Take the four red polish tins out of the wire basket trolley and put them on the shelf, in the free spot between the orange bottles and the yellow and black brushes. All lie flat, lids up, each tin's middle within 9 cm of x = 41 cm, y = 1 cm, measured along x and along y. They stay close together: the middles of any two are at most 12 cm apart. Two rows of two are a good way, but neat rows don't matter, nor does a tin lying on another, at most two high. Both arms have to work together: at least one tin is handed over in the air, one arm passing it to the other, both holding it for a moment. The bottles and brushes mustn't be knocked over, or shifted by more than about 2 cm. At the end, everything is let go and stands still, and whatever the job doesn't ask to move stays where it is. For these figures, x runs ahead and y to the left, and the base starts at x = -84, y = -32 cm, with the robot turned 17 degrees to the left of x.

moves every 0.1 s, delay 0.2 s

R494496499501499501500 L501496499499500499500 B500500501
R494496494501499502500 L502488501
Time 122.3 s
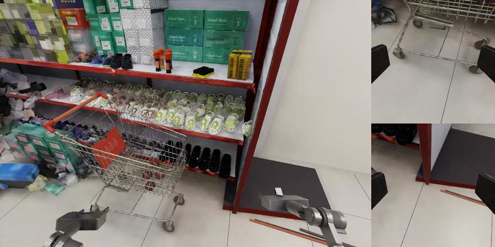C534 R612708392501570572600498500094e616662257 L393715377497567574600502503094e391664239 E500534

R485490492501497502500 L503482499499499498500
R479486490502495500500 L503478498497498499500
R470480488504493500500 L504472497496498499500
R463476486504492500500 L506468495496499499500
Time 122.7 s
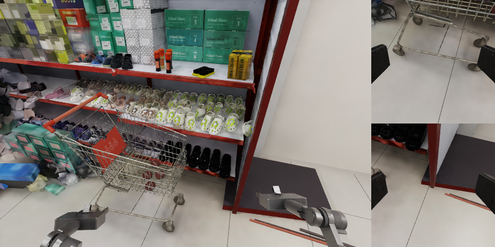C534 R605702391496567574600500505094e615662255 L393712375497570572600501504094e390664239 E500534

R461475486504492500500 L506467494495499499500
R461474486504492501500 L506467494495498499500
R461474486504492501500 L506466495495498499500
R461474487505492501500 L506467494495498499500
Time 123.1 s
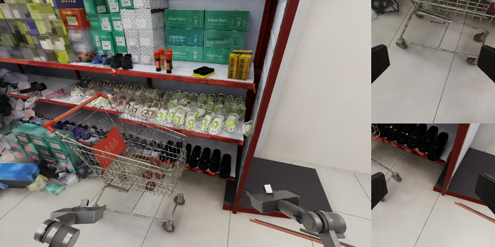C534 R588689386486561578598500518094e613663250 L395701371495576565600502506094e391664244 E500534

R461474487505492501500 L505467493495498499500
R460474486504492501500 L506466494496498499500
R460474487504492501500 L507466495496499499500
R460472487504492502500 L508464494495498498500
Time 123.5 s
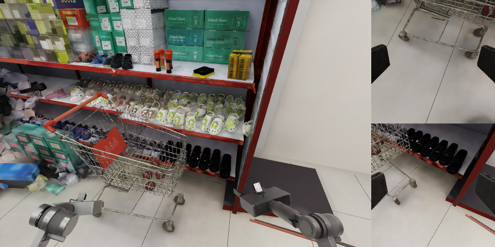C534 R568676381474554580595500531094e611663247 L397689367493581558600502508094e398661254 E500534

R459473488504491502500 L518469485492497495500e604447531
R459471488504491502500 L516466490494497495500
R461472488504492502500 L505465493496498498500
R460472487504492502500 L505466492496498499500
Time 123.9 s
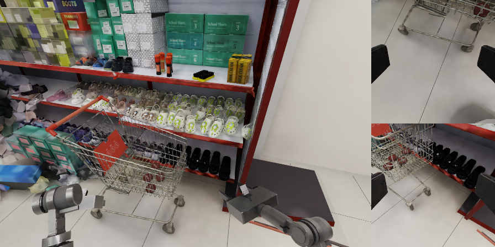C533 R545667369462547579590500544094e604661239 L396680359494586550600501509094e433651260 E500534

R460472487504492502500 L505465493496498499500
R460472488503492503500 L505465493496498499500
R460472489503492503500 L505465493496498498500
R459471489504492503500 L505465493496498498500
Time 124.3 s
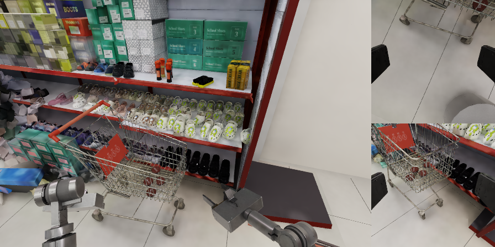C534 R531666365449540576583499556094e607663240 L403680356494591542599501512094e438651266 E500534

R459471489504492503500 L505465493496498499500
R461472489503492503500 L506466493495498499500
R461472489503492503500 L506466493495498498500
R460473490503492503500e494483514 L505467495496499498500e501476518
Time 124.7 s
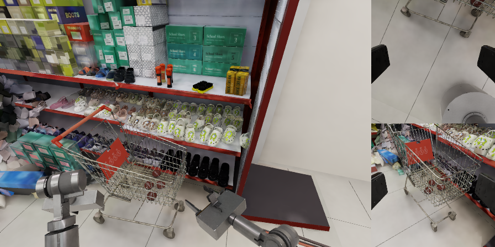C534 R508661361438533571575500566094e601662243 L401676354494594534599501514094e434648272 E500534

R467476492502493503500e493489514 L504471495497499499500
R472481493502494503500 L504475496497498499500
R481489496501496502500 L504481498
R489494498501498501500 L503486499500499499500
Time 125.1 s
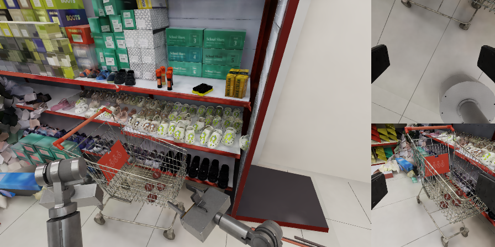C533 R493652356427526564566500575094e600661249 L406668350494596526599501516094e436644280 E500534

R497499500 L502492500
R503502502e497505501 L501495501e501500508
R504504502e496509501 L501497502e501503510
R504505502e496509500 L501497502e501503510
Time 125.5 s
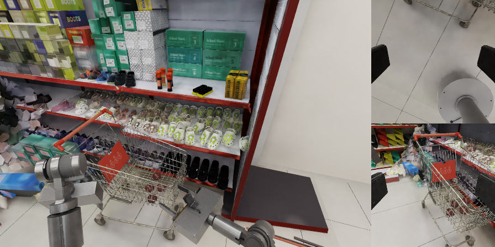C534 R486656353423523560561500579094e599666253 L405672348494597524598502519094e436648281 E500534

R504506502e497509500 L501497502e501503509
R504505502e497508501 L501497502e501503509
R504505502e497509501 L501497502e501503509
R503505502e496508500 L501497502e501503509
R503505502e496509500 L501498502e501503509
R504505501e497509500 L501497502e501503509
R504505502e497508500 Le500503508
R504505502e497508500 Le500503508
R504505502e497508500 L500498501e500503508
R504505502e497508500 L500498501e500503508
R504504502e497508501 Le500503508
R504504501e497508501 Le500504508
R504504501e496508500 Le500504508
R503505502e496508500 Le500504508
R503505502e496508501 Le500504508
R504504502e497508501 Le500504508
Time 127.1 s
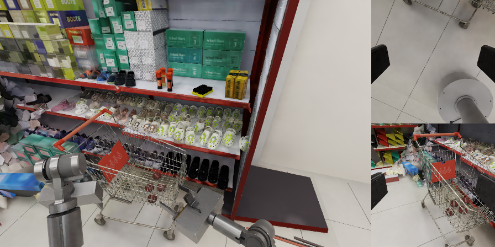C534 R486656354423523560562500579094e599666253 L405671348494597524598501519094e436648281 E500534

R504504502e497508501 Le500504508
R504505502e496508500 Le500504508
R504505502e496508500 Le500504508
R504504502e496508501 Le500504508
R504504502e497508501 Le500504508
R504505502 B505499499
R504505502 B510499499
R504504502 B515498498
R504504502 B518498498
R504505502 B519497497
R503505502 B519497497
R504504502 B519497497
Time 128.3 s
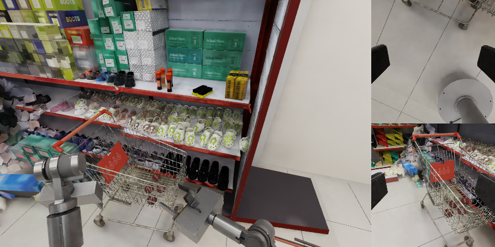C534 R486650353424523561563500578094e598660252 L405666349494597525598501518094e435643281 E500534

R504504501 B519497497
R504504502 B519497497
R504505502 B519497497
R503505502 B519497497
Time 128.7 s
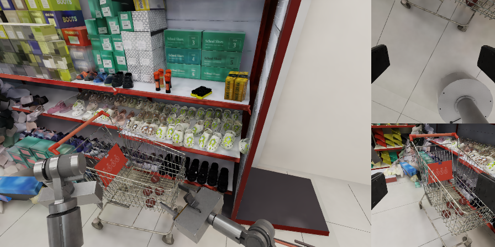C533 R486650353424523560562499579094e599661252 L405666348494597525598501519094e436643280 E500534

R503504502 B519497497
R504504502 B519497497
R504505502 B519497497
R504505502 B519497497
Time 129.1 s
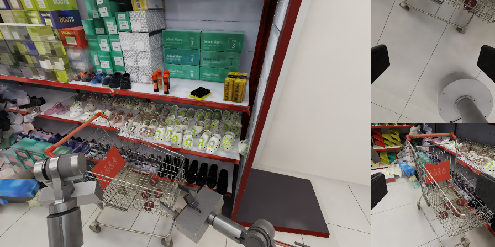C534 R485651355424523561562499578094e597662254 L404667350494597525598501519094e434644282 E500534

R504504502 B519497497
R504504502 B519497497
R504505501 B519497497
R504505501 B519497497
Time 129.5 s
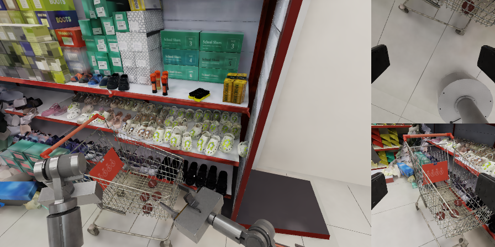C534 R486652353424523560562499579094e598663252 L404668347494597525598501519094e435645280 E500534

R504504502 B519497497
R503504502 B519497497
R504505502 B519497497
R504505502 B519497497
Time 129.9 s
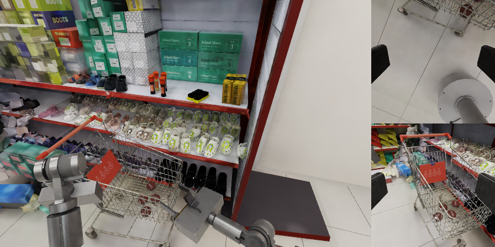C534 R487653352424523561563499578094e599663250 L405668348494597525598501518094e436645280 E500534

R504504502 B519497497
R504504502 B519497497
R504505502 B519498497
R504505502 B519498497
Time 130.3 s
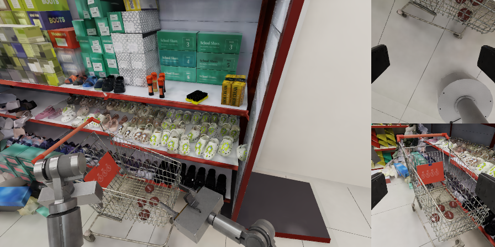C533 R483652356424523561563499578094e595662254 L402668352494597525598501518094e432645284 E500534

R503504502 B519497497
R504505502 B519497497
R504505502 B519497497
R504504502 B519497497
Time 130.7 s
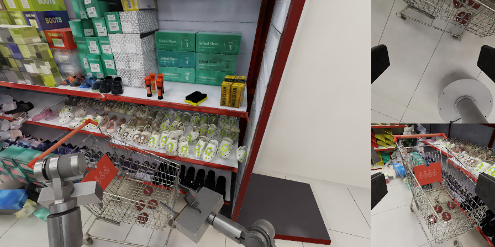C533 R485653356424523561563499578094e597663254 L404668352495597525598501518094e434645284 E500534

R504504501 B519497497
R504504502 B519497497
R504505502 B519497497
R504505502 B519497497
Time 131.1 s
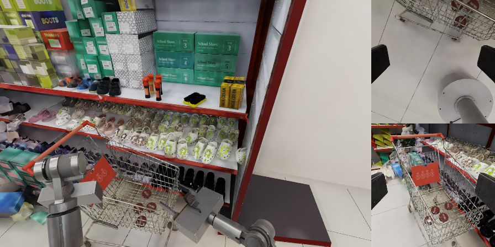C534 R485654354423523560562499579094e598664254 L404669349494597525598501519094e435646281 E500534

R504504502 B519497497
R504505502 B519497497
R503505502 B519497497
R503504502 B519497497
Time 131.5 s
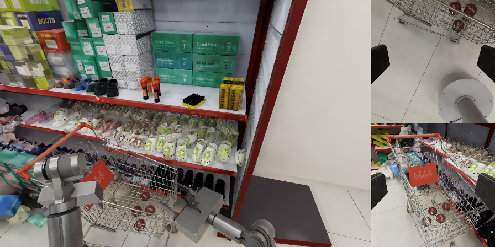C533 R487649353424523561562499578094e599660251 L406665348494597525598501519094e436642280 E500534

R504504501 B519497497
R504505501 B519497497
R504505502 B519497497
R504504502 B519497497
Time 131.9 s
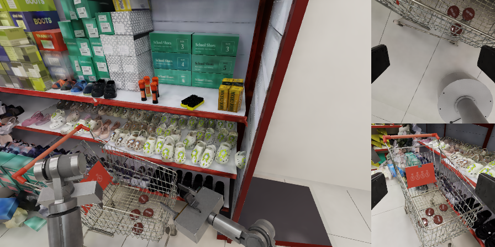C534 R484654352424523561563499578094e595665250 L402670347494597525598501518094e432647280 E500534

R504504502 B519497497
R504505502 B519497497
R504505502 B519497497
R503505502 B519497497
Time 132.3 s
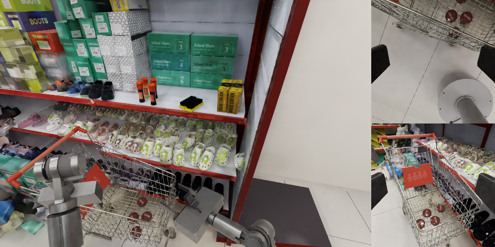C534 R488656354424523560562499578094e601666253 L407671348494597525598501519094e438648281 E500534

R504504502 B519497497
R504504502 B519497497
R504505502 B519497497
R504505502 B519497497
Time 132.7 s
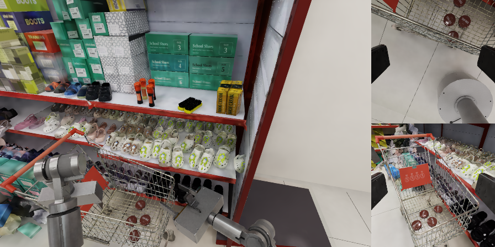C534 R487654355424523561563499578094e598664253 L405670350494597525598501518094e435647282 E500534

R503504501 B519497497
R504504502 B519498497
R503503501 B519498497
R502502501 B519497497
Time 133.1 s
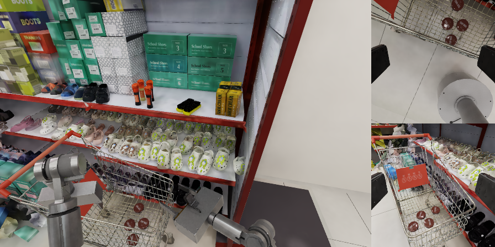C534 R486647354425523562563499577094e597657251 L404663350495597525598501517094e434640282 E500534

R502502501 B519497497
R502503501 B519497497
R502503501 B519497497
R502502501 B519497497
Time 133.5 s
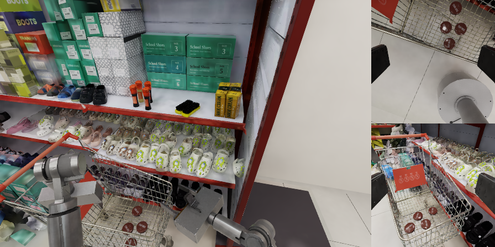C534 R485652354424523560562499578094e597663253 L403668349494597525598501519094e434645281 E500534

R503502501 B519497497
R503502501 B519497497
R501502501 B519497497
R501502501 B519497497
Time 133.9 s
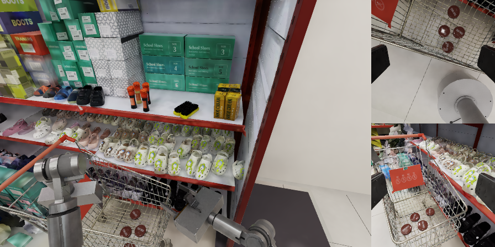C534 R486652354424523561563500578094e598662252 L404668349494597525598501518094e435645282 E500534

B519497497
R501501500 B519497497
R501501500 B519497497
R501501501 B519497497
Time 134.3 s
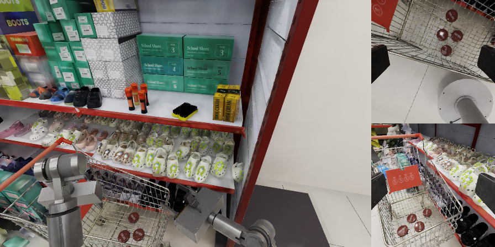C534 R486653355424523561562499578094e598663254 L405668350494597525598501519094e435645283 E500534

B519497497
B519497497
B519497497
B519497497
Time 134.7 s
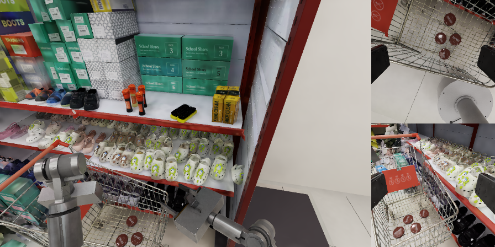C534 R488649357424523561563499578094e600659255 L406664351494597525598501518094e436641284 E500534

B519497497
B519497497
B519498497
B519498497
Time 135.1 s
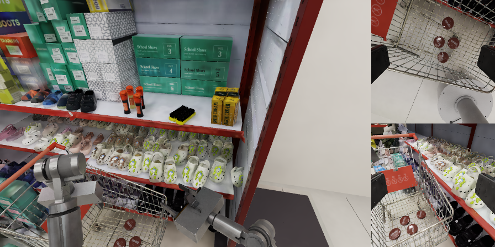C533 R486649356424523561563499578094e598659255 L404664351494597525598501519094e434641284 E500534

B519497497
B519497497
B519497497
B519497497
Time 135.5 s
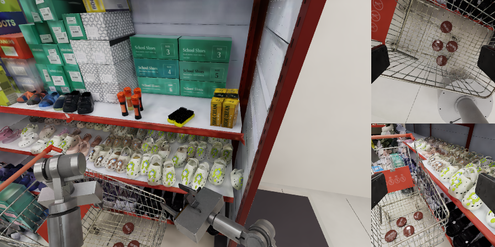C534 R487652359425523562563499577094e598662256 L405667355495597525598501517094e435644287 E500534

B519497497
B519497497
B519497497
B519497497
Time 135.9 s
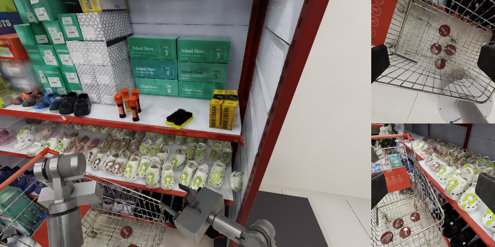C534 R487651360424523561563499578094e599661259 L405666355494597525598501519094e436644288 E500534

B519497497
B519497497
B519497497
B519497497
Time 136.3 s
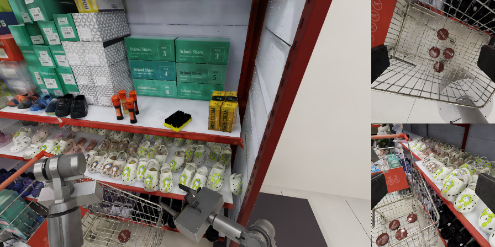C534 R489651355424523561563499578094e601660253 L407666349494597525598501519094e437643282 E500534

B519497497
B519497497
B519497497
B519498497
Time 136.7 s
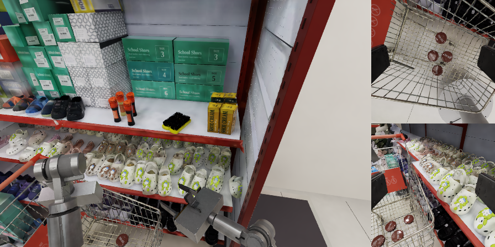C534 R485653355425523562563499577094e595663252 L403668350495597525598501518094e433645283 E500534

B519498497
B519498497
B519497497
B519497497
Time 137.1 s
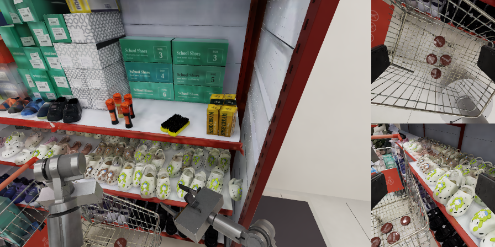C534 R486653357424523561563500578094e597662255 L404668352494597525598501518094e434645284 E500534

B519497497
B514498498
B509498498
hold
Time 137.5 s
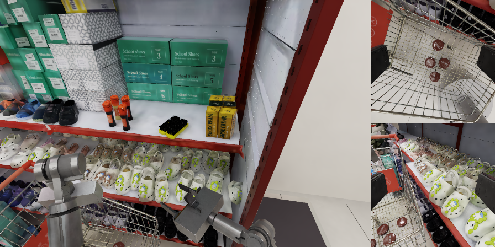C535 R483657353425523562563500577094e593666250 L401672348495597525598501518094e431649280 E500534

hold
hold
hold
hold
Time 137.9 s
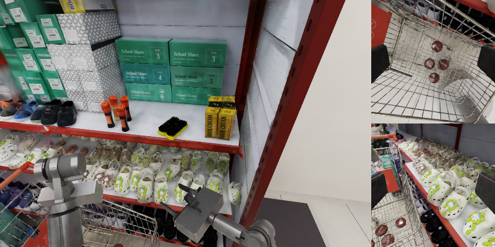C534 R485651352424523561563500578094e597661251 L404666347494597525598501518094e434643280 E500534

L499503503500502501500e496502499
L497513512501508504500e487508495
L495526522501515507500e475515489
L496542526501521509500e464520483
L500557523500524509500e456522477
L505571513497526507500e451522473
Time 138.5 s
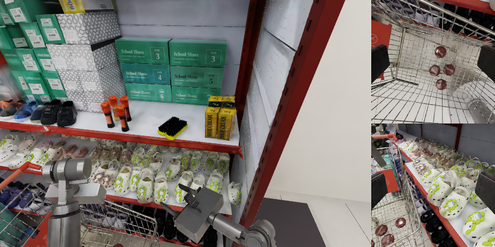C534 R486651352424523561563500578094e597661251 L403674355492596528600507503094e426647276 E500534

L507581501496526505500e449518471
L507586485494524502500e450515469
L505583473493521500500e453510471
L502575466492517499500e459506475
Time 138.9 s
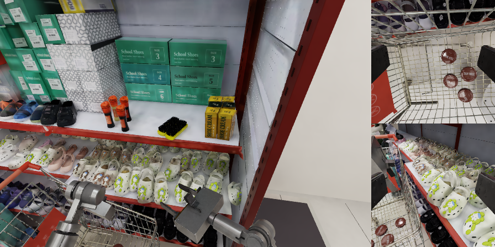C534 R486651352424523561563500578094e597661251 L406705359495596527592515465094e407656265 E500534

L499556468494511499500e470503481
L498534478496506500500e481501487
L499513490e493500495
L499501499
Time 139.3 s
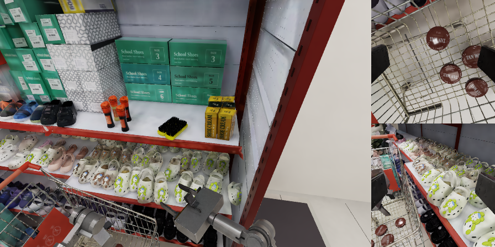C534 R486651352424523561563500578094e597661251 L407733346501598518582510444094e392659256 E500534

hold
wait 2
L502503500500501499500e498500499
L509510502501505496500e494499500
L516519504502508493500e490498500
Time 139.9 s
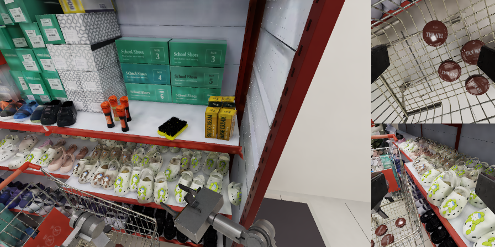C534 R486651352424523561563500578094e597661251 L407735344501599517581509443094e390659255 E500534

L519526505503510490500e486497501
L520529505504510488500e482497502
L517530505505508488500e480496502
L511529505506506488500e479495503
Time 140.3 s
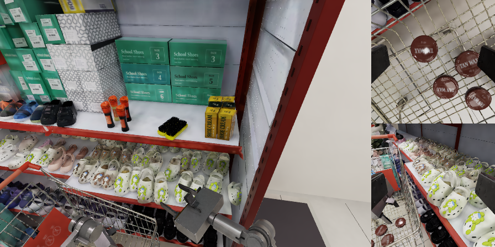C534 R486651352424523561563500578094e597661251 L414744347516597520574502433094e385658255 E500534

L503528505506503489500e479494502
L494524508507500491500e480494502
L486520509508498493500e482494501
L481515509507496496500e484495500
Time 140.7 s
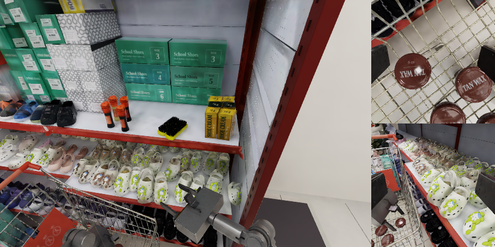C534 R486651352424523561563500578094e597661251 L418757349534590527568497427094e377656255 E500534

L481511507505496498500e488496501
L487506504503498499500e493497500
L495501502e497499500
hold
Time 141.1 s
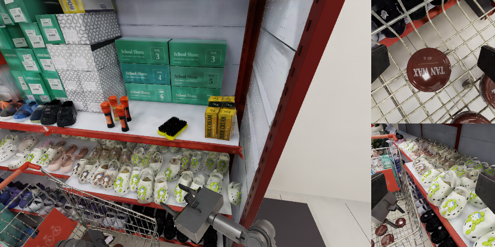C534 R486651352424523561563500578094e597661251 L411763352537585536571499429094e371654256 E500534

hold
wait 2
L501506499e502499504
L500519499e506498513
L498527499e509497519
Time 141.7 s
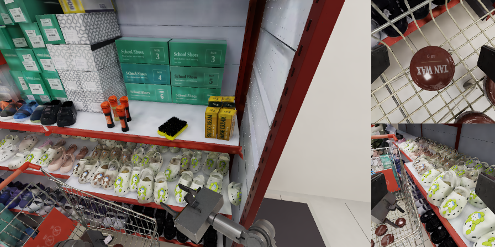C534 R486651352424523561563500578094e597661251 L410764352537585537571500430094e370654257 E500534

L498521501e508497517
L499508501e503498508
hold
hold
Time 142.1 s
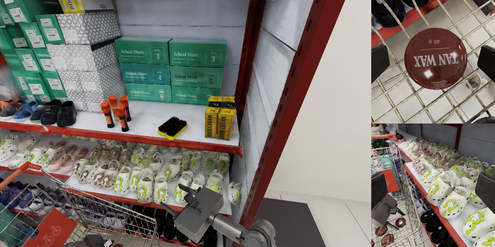C534 R486651352424523561563500578094e597661251 L408773351537585537571500429094e372653262 E500534

hold
hold
L500499500500500500460
L500500500500500500460
L500500500500500500460
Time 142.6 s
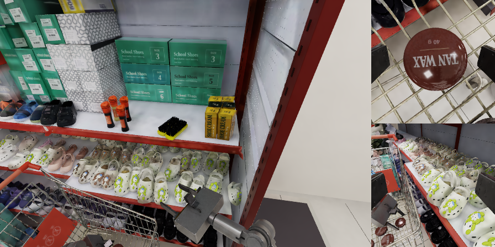C534 R486651352424523561563500578094e597661251 L408773351537585537571500430084e372653263 E500534

L500500500500500500460
L500499501500500500460
L500499500500500500460
L499493500
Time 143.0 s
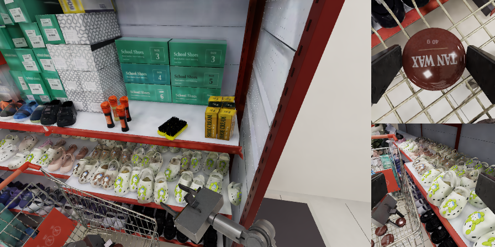C534 R486651352424523561563500578094e597661251 L408773352537585537571500430065e372653262 E500534

L499486500
L497476501
L494468500
L492456500500502501490
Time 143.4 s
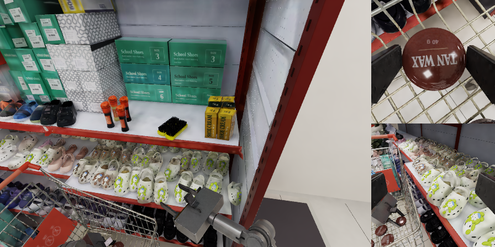C534 R486651352424523561563500578094e597661251 L409769353537585537571500430065e371653261 E500534

L491449500
L490448501500502501490
L490446501500503500490
L490448500
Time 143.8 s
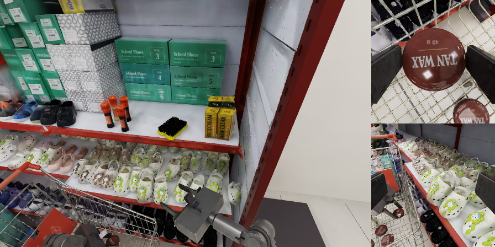C534 R486651352424523561563500578094e597661251 L407748353538585537570500429065e362652253 E500534

L490446502500502500490
L490447501500503501490
L489445502
L492445504501502500490
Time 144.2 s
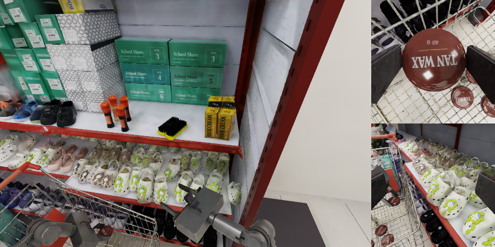C534 R486651352424523561563500578094e597661251 L403728354539585535568499427065e353648251 E500534

L494445504
L498446507
L501445510
L507445513500499501490
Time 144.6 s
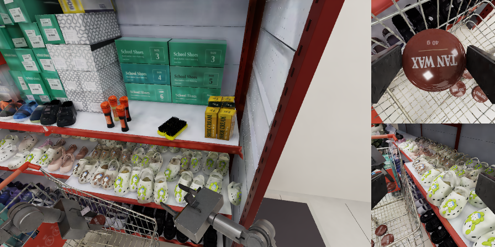C534 R486651352424523561563500578094e597661251 L400702355540585535566499425065e343641254 E500534

L512446516
L517450519501498500490
L521451521501497500490
L527455523500496500490
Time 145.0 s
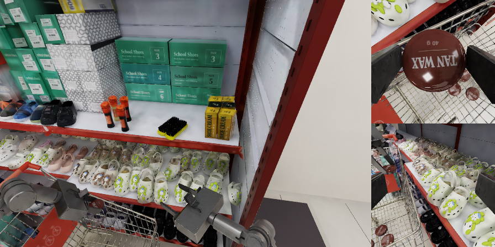C534 R486651352424523561563500578094e597661251 L403680361538586535568500427065e342635266 E500534

L529459524500495501490
L532459526501495501490
L532460526501495500490
L533460526500495500490
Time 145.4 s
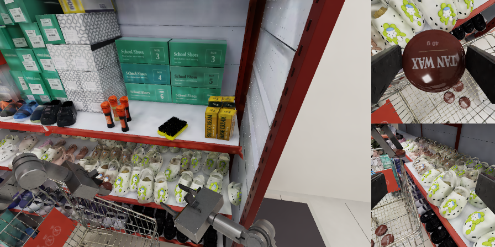C534 R486651352424523561563500578094e597661251 L414661371535586537573500432065e349631284 E500534

L532461525500495500490
L532460526500495500490
L532461526500494500490
L531461529501492500490
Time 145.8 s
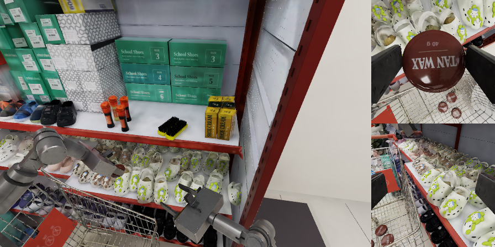C534 R486651352424523561563500578094e597661251 L428645382532586540578500438065e363624302 E500534

L530460532501491500490
L526462534502490499490
L523464536502488499490
L520465539502486500490
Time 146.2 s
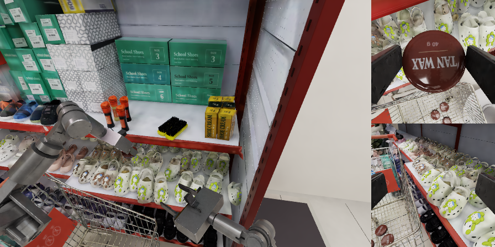C534 R486651352424523561563500578094e597661251 L439631393527586543585500447065e377613316 E500534

L520464542503484500490
L516467542503483499490
L516466543503482499490
L513470537503485499490
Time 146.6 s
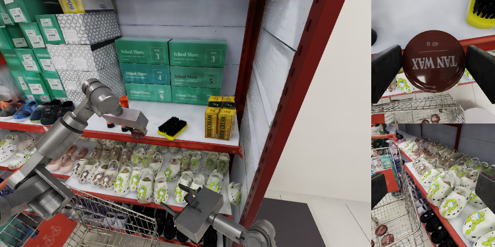C534 R486651352424523561563500578094e597661251 L448615412516584552595500470065e394598327 E500534

L510477530502488500490
L508486521502492500490
L505493514501495500490
L504495513501496500490
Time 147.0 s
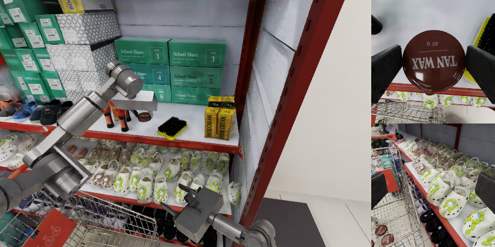C534 R486651352424523561563500578094e597661251 L453605427505582557600500491065e408583332 E500534

L503496509501497500490
L504501508
L504505510500498500490
L503507511
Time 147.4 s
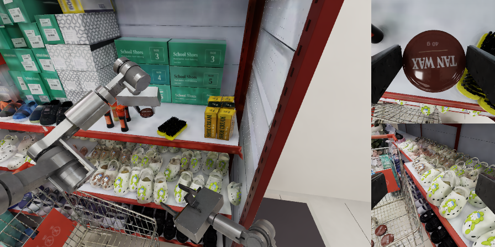C534 R486651352424523561563500578094e597661251 L454604432502581558600500496065e412578332 E500534

L502504507
L502505505
L502509507500499500490
L503511508
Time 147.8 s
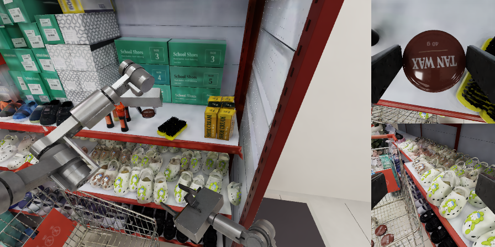C534 R486651352424523561563500578094e597661251 L455606436501581558600500498065e414577332 E500534

L502508505
L502507505e497497501
L502510507e498496501
L502511507
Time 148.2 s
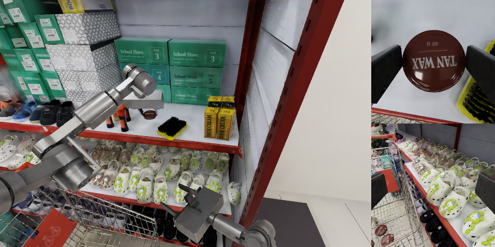C534 R486651353424523561563500578094e597661251 L456610438500582558600500499065e416576332 E500534

L501508505
L502508505
L502509506
L502509506
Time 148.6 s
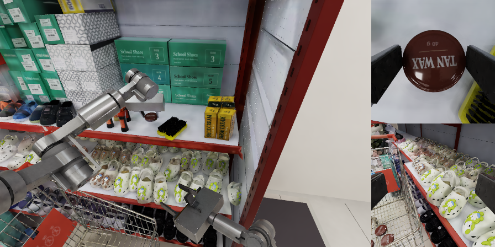C534 R486651353424523561563500578094e597661251 L457615441500582558600500499065e417575332 E500534

L502508505
L502507505
L502506505
L502505504
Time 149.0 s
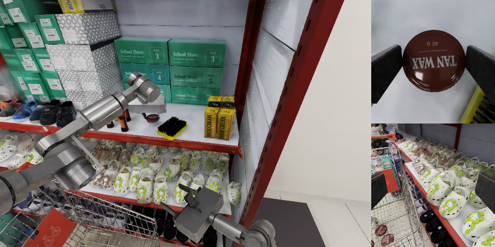C534 R486651353424523561563500578094e597661251 L457619444500581558600500499065e419574332 E500534

L502505504
L501505503
L501504503e498496501
L501503503e498495501
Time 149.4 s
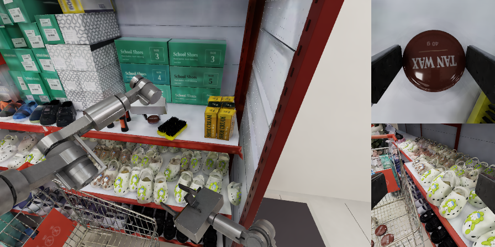C534 R486651353424523561563500578094e597661251 L458621445500581558600500499065e420573332 E500534

L500503502
L500504501
L500504501
L501503501
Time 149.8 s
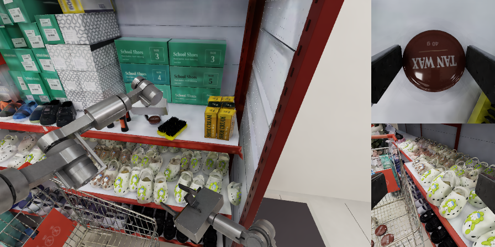C534 R486651353424523561563500578094e597661251 L459623446501581558600500498065e421572332 E500534

L501503501
L500502501
L500502501
L500503501
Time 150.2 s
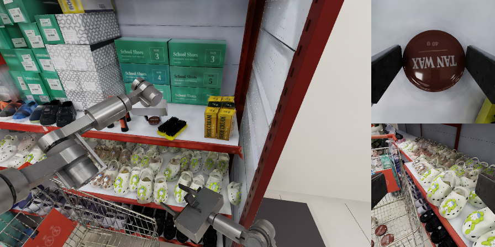C534 R486651353424523561563500578094e597661251 L458624447501581558600500499065e421572332 E500534

L501503501
L501503501
L500503501e497498501
L500503500e496498501
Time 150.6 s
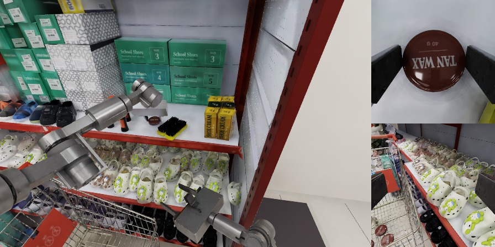C534 R486651353424523561563500578094e597661251 L459625448500581559600500499065e422571332 E500534

L500503500
L500503501
L500502500
hold
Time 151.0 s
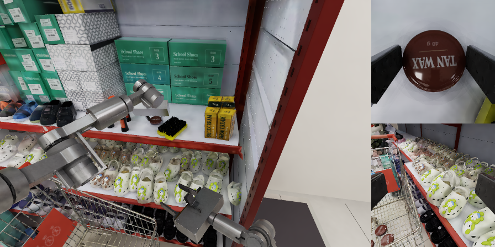C534 R486651353424523561563500578094e597661251 L460625448501580560600500498065e422570332 E500534

L500502499
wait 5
L499498499500500500529
L499494499500500500529
L499497499500500500522
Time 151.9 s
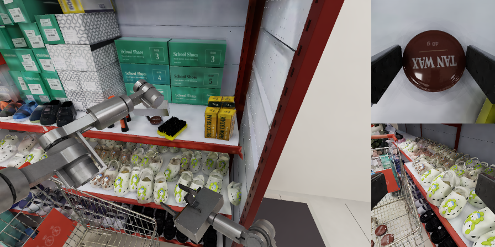C534 R486651353424523561563500578094e597661251 L460625448501580560600500498068e422570332 E500534

L500498500
L500493500
L500487500
L497480493499498500500
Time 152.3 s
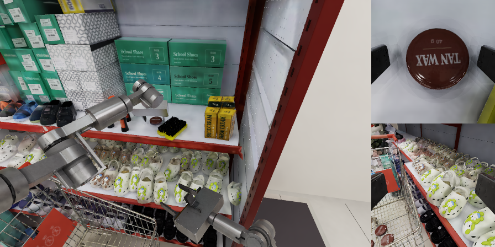C534 R486651353424523561563500578094e597661251 L459625447501581559600501498093e421571332 E500534

L494477485498496500500
L490474473498494500500
L486473464497492500500
L487472463497492500500
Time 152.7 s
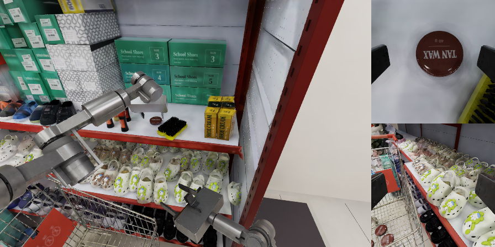C534 R486651353424523561563500578094e597661251 L458616442498582557600500503093e419569333 E500534

L485474462496491500500
L486473462496491500500
L486473461497491500500
L488476467498493499500
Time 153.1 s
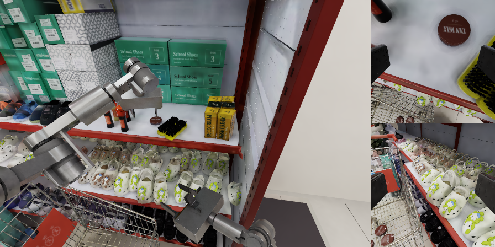C534 R486651353424523561563500578094e597661251 L452605426491585552599501516093e412572333 E500534

L489481474497494499500
L493487482498496500500
L496491488499497500500e505502499
L498495494e506503499
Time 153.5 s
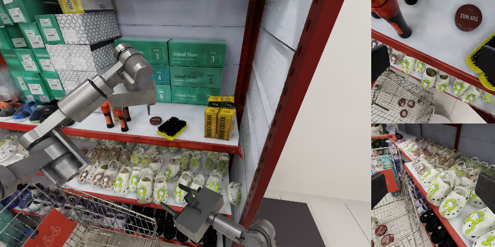C534 R486651352424523561563500578094e597661251 L447597414486587547596501527093e410571334 E500534

L500499498
hold
hold
hold
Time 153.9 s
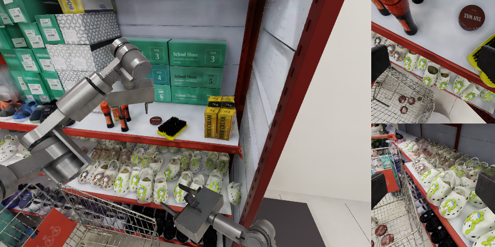C534 R486651352424523561563500578094e597661251 L445594411485587546595500530093e410572334 E500534

hold
L499506499499502500500e498504500
L497527494495506501500e493517499
L493554487489511501500e487533496
L490577479485515500500e481548492
L488592468483518499500e476560486
L485603456481522498500e472567478
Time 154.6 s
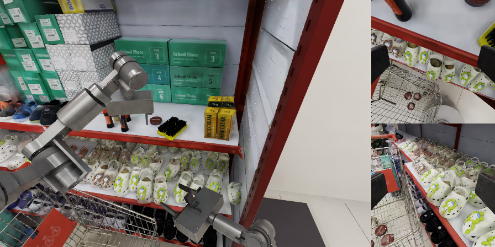C534 R486651352424523561563500578094e597661251 L445610406490592538599504516093e407582332 E500534

L483609443480524497500e469572469
L482608432480524495500e468572461
L482602423481525493500e468568454
L483590418483524492500e468561449
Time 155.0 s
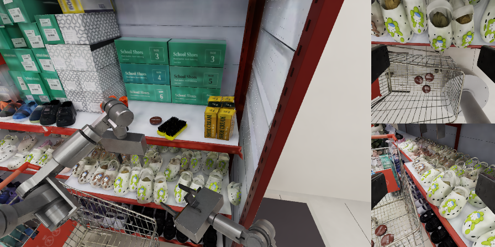C534 R486651353424523561563500578094e597661251 L439653386502599512598500481093e395609321 E500534

L484577418485521491500e470552448
L485563423487518491500e474542450
L487548433490515493500e479532457
L491532449493511494500e484522466
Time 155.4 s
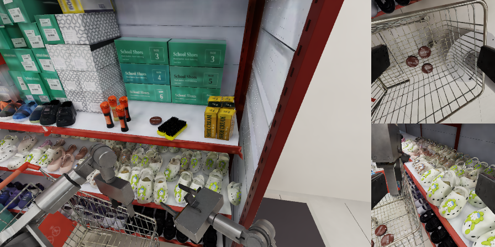C534 R486651353424523561563500578094e597661251 L432689352515598485585480451093e383633301 E500534

L495518470495506496500e492511481
L498507488498502499500e497504493
L499501498
hold
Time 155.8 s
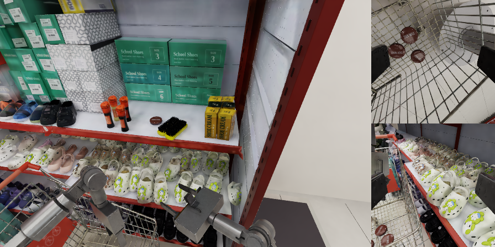C534 R486651353424523561563500578094e597661251 L429701334519595474575469442093e377642289 E500534

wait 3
L501501500e500500499
L503505499500502497500e499501498
L505510498501504495500e498502495
L506514497501506494500e497503494
L508519497501508492500e497504492
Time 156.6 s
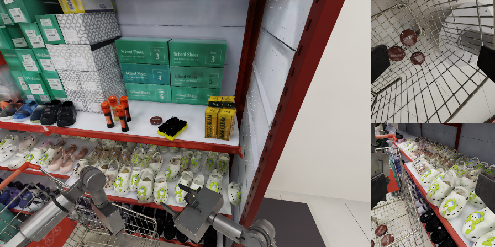C534 R486651353424523561563500578094e597661251 L430702334521594475572467439093e377642288 E500534

L509523497502509490500e496505490
L510525496504509489500e494505488
L510528495505509489500e493506486
L508531495506510489500e494506486
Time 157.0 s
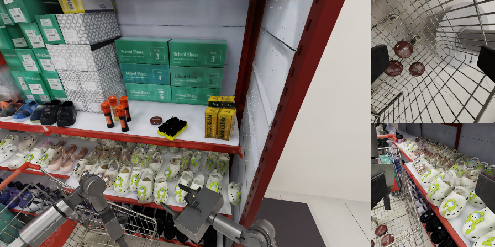C534 R486651353424523561563500578094e597661251 L434710333531592474559461430093e375644284 E500534

L507532496507510488500e494506486
L505534496508509488500e493506484
L502534497509509489500e493505484
L499535496510508491500e493505484
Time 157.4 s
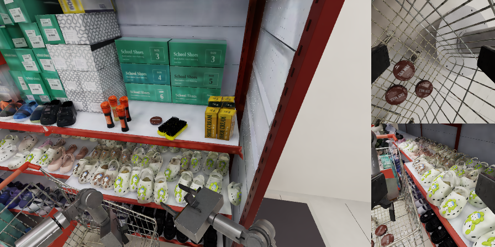C534 R486651353424523561563500578094e597661251 L438724331543588478539460417093e373647278 E500534

L496534497512507492500e493505483
L493535496512507493500e493505483
L490533496511506495500e494504485
L488532496511505496500e494503485
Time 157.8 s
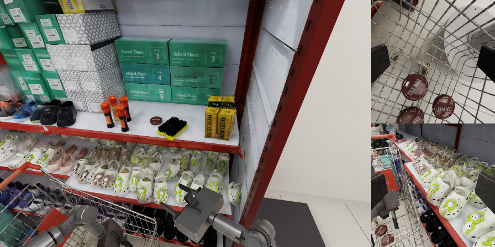C534 R486651353424523561563500578094e597661251 L437739330552584486523471407093e370649271 E500534

L486530497512505498500e494503486
L484527496511504499500e494502487
L484524496509504500500e495502489
L485521496508503501500e497501491
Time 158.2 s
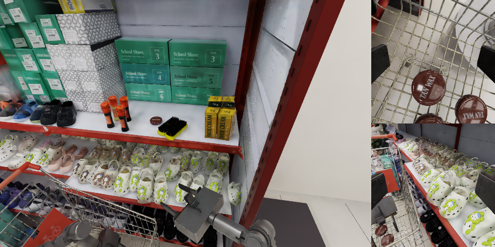C534 R486651353424523561563500578094e597661251 L432752329556583497513487402093e367651265 E500534

L488516497506502501500e497501492
L490512497504501500500e498501494
L494507498503501500500e499500496
L498502499e499500498
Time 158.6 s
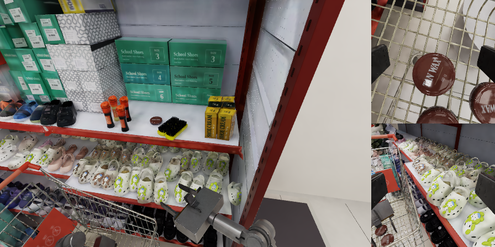C534 R486651353424523561563500578094e597661251 L426761327555583503508498400093e366651261 E500534

hold
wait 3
L499506500e504500504
L498520501e513501512
L499527501e520500518
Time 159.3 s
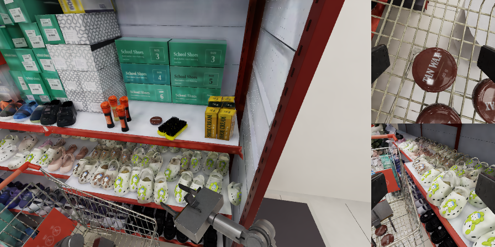C534 R486651353424523561563500578094e597661251 L425763327555583504508500400093e366652261 E500534

L501520500e516500515
L501508501e507499507
hold
hold
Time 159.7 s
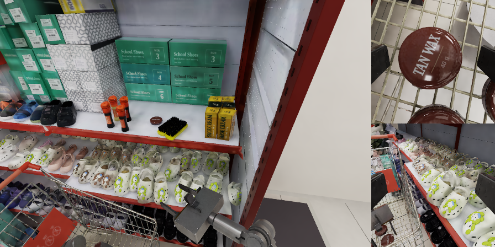C534 R486651353424523561563500578094e597661251 L423772325555584504508500400093e371652266 E500534

hold
hold
L500499500500500500460
L500499500500500500460
L500500500500500500460
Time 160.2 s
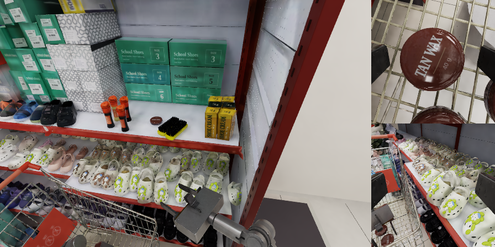C534 R486651353424523561563500578094e597661251 L423772326555584504508500400084e371652266 E500534

L500500500500500500460
L500500500500500500460
L500499500500500500460
L500493501
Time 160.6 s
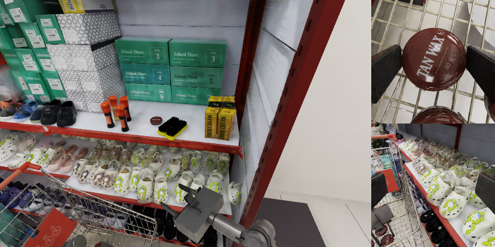C534 R486651353424523561563500578094e597661251 L423772326555584504508500400065e371652266 E500534

L499487503
L497478505500499501490
L495469507
L493459509500498502490
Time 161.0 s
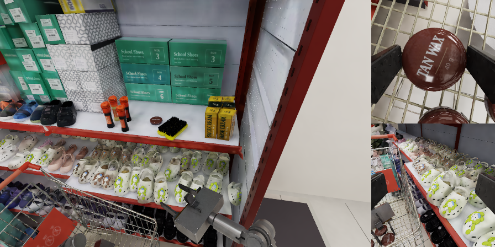C534 R486651353424523561563500578094e597661251 L424767328555583505509500400065e369651265 E500534

L492451513499496504490
L491450514500497504490
L491449515500497504490
L491451515499496504490
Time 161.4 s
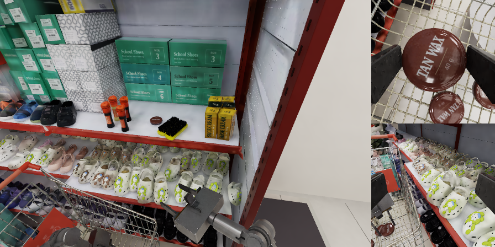C534 R486651353424523561563500578094e597661251 L422749333552585507514499401065e359649260 E500534

L492450516500496504490
L492449516500496504490
L491449517500496503490
L492450517500496503490
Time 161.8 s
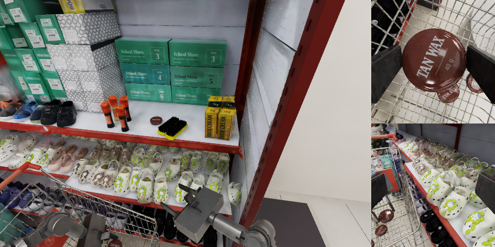C534 R486651353424523561563500578094e597661251 L419728339547588509520499402065e352644262 E500534

L493448517500496504490
L495447519500495503490
L497448520500494502490
L500450520499493502490
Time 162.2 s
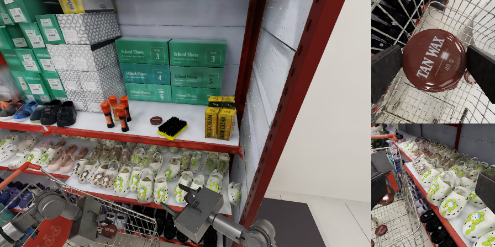C534 R486651353424523561563500578094e597661251 L416706346541590511527499404065e348639269 E500534

L504449522500492502490
L508450525501491501490
L511451526500490500490
L514453526501488499490
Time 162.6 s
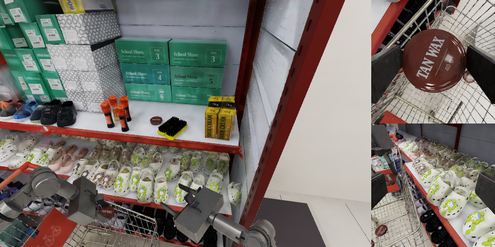C534 R486651353424523561563500578094e597661251 L415684356537592515539499408065e349634280 E500534

L517453528502487499490
L520457528501486499490
L523458529502486498490
L524459530502485498490
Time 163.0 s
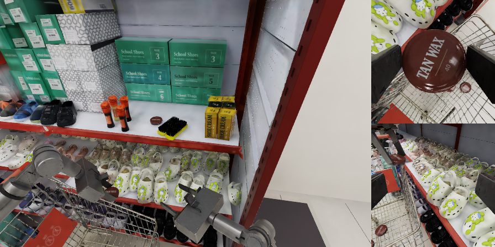C534 R486651353424523561563500578094e597661251 L422665367534591522556499417065e356629293 E500534

L524459529502485498490
L525458530503485498490
L524460530503485498490
L524459533503485498490
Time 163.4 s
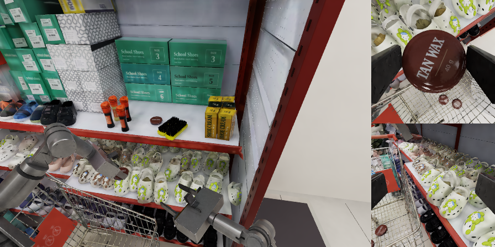C534 R486651353424523561563500578094e597661251 L432647380531589533573500432065e369623306 E500534

L522461535503484498490
L520463536503484498490
L520464537504484498490
L518466539504483499490
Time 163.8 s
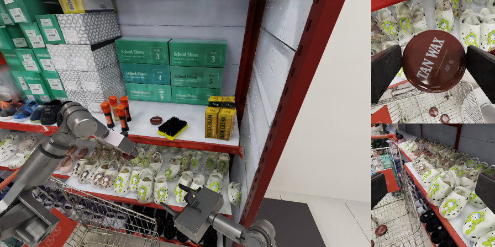C534 R486651353424523561563500578094e597661251 L441631394524587543588500452065e384614317 E500534

L517467541504483499490
L517467542505484499490
L516468542505484499490
L514472537504485499490
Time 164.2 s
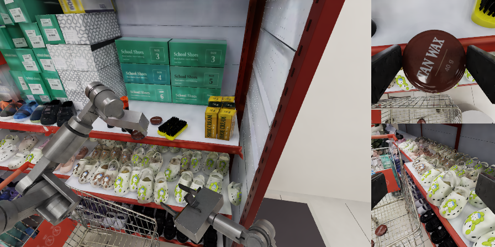C534 R486651353424523561563500578094e597661251 L448617412513584553597500476065e399601326 E500534

L510478530503488500490
L508484521503493500490
L505492514501495500490e506481504
L504494513501495500490e504481504
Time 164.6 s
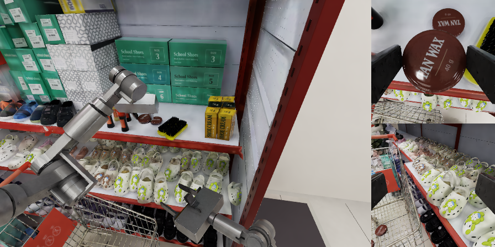C534 R486651353424523561563500578094e597661251 L453607427502581559600500496065e411588330 E500534

L503495510501497500490
L503500509
L504502511501498500490
L505503512
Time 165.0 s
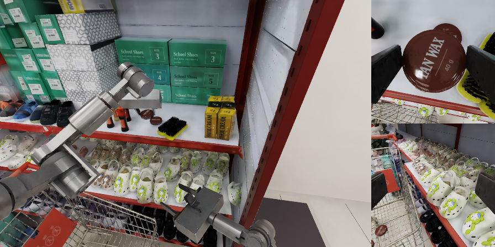C534 R486651353424523561563500578094e597661251 L454605432499580560600500501065e414582331 E500534

L503502509501498500490
L503504507
L504508509e501492501
L503509509e501491502
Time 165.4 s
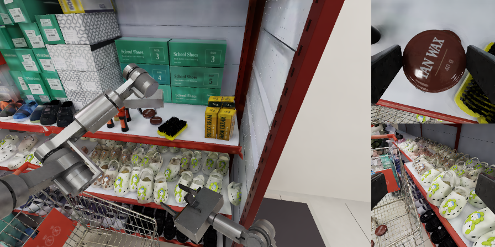C534 R486651353424523561563500578094e597661251 L456607436497579561600500504065e416579332 E500534

L502506507
L503507507
L503508508
L503508508
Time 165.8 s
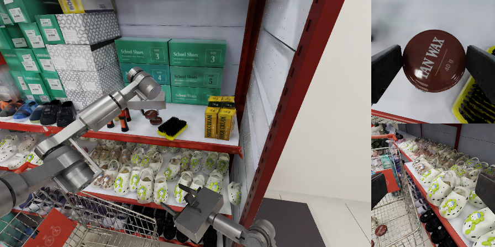C534 R486651353424523561563500578094e597661251 L457611439497579561600500504065e417577332 E500534

L503507507
L503506506
L502505506
L502505505e502490501
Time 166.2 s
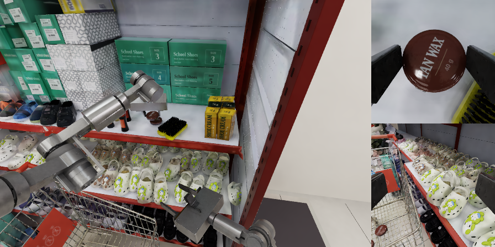C534 R486651353424523561563500578094e597661251 L458614443497579561600500505065e420575332 E500534

L502504505e501490501
L501504505
L501504504
L501503503
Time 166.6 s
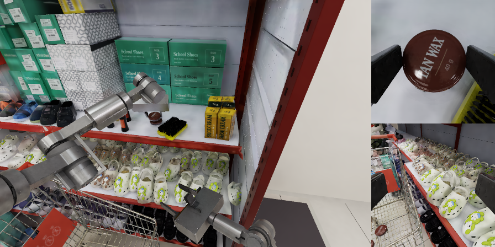C534 R486651353424523561563500578094e597661251 L459617445497579561600500504065e421573332 E500534

L501502502
L501503501
L501503501
L500504501
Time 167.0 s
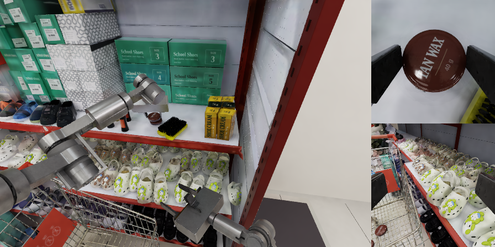C534 R486651353424523561563500578094e597661251 L459618446497579561600500505065e422572332 E500534

L500503501
L501503501e500494501
L501503501e500494501
L499503501
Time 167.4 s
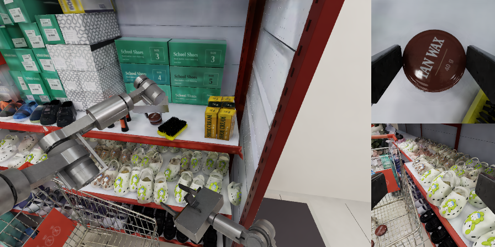C534 R486651353424523561563500578094e597661251 L460619446497579561600500504065e422572332 E500534

L499503501
L500503501
L500503501
L500503501
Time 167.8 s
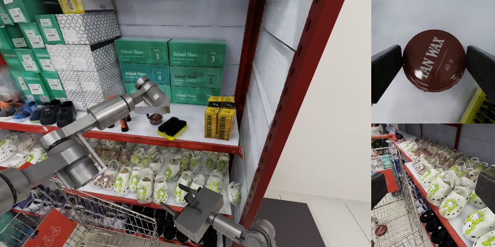C534 R486651353424523561563500578094e597661251 L461620447498579561600500504065e422571332 E500534

L500503501
L500502501
hold
hold
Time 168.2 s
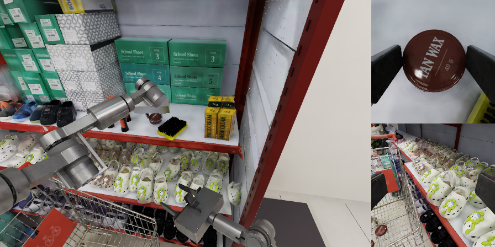C534 R486651353424523561563500578094e597661251 L460620448497578562600500504065e422571332 E500534

hold
hold
L500499499499500500529
L500496499499500500529
L500497500500500500522
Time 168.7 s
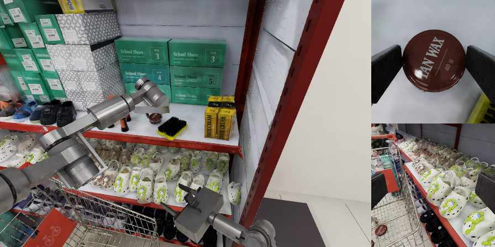C534 R486651353424523561563500578094e597661251 L460620448497578562600500504068e423570332 E500534

L500498500
L499493500
L500487500
L499481492499503500500
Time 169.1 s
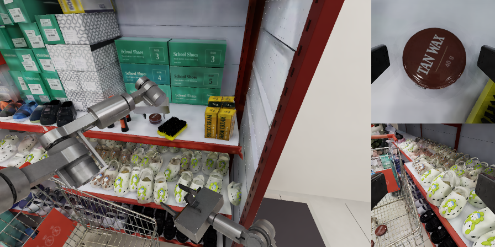C534 R486651353424523561563500578094e597661251 L460620448497579561600500504094e422570332 E500534

L498476483498507500500
L496476473497512500500
L492477465496515501500
L491476462496516501500
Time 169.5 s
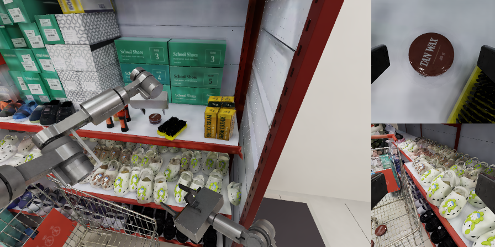C534 R486651353424523561563500578094e597661251 L460611442502580560600501496094e417570333 E500534

L493476462496516500500
L493476463496516501500
L493476463496516502500
L494479467497514501500
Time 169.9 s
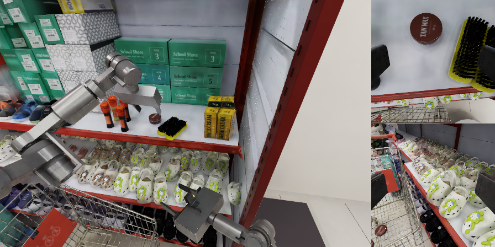C534 R486651353424523561563500578094e597661251 L458601426515584552596501471094e403574334 E500534

L494482474497512501500e496502499
L496487482498508501500e505504499
L499491487499505500500
L500496494
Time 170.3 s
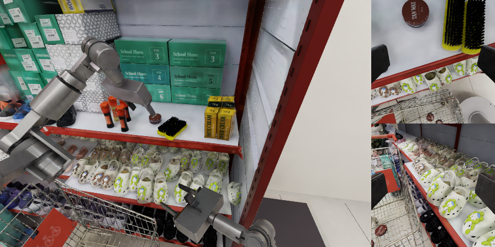C534 R486651353424523561563500578094e597661251 L455593414522587544589501454094e397573334 E500534

hold
hold
hold
L496513496499502503500e497506499
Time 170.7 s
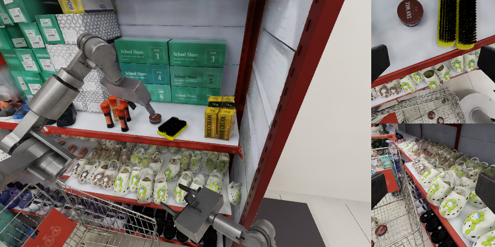C534 R486651353424523561563500578094e597661251 L456591411525587543586500450094e397574333 E500534

L487549485496508510500e490523496
L477592467491516518500e482544491
L467625445485523523500e476559484
L459642422481529526500e472568476
L475586448488517515500e483542483
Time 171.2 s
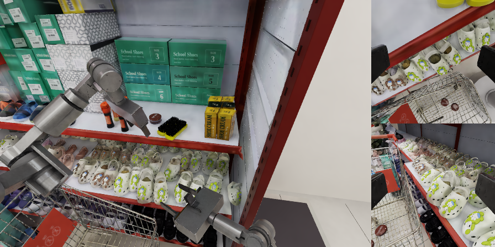C534 R486651353424523561563500578094e597661251 L449618400514594531574511434094e392585331 E500534

L474583437485519513500e483541479
L461606403478531518500e476554467
L472572430484519512500e484538476
L477553436486517508500e485530477
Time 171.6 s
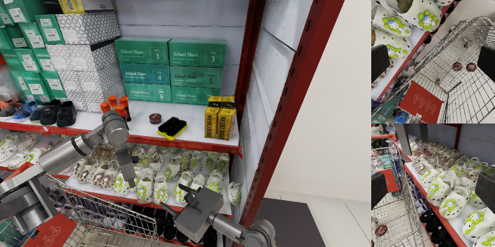C534 R486651353424523561563500578094e597661251 L436662370494600506541508409094e383607322 E500534

L472557423483522508500e483533473
L477544437486516506500e487526477
L491516475495506502500e495510491
L498502496
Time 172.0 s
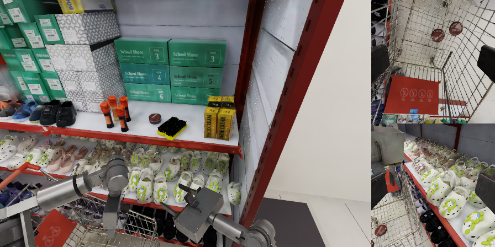C534 R486651352424523561563500578094e597661251 L426687342480597487515490402094e377621311 E500534

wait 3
L501503499e500501499
L503512496498501497500e497504495
L504524494495502493500e493509490
L505535490493503489500e490513485
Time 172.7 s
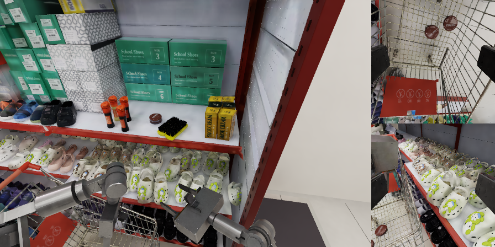C534 R486651352424523561563500578094e597661251 L424691336479596484509486401094e375624308 E500534

L507542488493504486500e487515481
L506548487494504485500e485516478
L503553487495503483500e483517474
L500554488497503483500e482517472
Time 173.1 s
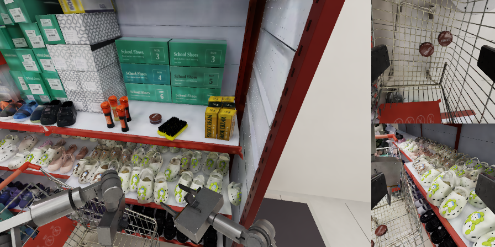C534 R486651353424523561563500578094e597661251 L427704333492597477501477403094e372628303 E500534

L495556489500502484500e482516470
L488557490503501484500e481516467
L482554493505500486500e482514468
L475552493506500489500e483511469
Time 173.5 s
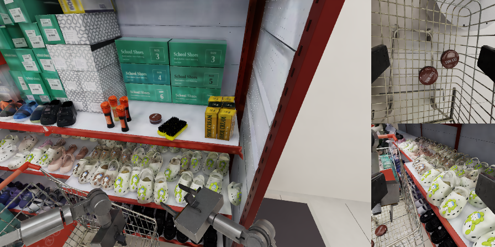C534 R486651353424523561563500578094e597661251 L427730328519595474488476404094e364636290 E500534

L472547495508500492500e485509472
L467542495509499495500e485507473
L465537494508499497500e487505475
L469529494507500498500e490504480
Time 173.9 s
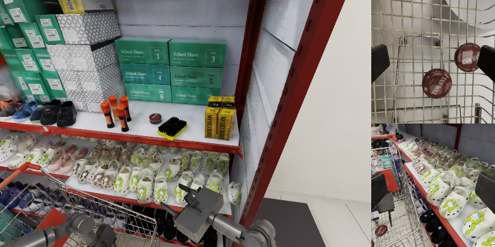C534 R486651353424523561563500578094e597661251 L416752325533593484484489402094e357641277 E500534

L477520496506500499500e492502486
L486512497503499500500e496501492
L494504499e499500497
hold
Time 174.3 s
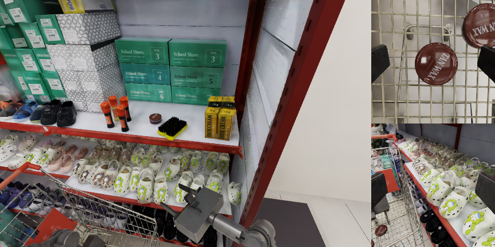C534 R486651353424523561563500578094e597661251 L404763323536593494484499401094e353642270 E500534

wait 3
L500506500e505502502
L499520500e515506506
L499528500e523508509
L503522499e520506508
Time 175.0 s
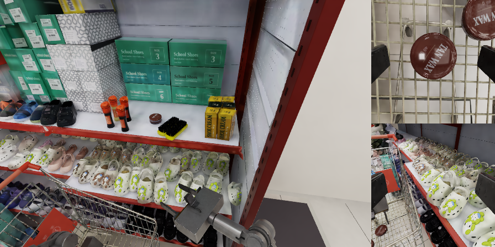C534 R486651353424523561563500578094e597661251 L402766323535594494484499401094e353643270 E500534

L503509500e508502504
L501501501
hold
hold
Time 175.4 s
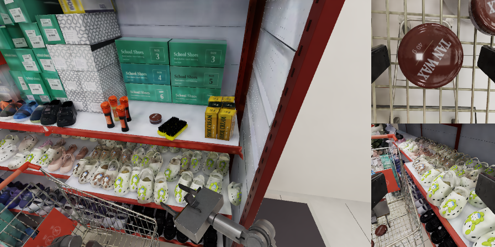C534 R486651353424523561563500578094e597661251 L402773322535593494485499401094e360645272 E500534

hold
L500500500500500500460
L500500499500500500460
L500500500500500500460
L500500500500500500460
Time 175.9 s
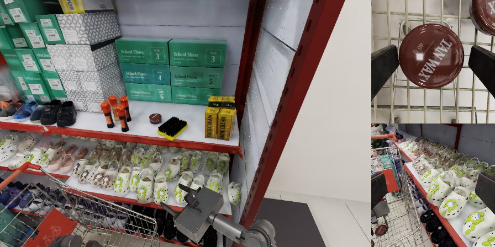C534 R486651353424523561563500578094e597661251 L402773322535593494485499401074e360645272 E500534

L500500500500500500460
L500500500500500500460
L501493502
L501487503
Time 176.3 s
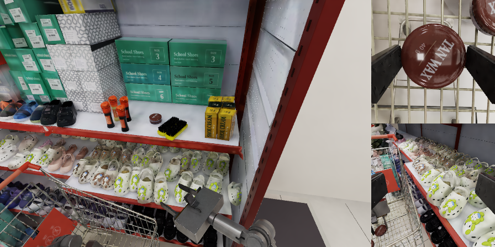C534 R486651353424523561563500578094e597661251 L402773322535593494485499401065e359645272 E500534

L501477505500497500490
L500468507500495501490
L502458512501491501490
L502452516500486501490
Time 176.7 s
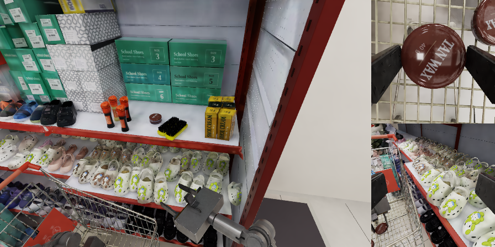C534 R486651353424523561563500578094e597661251 L404765325536593496489500401065e355643270 E500534

L502450517500485502490
L502451518500484502490
L503450518500483501490
L503450518500483501490
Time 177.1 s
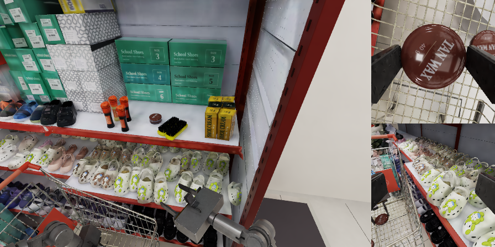C534 R486651353424523561563500578094e597661251 L406745332534594503510499401065e345639267 E500534

L504451519500483502490
L505451520500483502490
L506450522501484501490
L507451523500484501490
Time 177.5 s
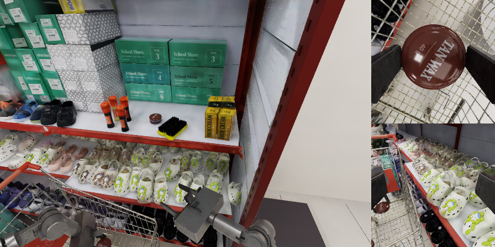C534 R486651353424523561563500578094e597661251 L407724339530595510537499407065e343637266 E500534

L508452523499483502490
L510450525500483502490
L510451525500484501490
L511452526500484501490
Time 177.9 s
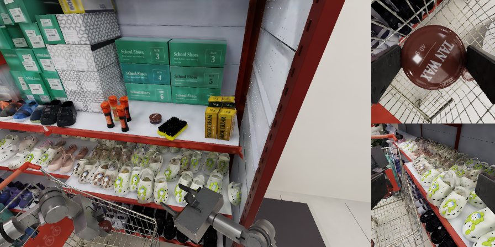C534 R486651353424523561563500578094e597661251 L410703349523596517560499420065e346636273 E500534

L513451528500483501490
L514452528499484501490
L514454527499484501490
L514452529499484501490
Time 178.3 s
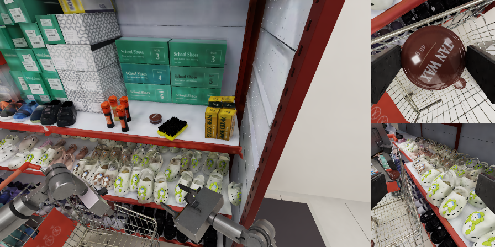C534 R486651353424523561563500578094e597661251 L414683360517596521579500438065e356634287 E500534

L514453528499484501490
L515453528499484501490
L515453528499484500490
L515452529499484500490
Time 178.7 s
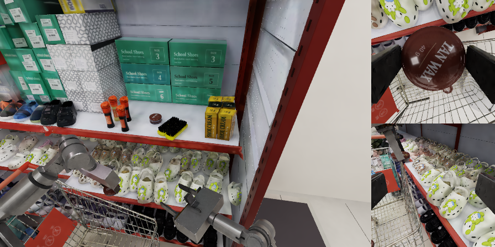C534 R486651353424523561563500578094e597661251 L420663372509597522592500460065e370626304 E500534

L516454530500483500490
L517456530502483500490
L519457531503483500490
L519459531503483500490
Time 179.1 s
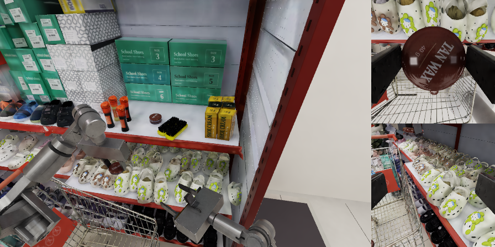C534 R486651353424523561563500578094e597661251 L426644385503597523599500485065e384612318 E500534

L520463531505483500490
L521464531507483500490
L521467531507484501490
L521469531507484502490
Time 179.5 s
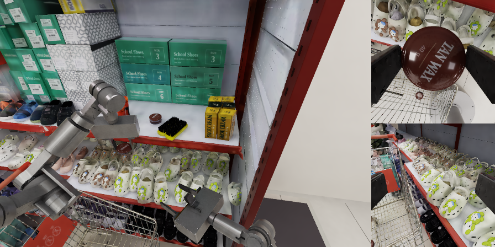C534 R486651353424523561563500578094e597661251 L433628398496596528599501512065e398598327 E500534

L517475526506486502490
L516478522505489502490
L511488516503492501490
L510493513503495501490
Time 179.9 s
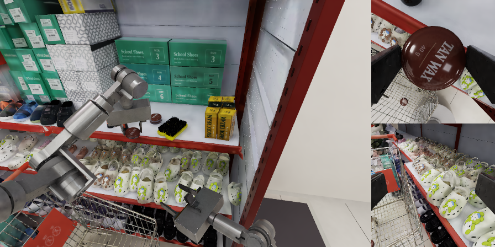C534 R486651353424523561563500578094e597661251 L441617410486593535594501535065e411585331 E500534

L508496511502496501490
L507501510e505487502
L507504510501499500490e503489501
L507506510
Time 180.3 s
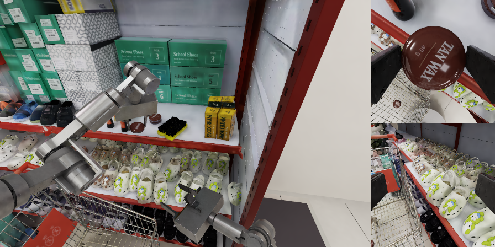C534 R486651353424523561563500578094e597661251 L445614416482591537591501542065e418578332 E500534

L505503506501499500490
L504504505
L504507507
L505507506
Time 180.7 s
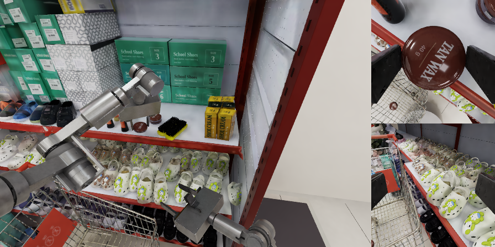C534 R486651353424523561563500578094e597661251 L447617420481591538590501543065e420575332 E500534

L505506505
L504506505e502491501
L503505505e501490501
L502504505
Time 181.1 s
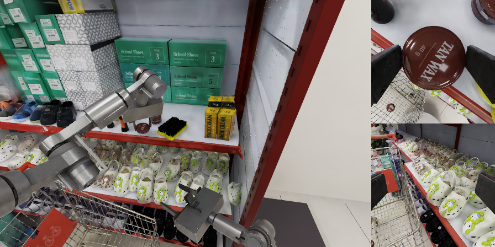C534 R486651353424523561563500578094e597661251 L449620422481591538590500543065e422574332 E500534

L502504504
L503504503
L503504503
L502502503
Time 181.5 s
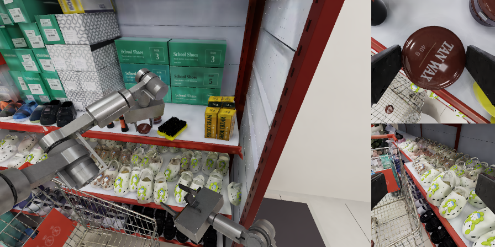C534 R486651353424523561563500578094e597661251 L450622424481591538590501543065e423571332 E500534

L501502502
L501503501
L501504501
L501503501e499495501
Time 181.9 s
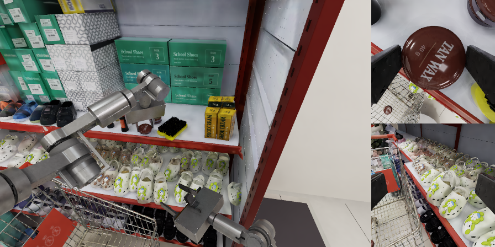C534 R486651353424523561563500578094e597661251 L450623425481591538590500544065e424570332 E500534

L501503501e499495501
L502503500
L500503501
L501503501
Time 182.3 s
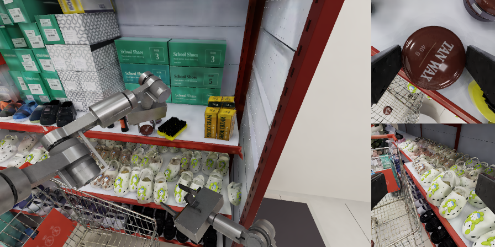C534 R486651353424523561563500578094e597661251 L452624425482591538591500542065e424570332 E500534

L501503501
L500503501
L500503501
L501503500
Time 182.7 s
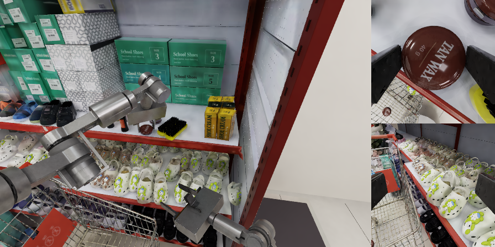C534 R486651353424523561563500578094e597661251 L451625426481590539590500543065e424570332 E500534

L501503500
L500502500
hold
hold
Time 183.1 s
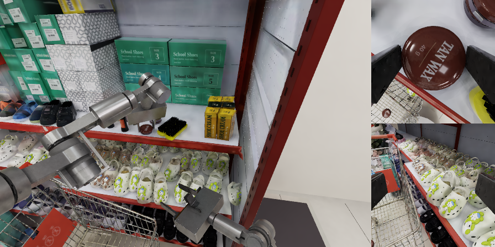C534 R486651353424523561563500578094e597661251 L451625427481590539590500543065e424570332 E500534

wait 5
L500499499499500500529
L500495499499500500529
L500496500500500500522
L500498500
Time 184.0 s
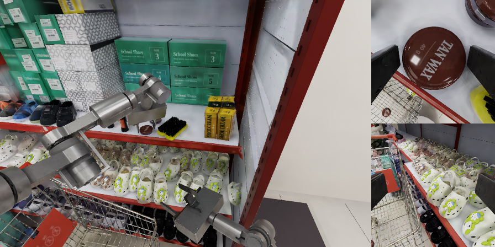C534 R486651353424523561563500578094e597661251 L451626426481590538590501543082e424569332 E500534

L500493500
L500487500
L495482494501497501500
L490478489503494501500
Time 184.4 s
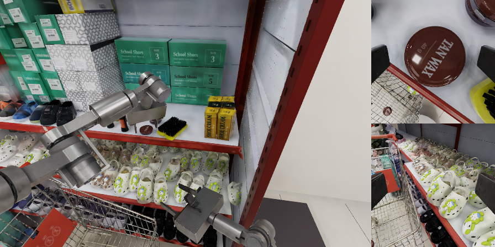C534 R486651353424523561563500578094e597661251 L451624426481590538590501543093e424569332 E500534

L481476480505490503500
L475475474507487504500
L473476472507486505500
L472476471506486506500
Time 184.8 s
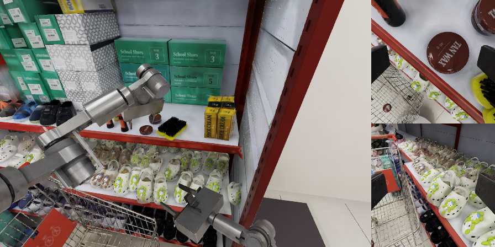C534 R486651353424523561563500578094e597661251 L446613419474588541585500553093e420571332 E500534

L473476471506486506500
L474475472506486505500
L478479476505489505500
L482482480504491505500
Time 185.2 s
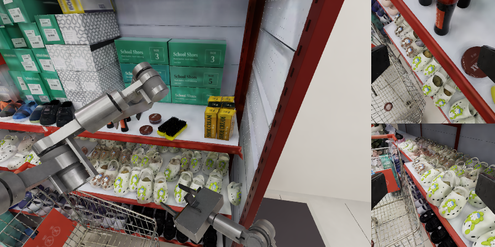C534 R486651353424523561563500578094e597661251 L435602407458581542571500570093e415576333 E500534

L487487486502493503500
L491492491501495502500
L495496495e504504499
Le504505499
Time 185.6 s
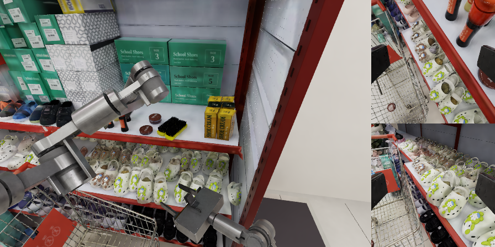C534 R486651353424523561563500578094e597661251 L428596399448576539562501579093e414576333 E500534

hold
hold
hold
L499513500498503500500e495507499
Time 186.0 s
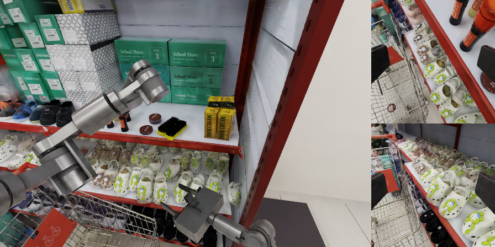C534 R486651353424523561563500578094e597661251 L427595398447575539560501580093e414578332 E500534

L497548498490508499500e483525498
L493593489480515498500e470545493
L490628472472520497500e457562485
L489651448467523494500e449571475
L488654422465524491500e444571465
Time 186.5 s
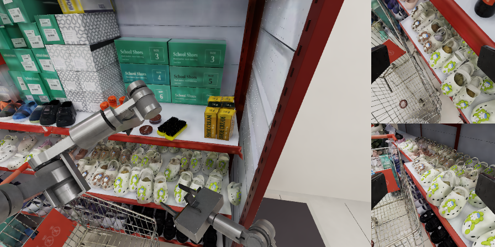C534 R486651353424523561563500578094e597661251 L426615396453582533570511571093e409587331 E500534

L492587447480513495500e467541477
L492575438481510494500e471534475
L494592411474515490500e462542465
L492582408475512491500e465537464
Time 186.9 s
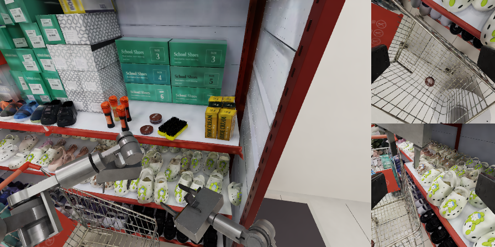C534 R486651353424523561563500578094e597661251 L423673370470595505590527534093e388614318 E500534

L494546439484506494500e478521477
L497516476494502498500e492508491
L499503495
hold
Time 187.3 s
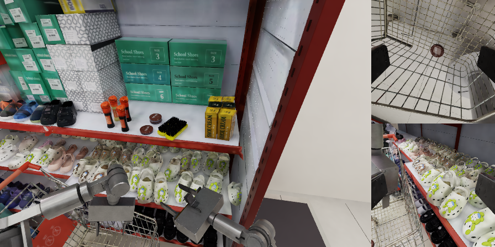C534 R486651353424523561563500578094e597661251 L421700339479596480596524514093e377626307 E500534

hold
hold
L501509499500501499500e499505495
L503533492501502495500e496519480
L504560482503502491500e491535460
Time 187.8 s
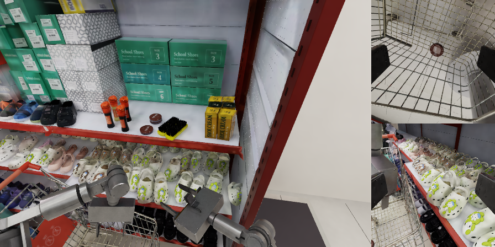C534 R486651353424523561563500578094e597661251 L421701339480596481597523513093e376628305 E500534

L500582470504504490500e488545441
L494590460505507491500e487545429
L487590449506508492500e485541419
L484579445507510494500e485532418
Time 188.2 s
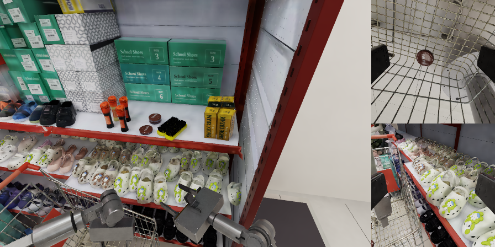C534 R486651353424523561563500578094e597661251 L423728331492599488599509507093e373641287 E500534

L481566444506511496500e487522424
L483548451505509498500e490513439
L489527467503505499500e494506462
L495510486e497502485
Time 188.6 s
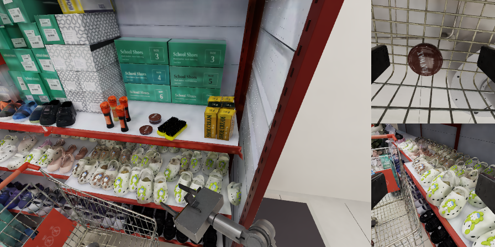C534 R486651353424523561563500578094e597661251 L416759309499600498600501493093e368654257 E500534

L499501497
hold
hold
hold
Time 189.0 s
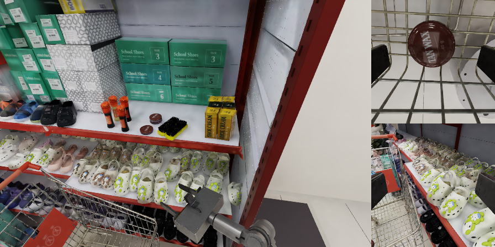C534 R486651353424523561563500578094e597661251 L414764303499600499599500490093e366655248 E500534

L500511501e505501503
L498529503e512503507
L499531504e514503507
L499515501e508502504
L500502500
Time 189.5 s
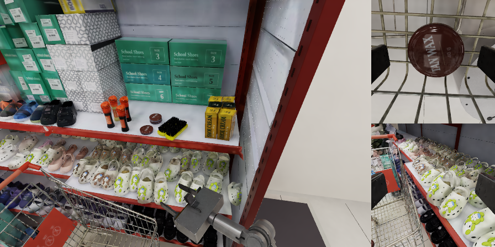C534 R486651353424523561563500578094e597661251 L412771303499600500599501490093e368656249 E500534

hold
hold
hold
L500500500500500500460
L500500500500500500460
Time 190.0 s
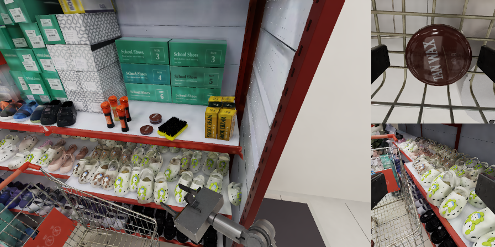C534 R486651353424523561563500578094e597661251 L412774304499600499599501490093e370656250 E500534

L500500500500500500460
L500500500500500500460
L500500500500500500460
L500500500500500500460
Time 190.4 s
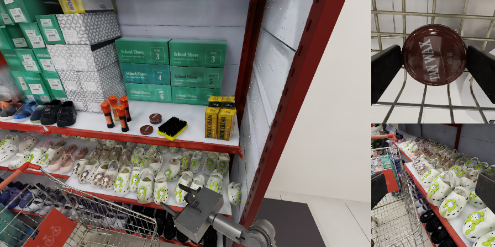C534 R486651353424523561563500578094e597661251 L412774304499600499599501490066e370656250 E500534

L501493503500501500490
L501487505
L502476509500503500490
L502469511500504500490
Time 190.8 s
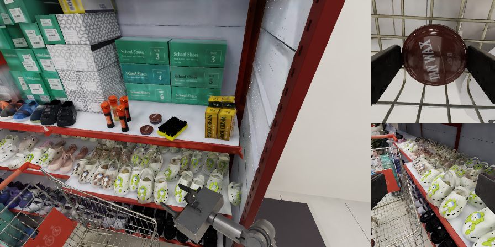C534 R486651353424523561563500578094e597661251 L413773304499600500599501489066e370656250 E500534

L502461519500508500490
L503453525500513500490
L505452528500514500490
L505453529500515500490
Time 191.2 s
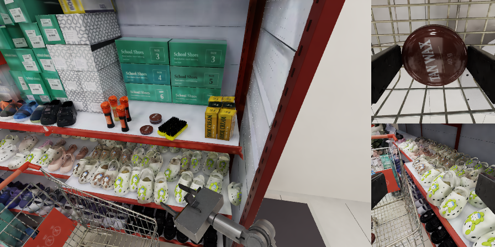C534 R486651353424523561563500578094e597661251 L415757311500600500598500479066e365653256 E500534

L505452530500515500490e499489528
L504452530500515500490e502490527
L505453528500514501490
L508451530501514500490
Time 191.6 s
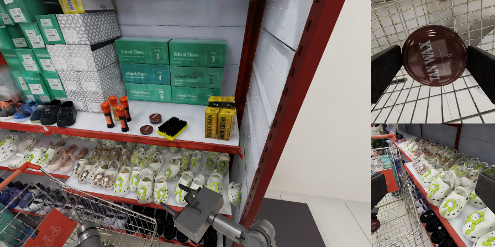C534 R486651353424523561563500578094e597661251 L415737323499600499590501457066e362647269 E500534

L512453529500513500490
L514454528500512500490e516487532
L520456528500511500490e522490529
L525457528500509500490
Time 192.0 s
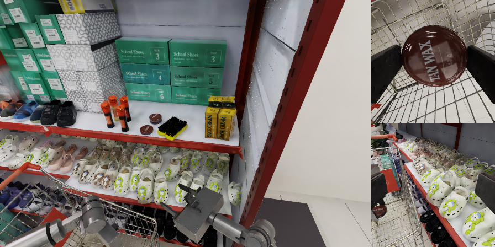C534 R486651353424523561563500578094e597661251 L419717336498600499580501439066e364641283 E500534

L530458527501507499490
L532460526501506500490
L536463524500505500490
L540464524500503499490e544485526
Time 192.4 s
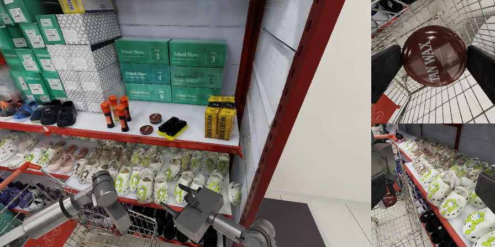C534 R486651353424523561563500578094e597661251 L431699347499600500571500430066e375635297 E500534

L543467522e547486522
L544470520
L543469521500501500490
L544468521
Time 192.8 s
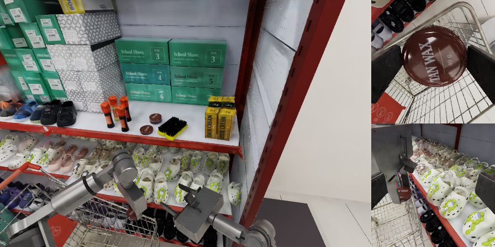C534 R486651353424523561563500578094e597661251 L447685357500600499568500427066e392628309 E500534

L544468515
L545467510501502500490
L544467496501503500490
L542468483500503500490
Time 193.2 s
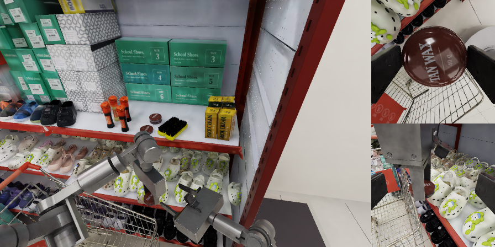C534 R486651353424523561563500578094e597661251 L466672365499600500567500426066e410617317 E500534

L535473480500503500490
L529477479500503499490
L521483482
L516487487500502500490e509491502
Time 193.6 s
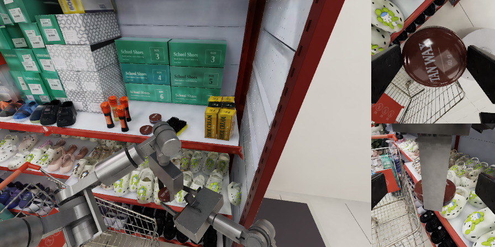C534 R486651353424523561563500578094e597661251 L482660359499600500565500424066e423610319 E500534

L511491491e504490504
L508493494
L504497497
hold
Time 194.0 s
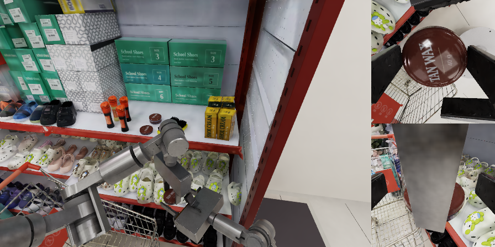C534 R486651353424523561563500578094e597661251 L488655354499600499563500422066e427607320 E500534

hold
hold
R500500500500500500460
R500500500500500500460
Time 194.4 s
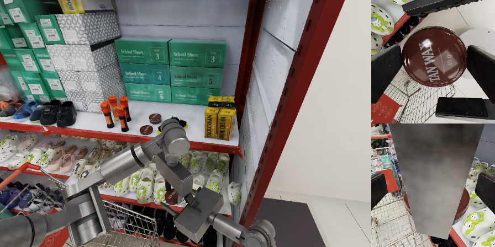C534 R486651353424523561563500578094e597661251 L489654353499600500563500422066e427607320 E500534

R500500500500500500460
R500500499499500500460
R500500500500500500460
R500500500500500500460
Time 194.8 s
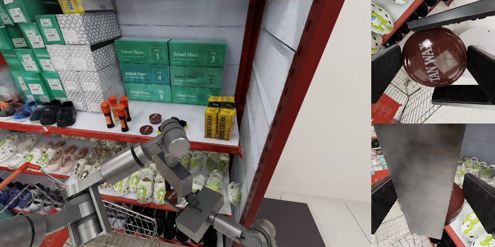C534 R486651353425523562563499578065e597661251 L488654353499600499563500422066e427607320 E500534

hold
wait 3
L500500500500500500514
L500499500500500500514
L500499500500500500511
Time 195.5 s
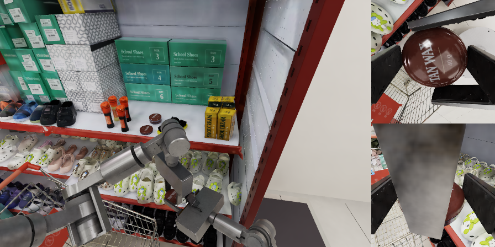C534 R486651353425523561563499578065e597661251 L488654353499600499563500422067e427607320 E500534

hold
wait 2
L500494500
L500487500
L494478500
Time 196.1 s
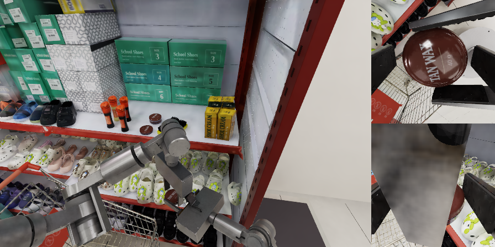C534 R486651353425523561563499578065e597661251 L488654353499600499563500422079e427606320 E500534

L488471500
L473470500501502500500
L459469499e464489514
L455469500500502499500e460487514
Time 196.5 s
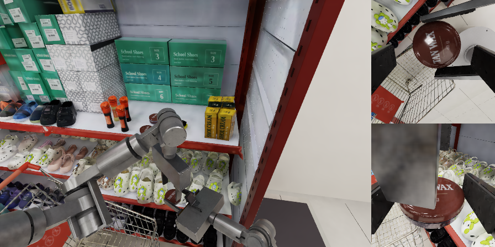C534 R486651353425523561563499578065e597661251 L485643352500600500562500421079e426602322 E500534

L454469500
L455469500501502500500
L456470500501502500500
L462474500500502499500e465483508
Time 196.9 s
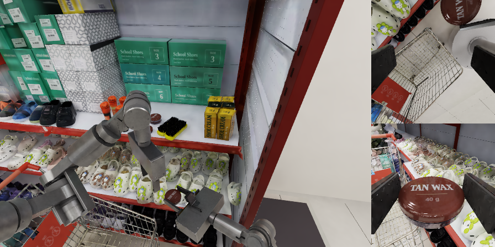C534 R486651353425523561563499578065e597661251 L469632352501600500560500420079e413599326 E500534

L468478500e467482507
L476484500
L484490500
L493495500
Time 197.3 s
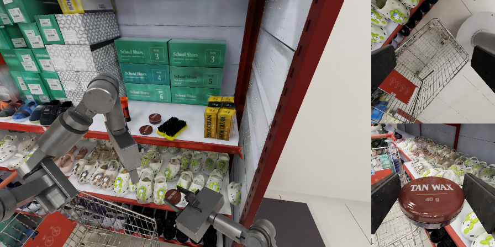C534 R486651353425523561563500578065e597661251 L451620352502600500557499418079e399593329 E500534

L498498500
Le496497501
hold
hold
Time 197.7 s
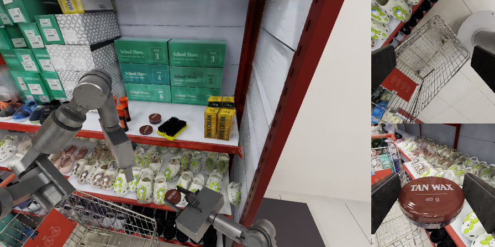C534 R486651353425523561563499578065e597661251 L448618352501600500558499418079e397591330 E500534

hold
hold
R497496505
R494492510
R489485518500501500490
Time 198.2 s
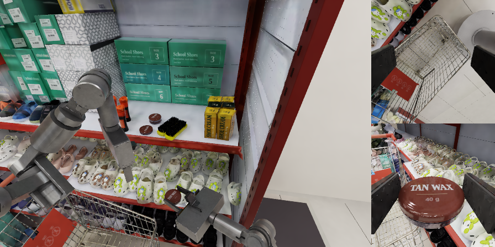C534 R486651353425524561563500578065e597660251 L448618352501600500558499418079e396591330 E500534

R485480525
R480474532500502500490
R477469538
R475466540501502501490
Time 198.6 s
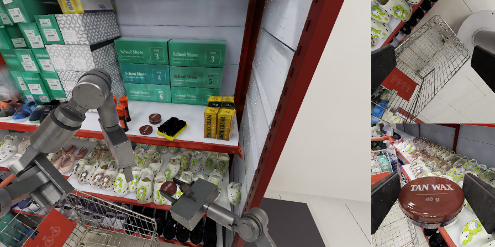C534 R481646361426525562564500577065e589658259 L448618352501600500558499418079e396591330 E500534

R475465541501503500490
R475466539
R474464540500502501490e477471544
R476465541500503501490
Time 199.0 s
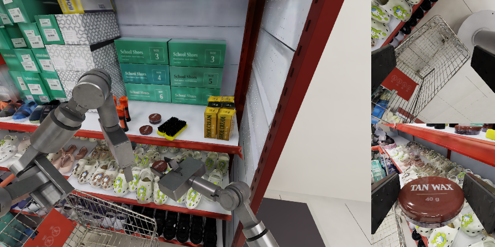C534 R472634376428524565567499575065e575652272 L448618352501600500558499418079e396591330 E500534

R478464542
R481464541501502500490
R483464542501504500490
R485468536501503500490e491462536
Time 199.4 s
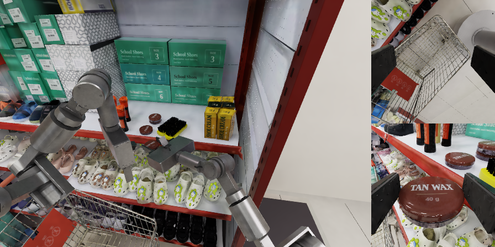C534 R462621394430525567569500572065e565639290 L448618352501600500558499418079e396591330 E500534

R488475529500502500490e497467532
R493484522
R494492515
R495495512
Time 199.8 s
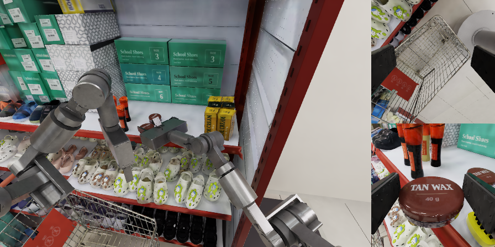C534 R456608410433525570572499569065e560623304 L448618352501600500558499418079e396591330 E500534

R497497508
R497501508
R496505510500501500490
R496506511
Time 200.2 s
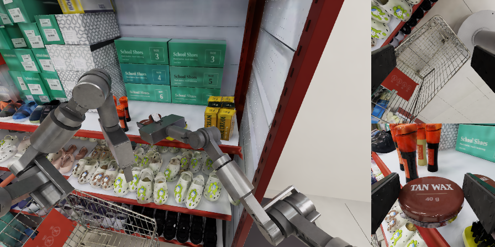C534 R454607415433524570573500569065e558618307 L448618352501600500558499418079e396591330 E500534

R497504507
R498504507
R497506508
R497507508
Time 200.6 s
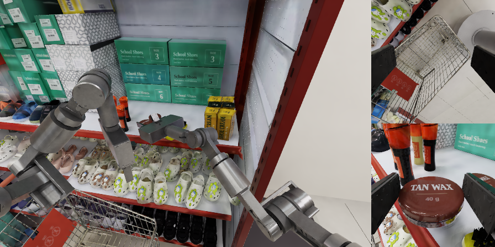C534 R452609419434525571573500568065e557615309 L448618352501600500558499418079e396591330 E500534

R497505507
R497505506
R497504506
R498504506
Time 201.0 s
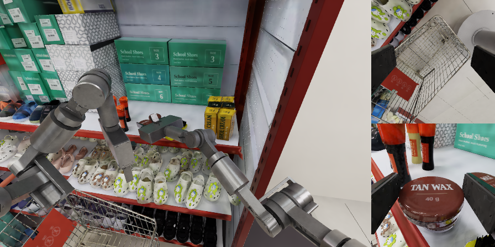C534 R451612423434524571573500568065e556613310 L448618352501600500558499418079e396591330 E500534

R498503505
R498503504
R498502504
R499502503
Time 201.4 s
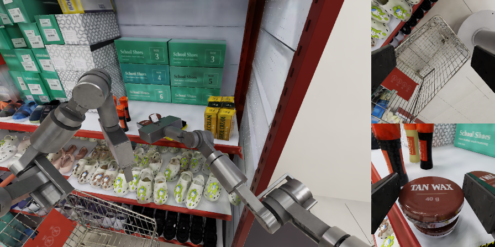C534 R450614425434524571573500568065e555611311 L448618352501600500558499418079e396591330 E500534

R499502502
R499503501
R500503501
R500503501
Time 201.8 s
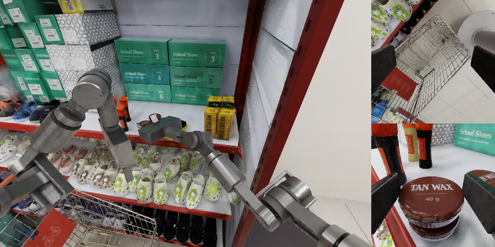C534 R450615426434524571573500568065e555610312 L448618352501600500558499418079e396591330 E500534

R499503501
R499503501
R499503501
R500503501
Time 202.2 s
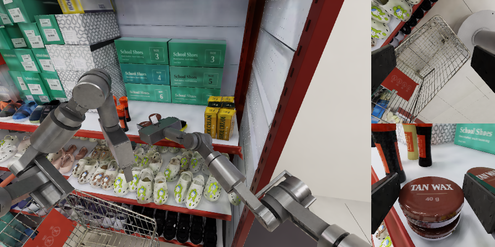C534 R450617426434524571573500568065e555610312 L448618352501600500558499418079e396591330 E500534

R500503501
R499503501
R499502501
R500503501
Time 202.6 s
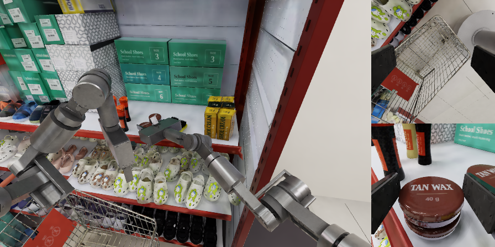C534 R450618427434524571573500568065e554609312 L448618352501600500558499418079e396591330 E500534

R500502501
hold
hold
hold
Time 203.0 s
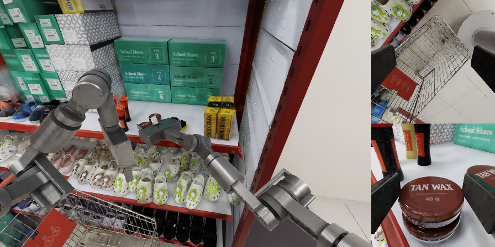C534 R449618428434523571573500568065e554609312 L448618352501600500558499418079e396591330 E500534

R500499500500500500516
R500498500500500500516
R500498500500500500512
R500498500
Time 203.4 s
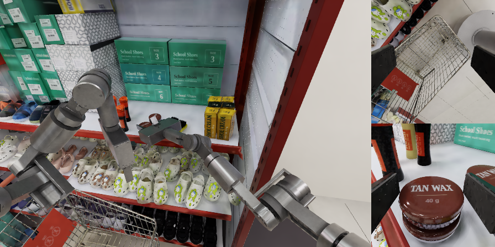C534 R449618428434524571573500568067e554609312 L448618352501600500558499418079e396591330 E500534

R500494500
R500489500
R504483496
R508478492
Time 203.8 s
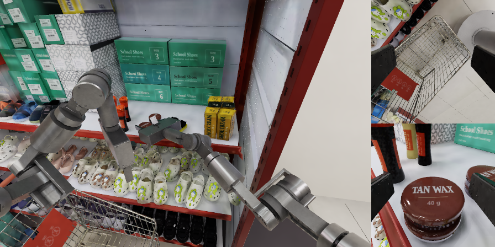C534 R449618427434524571573500568080e554609312 L448618352501600500558499418079e396591330 E500534

R516479484
R523478477
R522482479
R517485482
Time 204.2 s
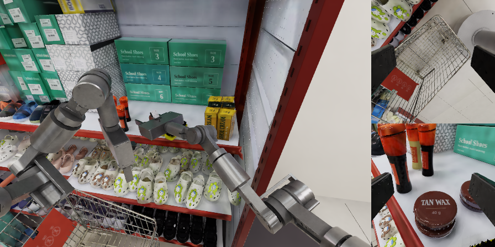C534 R453606421433523571573500569080e558613311 L448618352501600500558499418079e396591330 E500534

R512491488
R509493492
R504497496
hold
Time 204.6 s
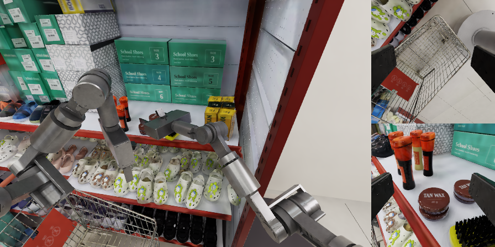C534 R460600415433523571573499569080e562619309 L448618352501600500558499418079e396591330 E500534

hold
hold
hold
hold
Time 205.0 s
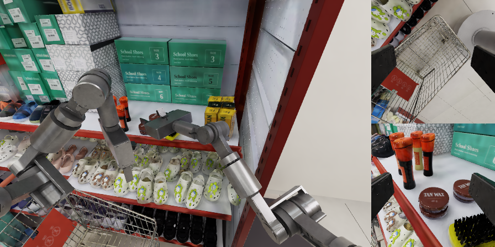C534 R460600414434523571573499569080e562619309 L448618352501600500558499418079e396591330 E500534

hold
hold
hold
hold
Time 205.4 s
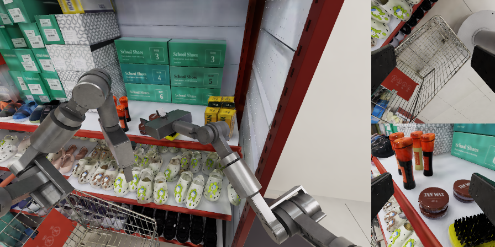C534 R460600414434523571573499569080e562619309 L448618352501600500558499418079e396591330 E500534

hold
hold
hold
hold
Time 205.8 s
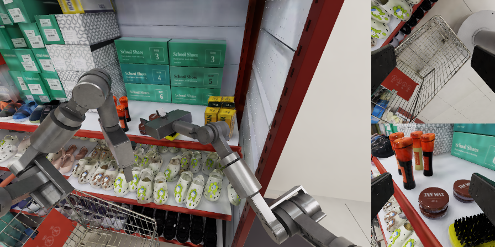C534 R460600414434523571573499568080e562619309 L448618352501600500558499418079e396591330 E500534

done
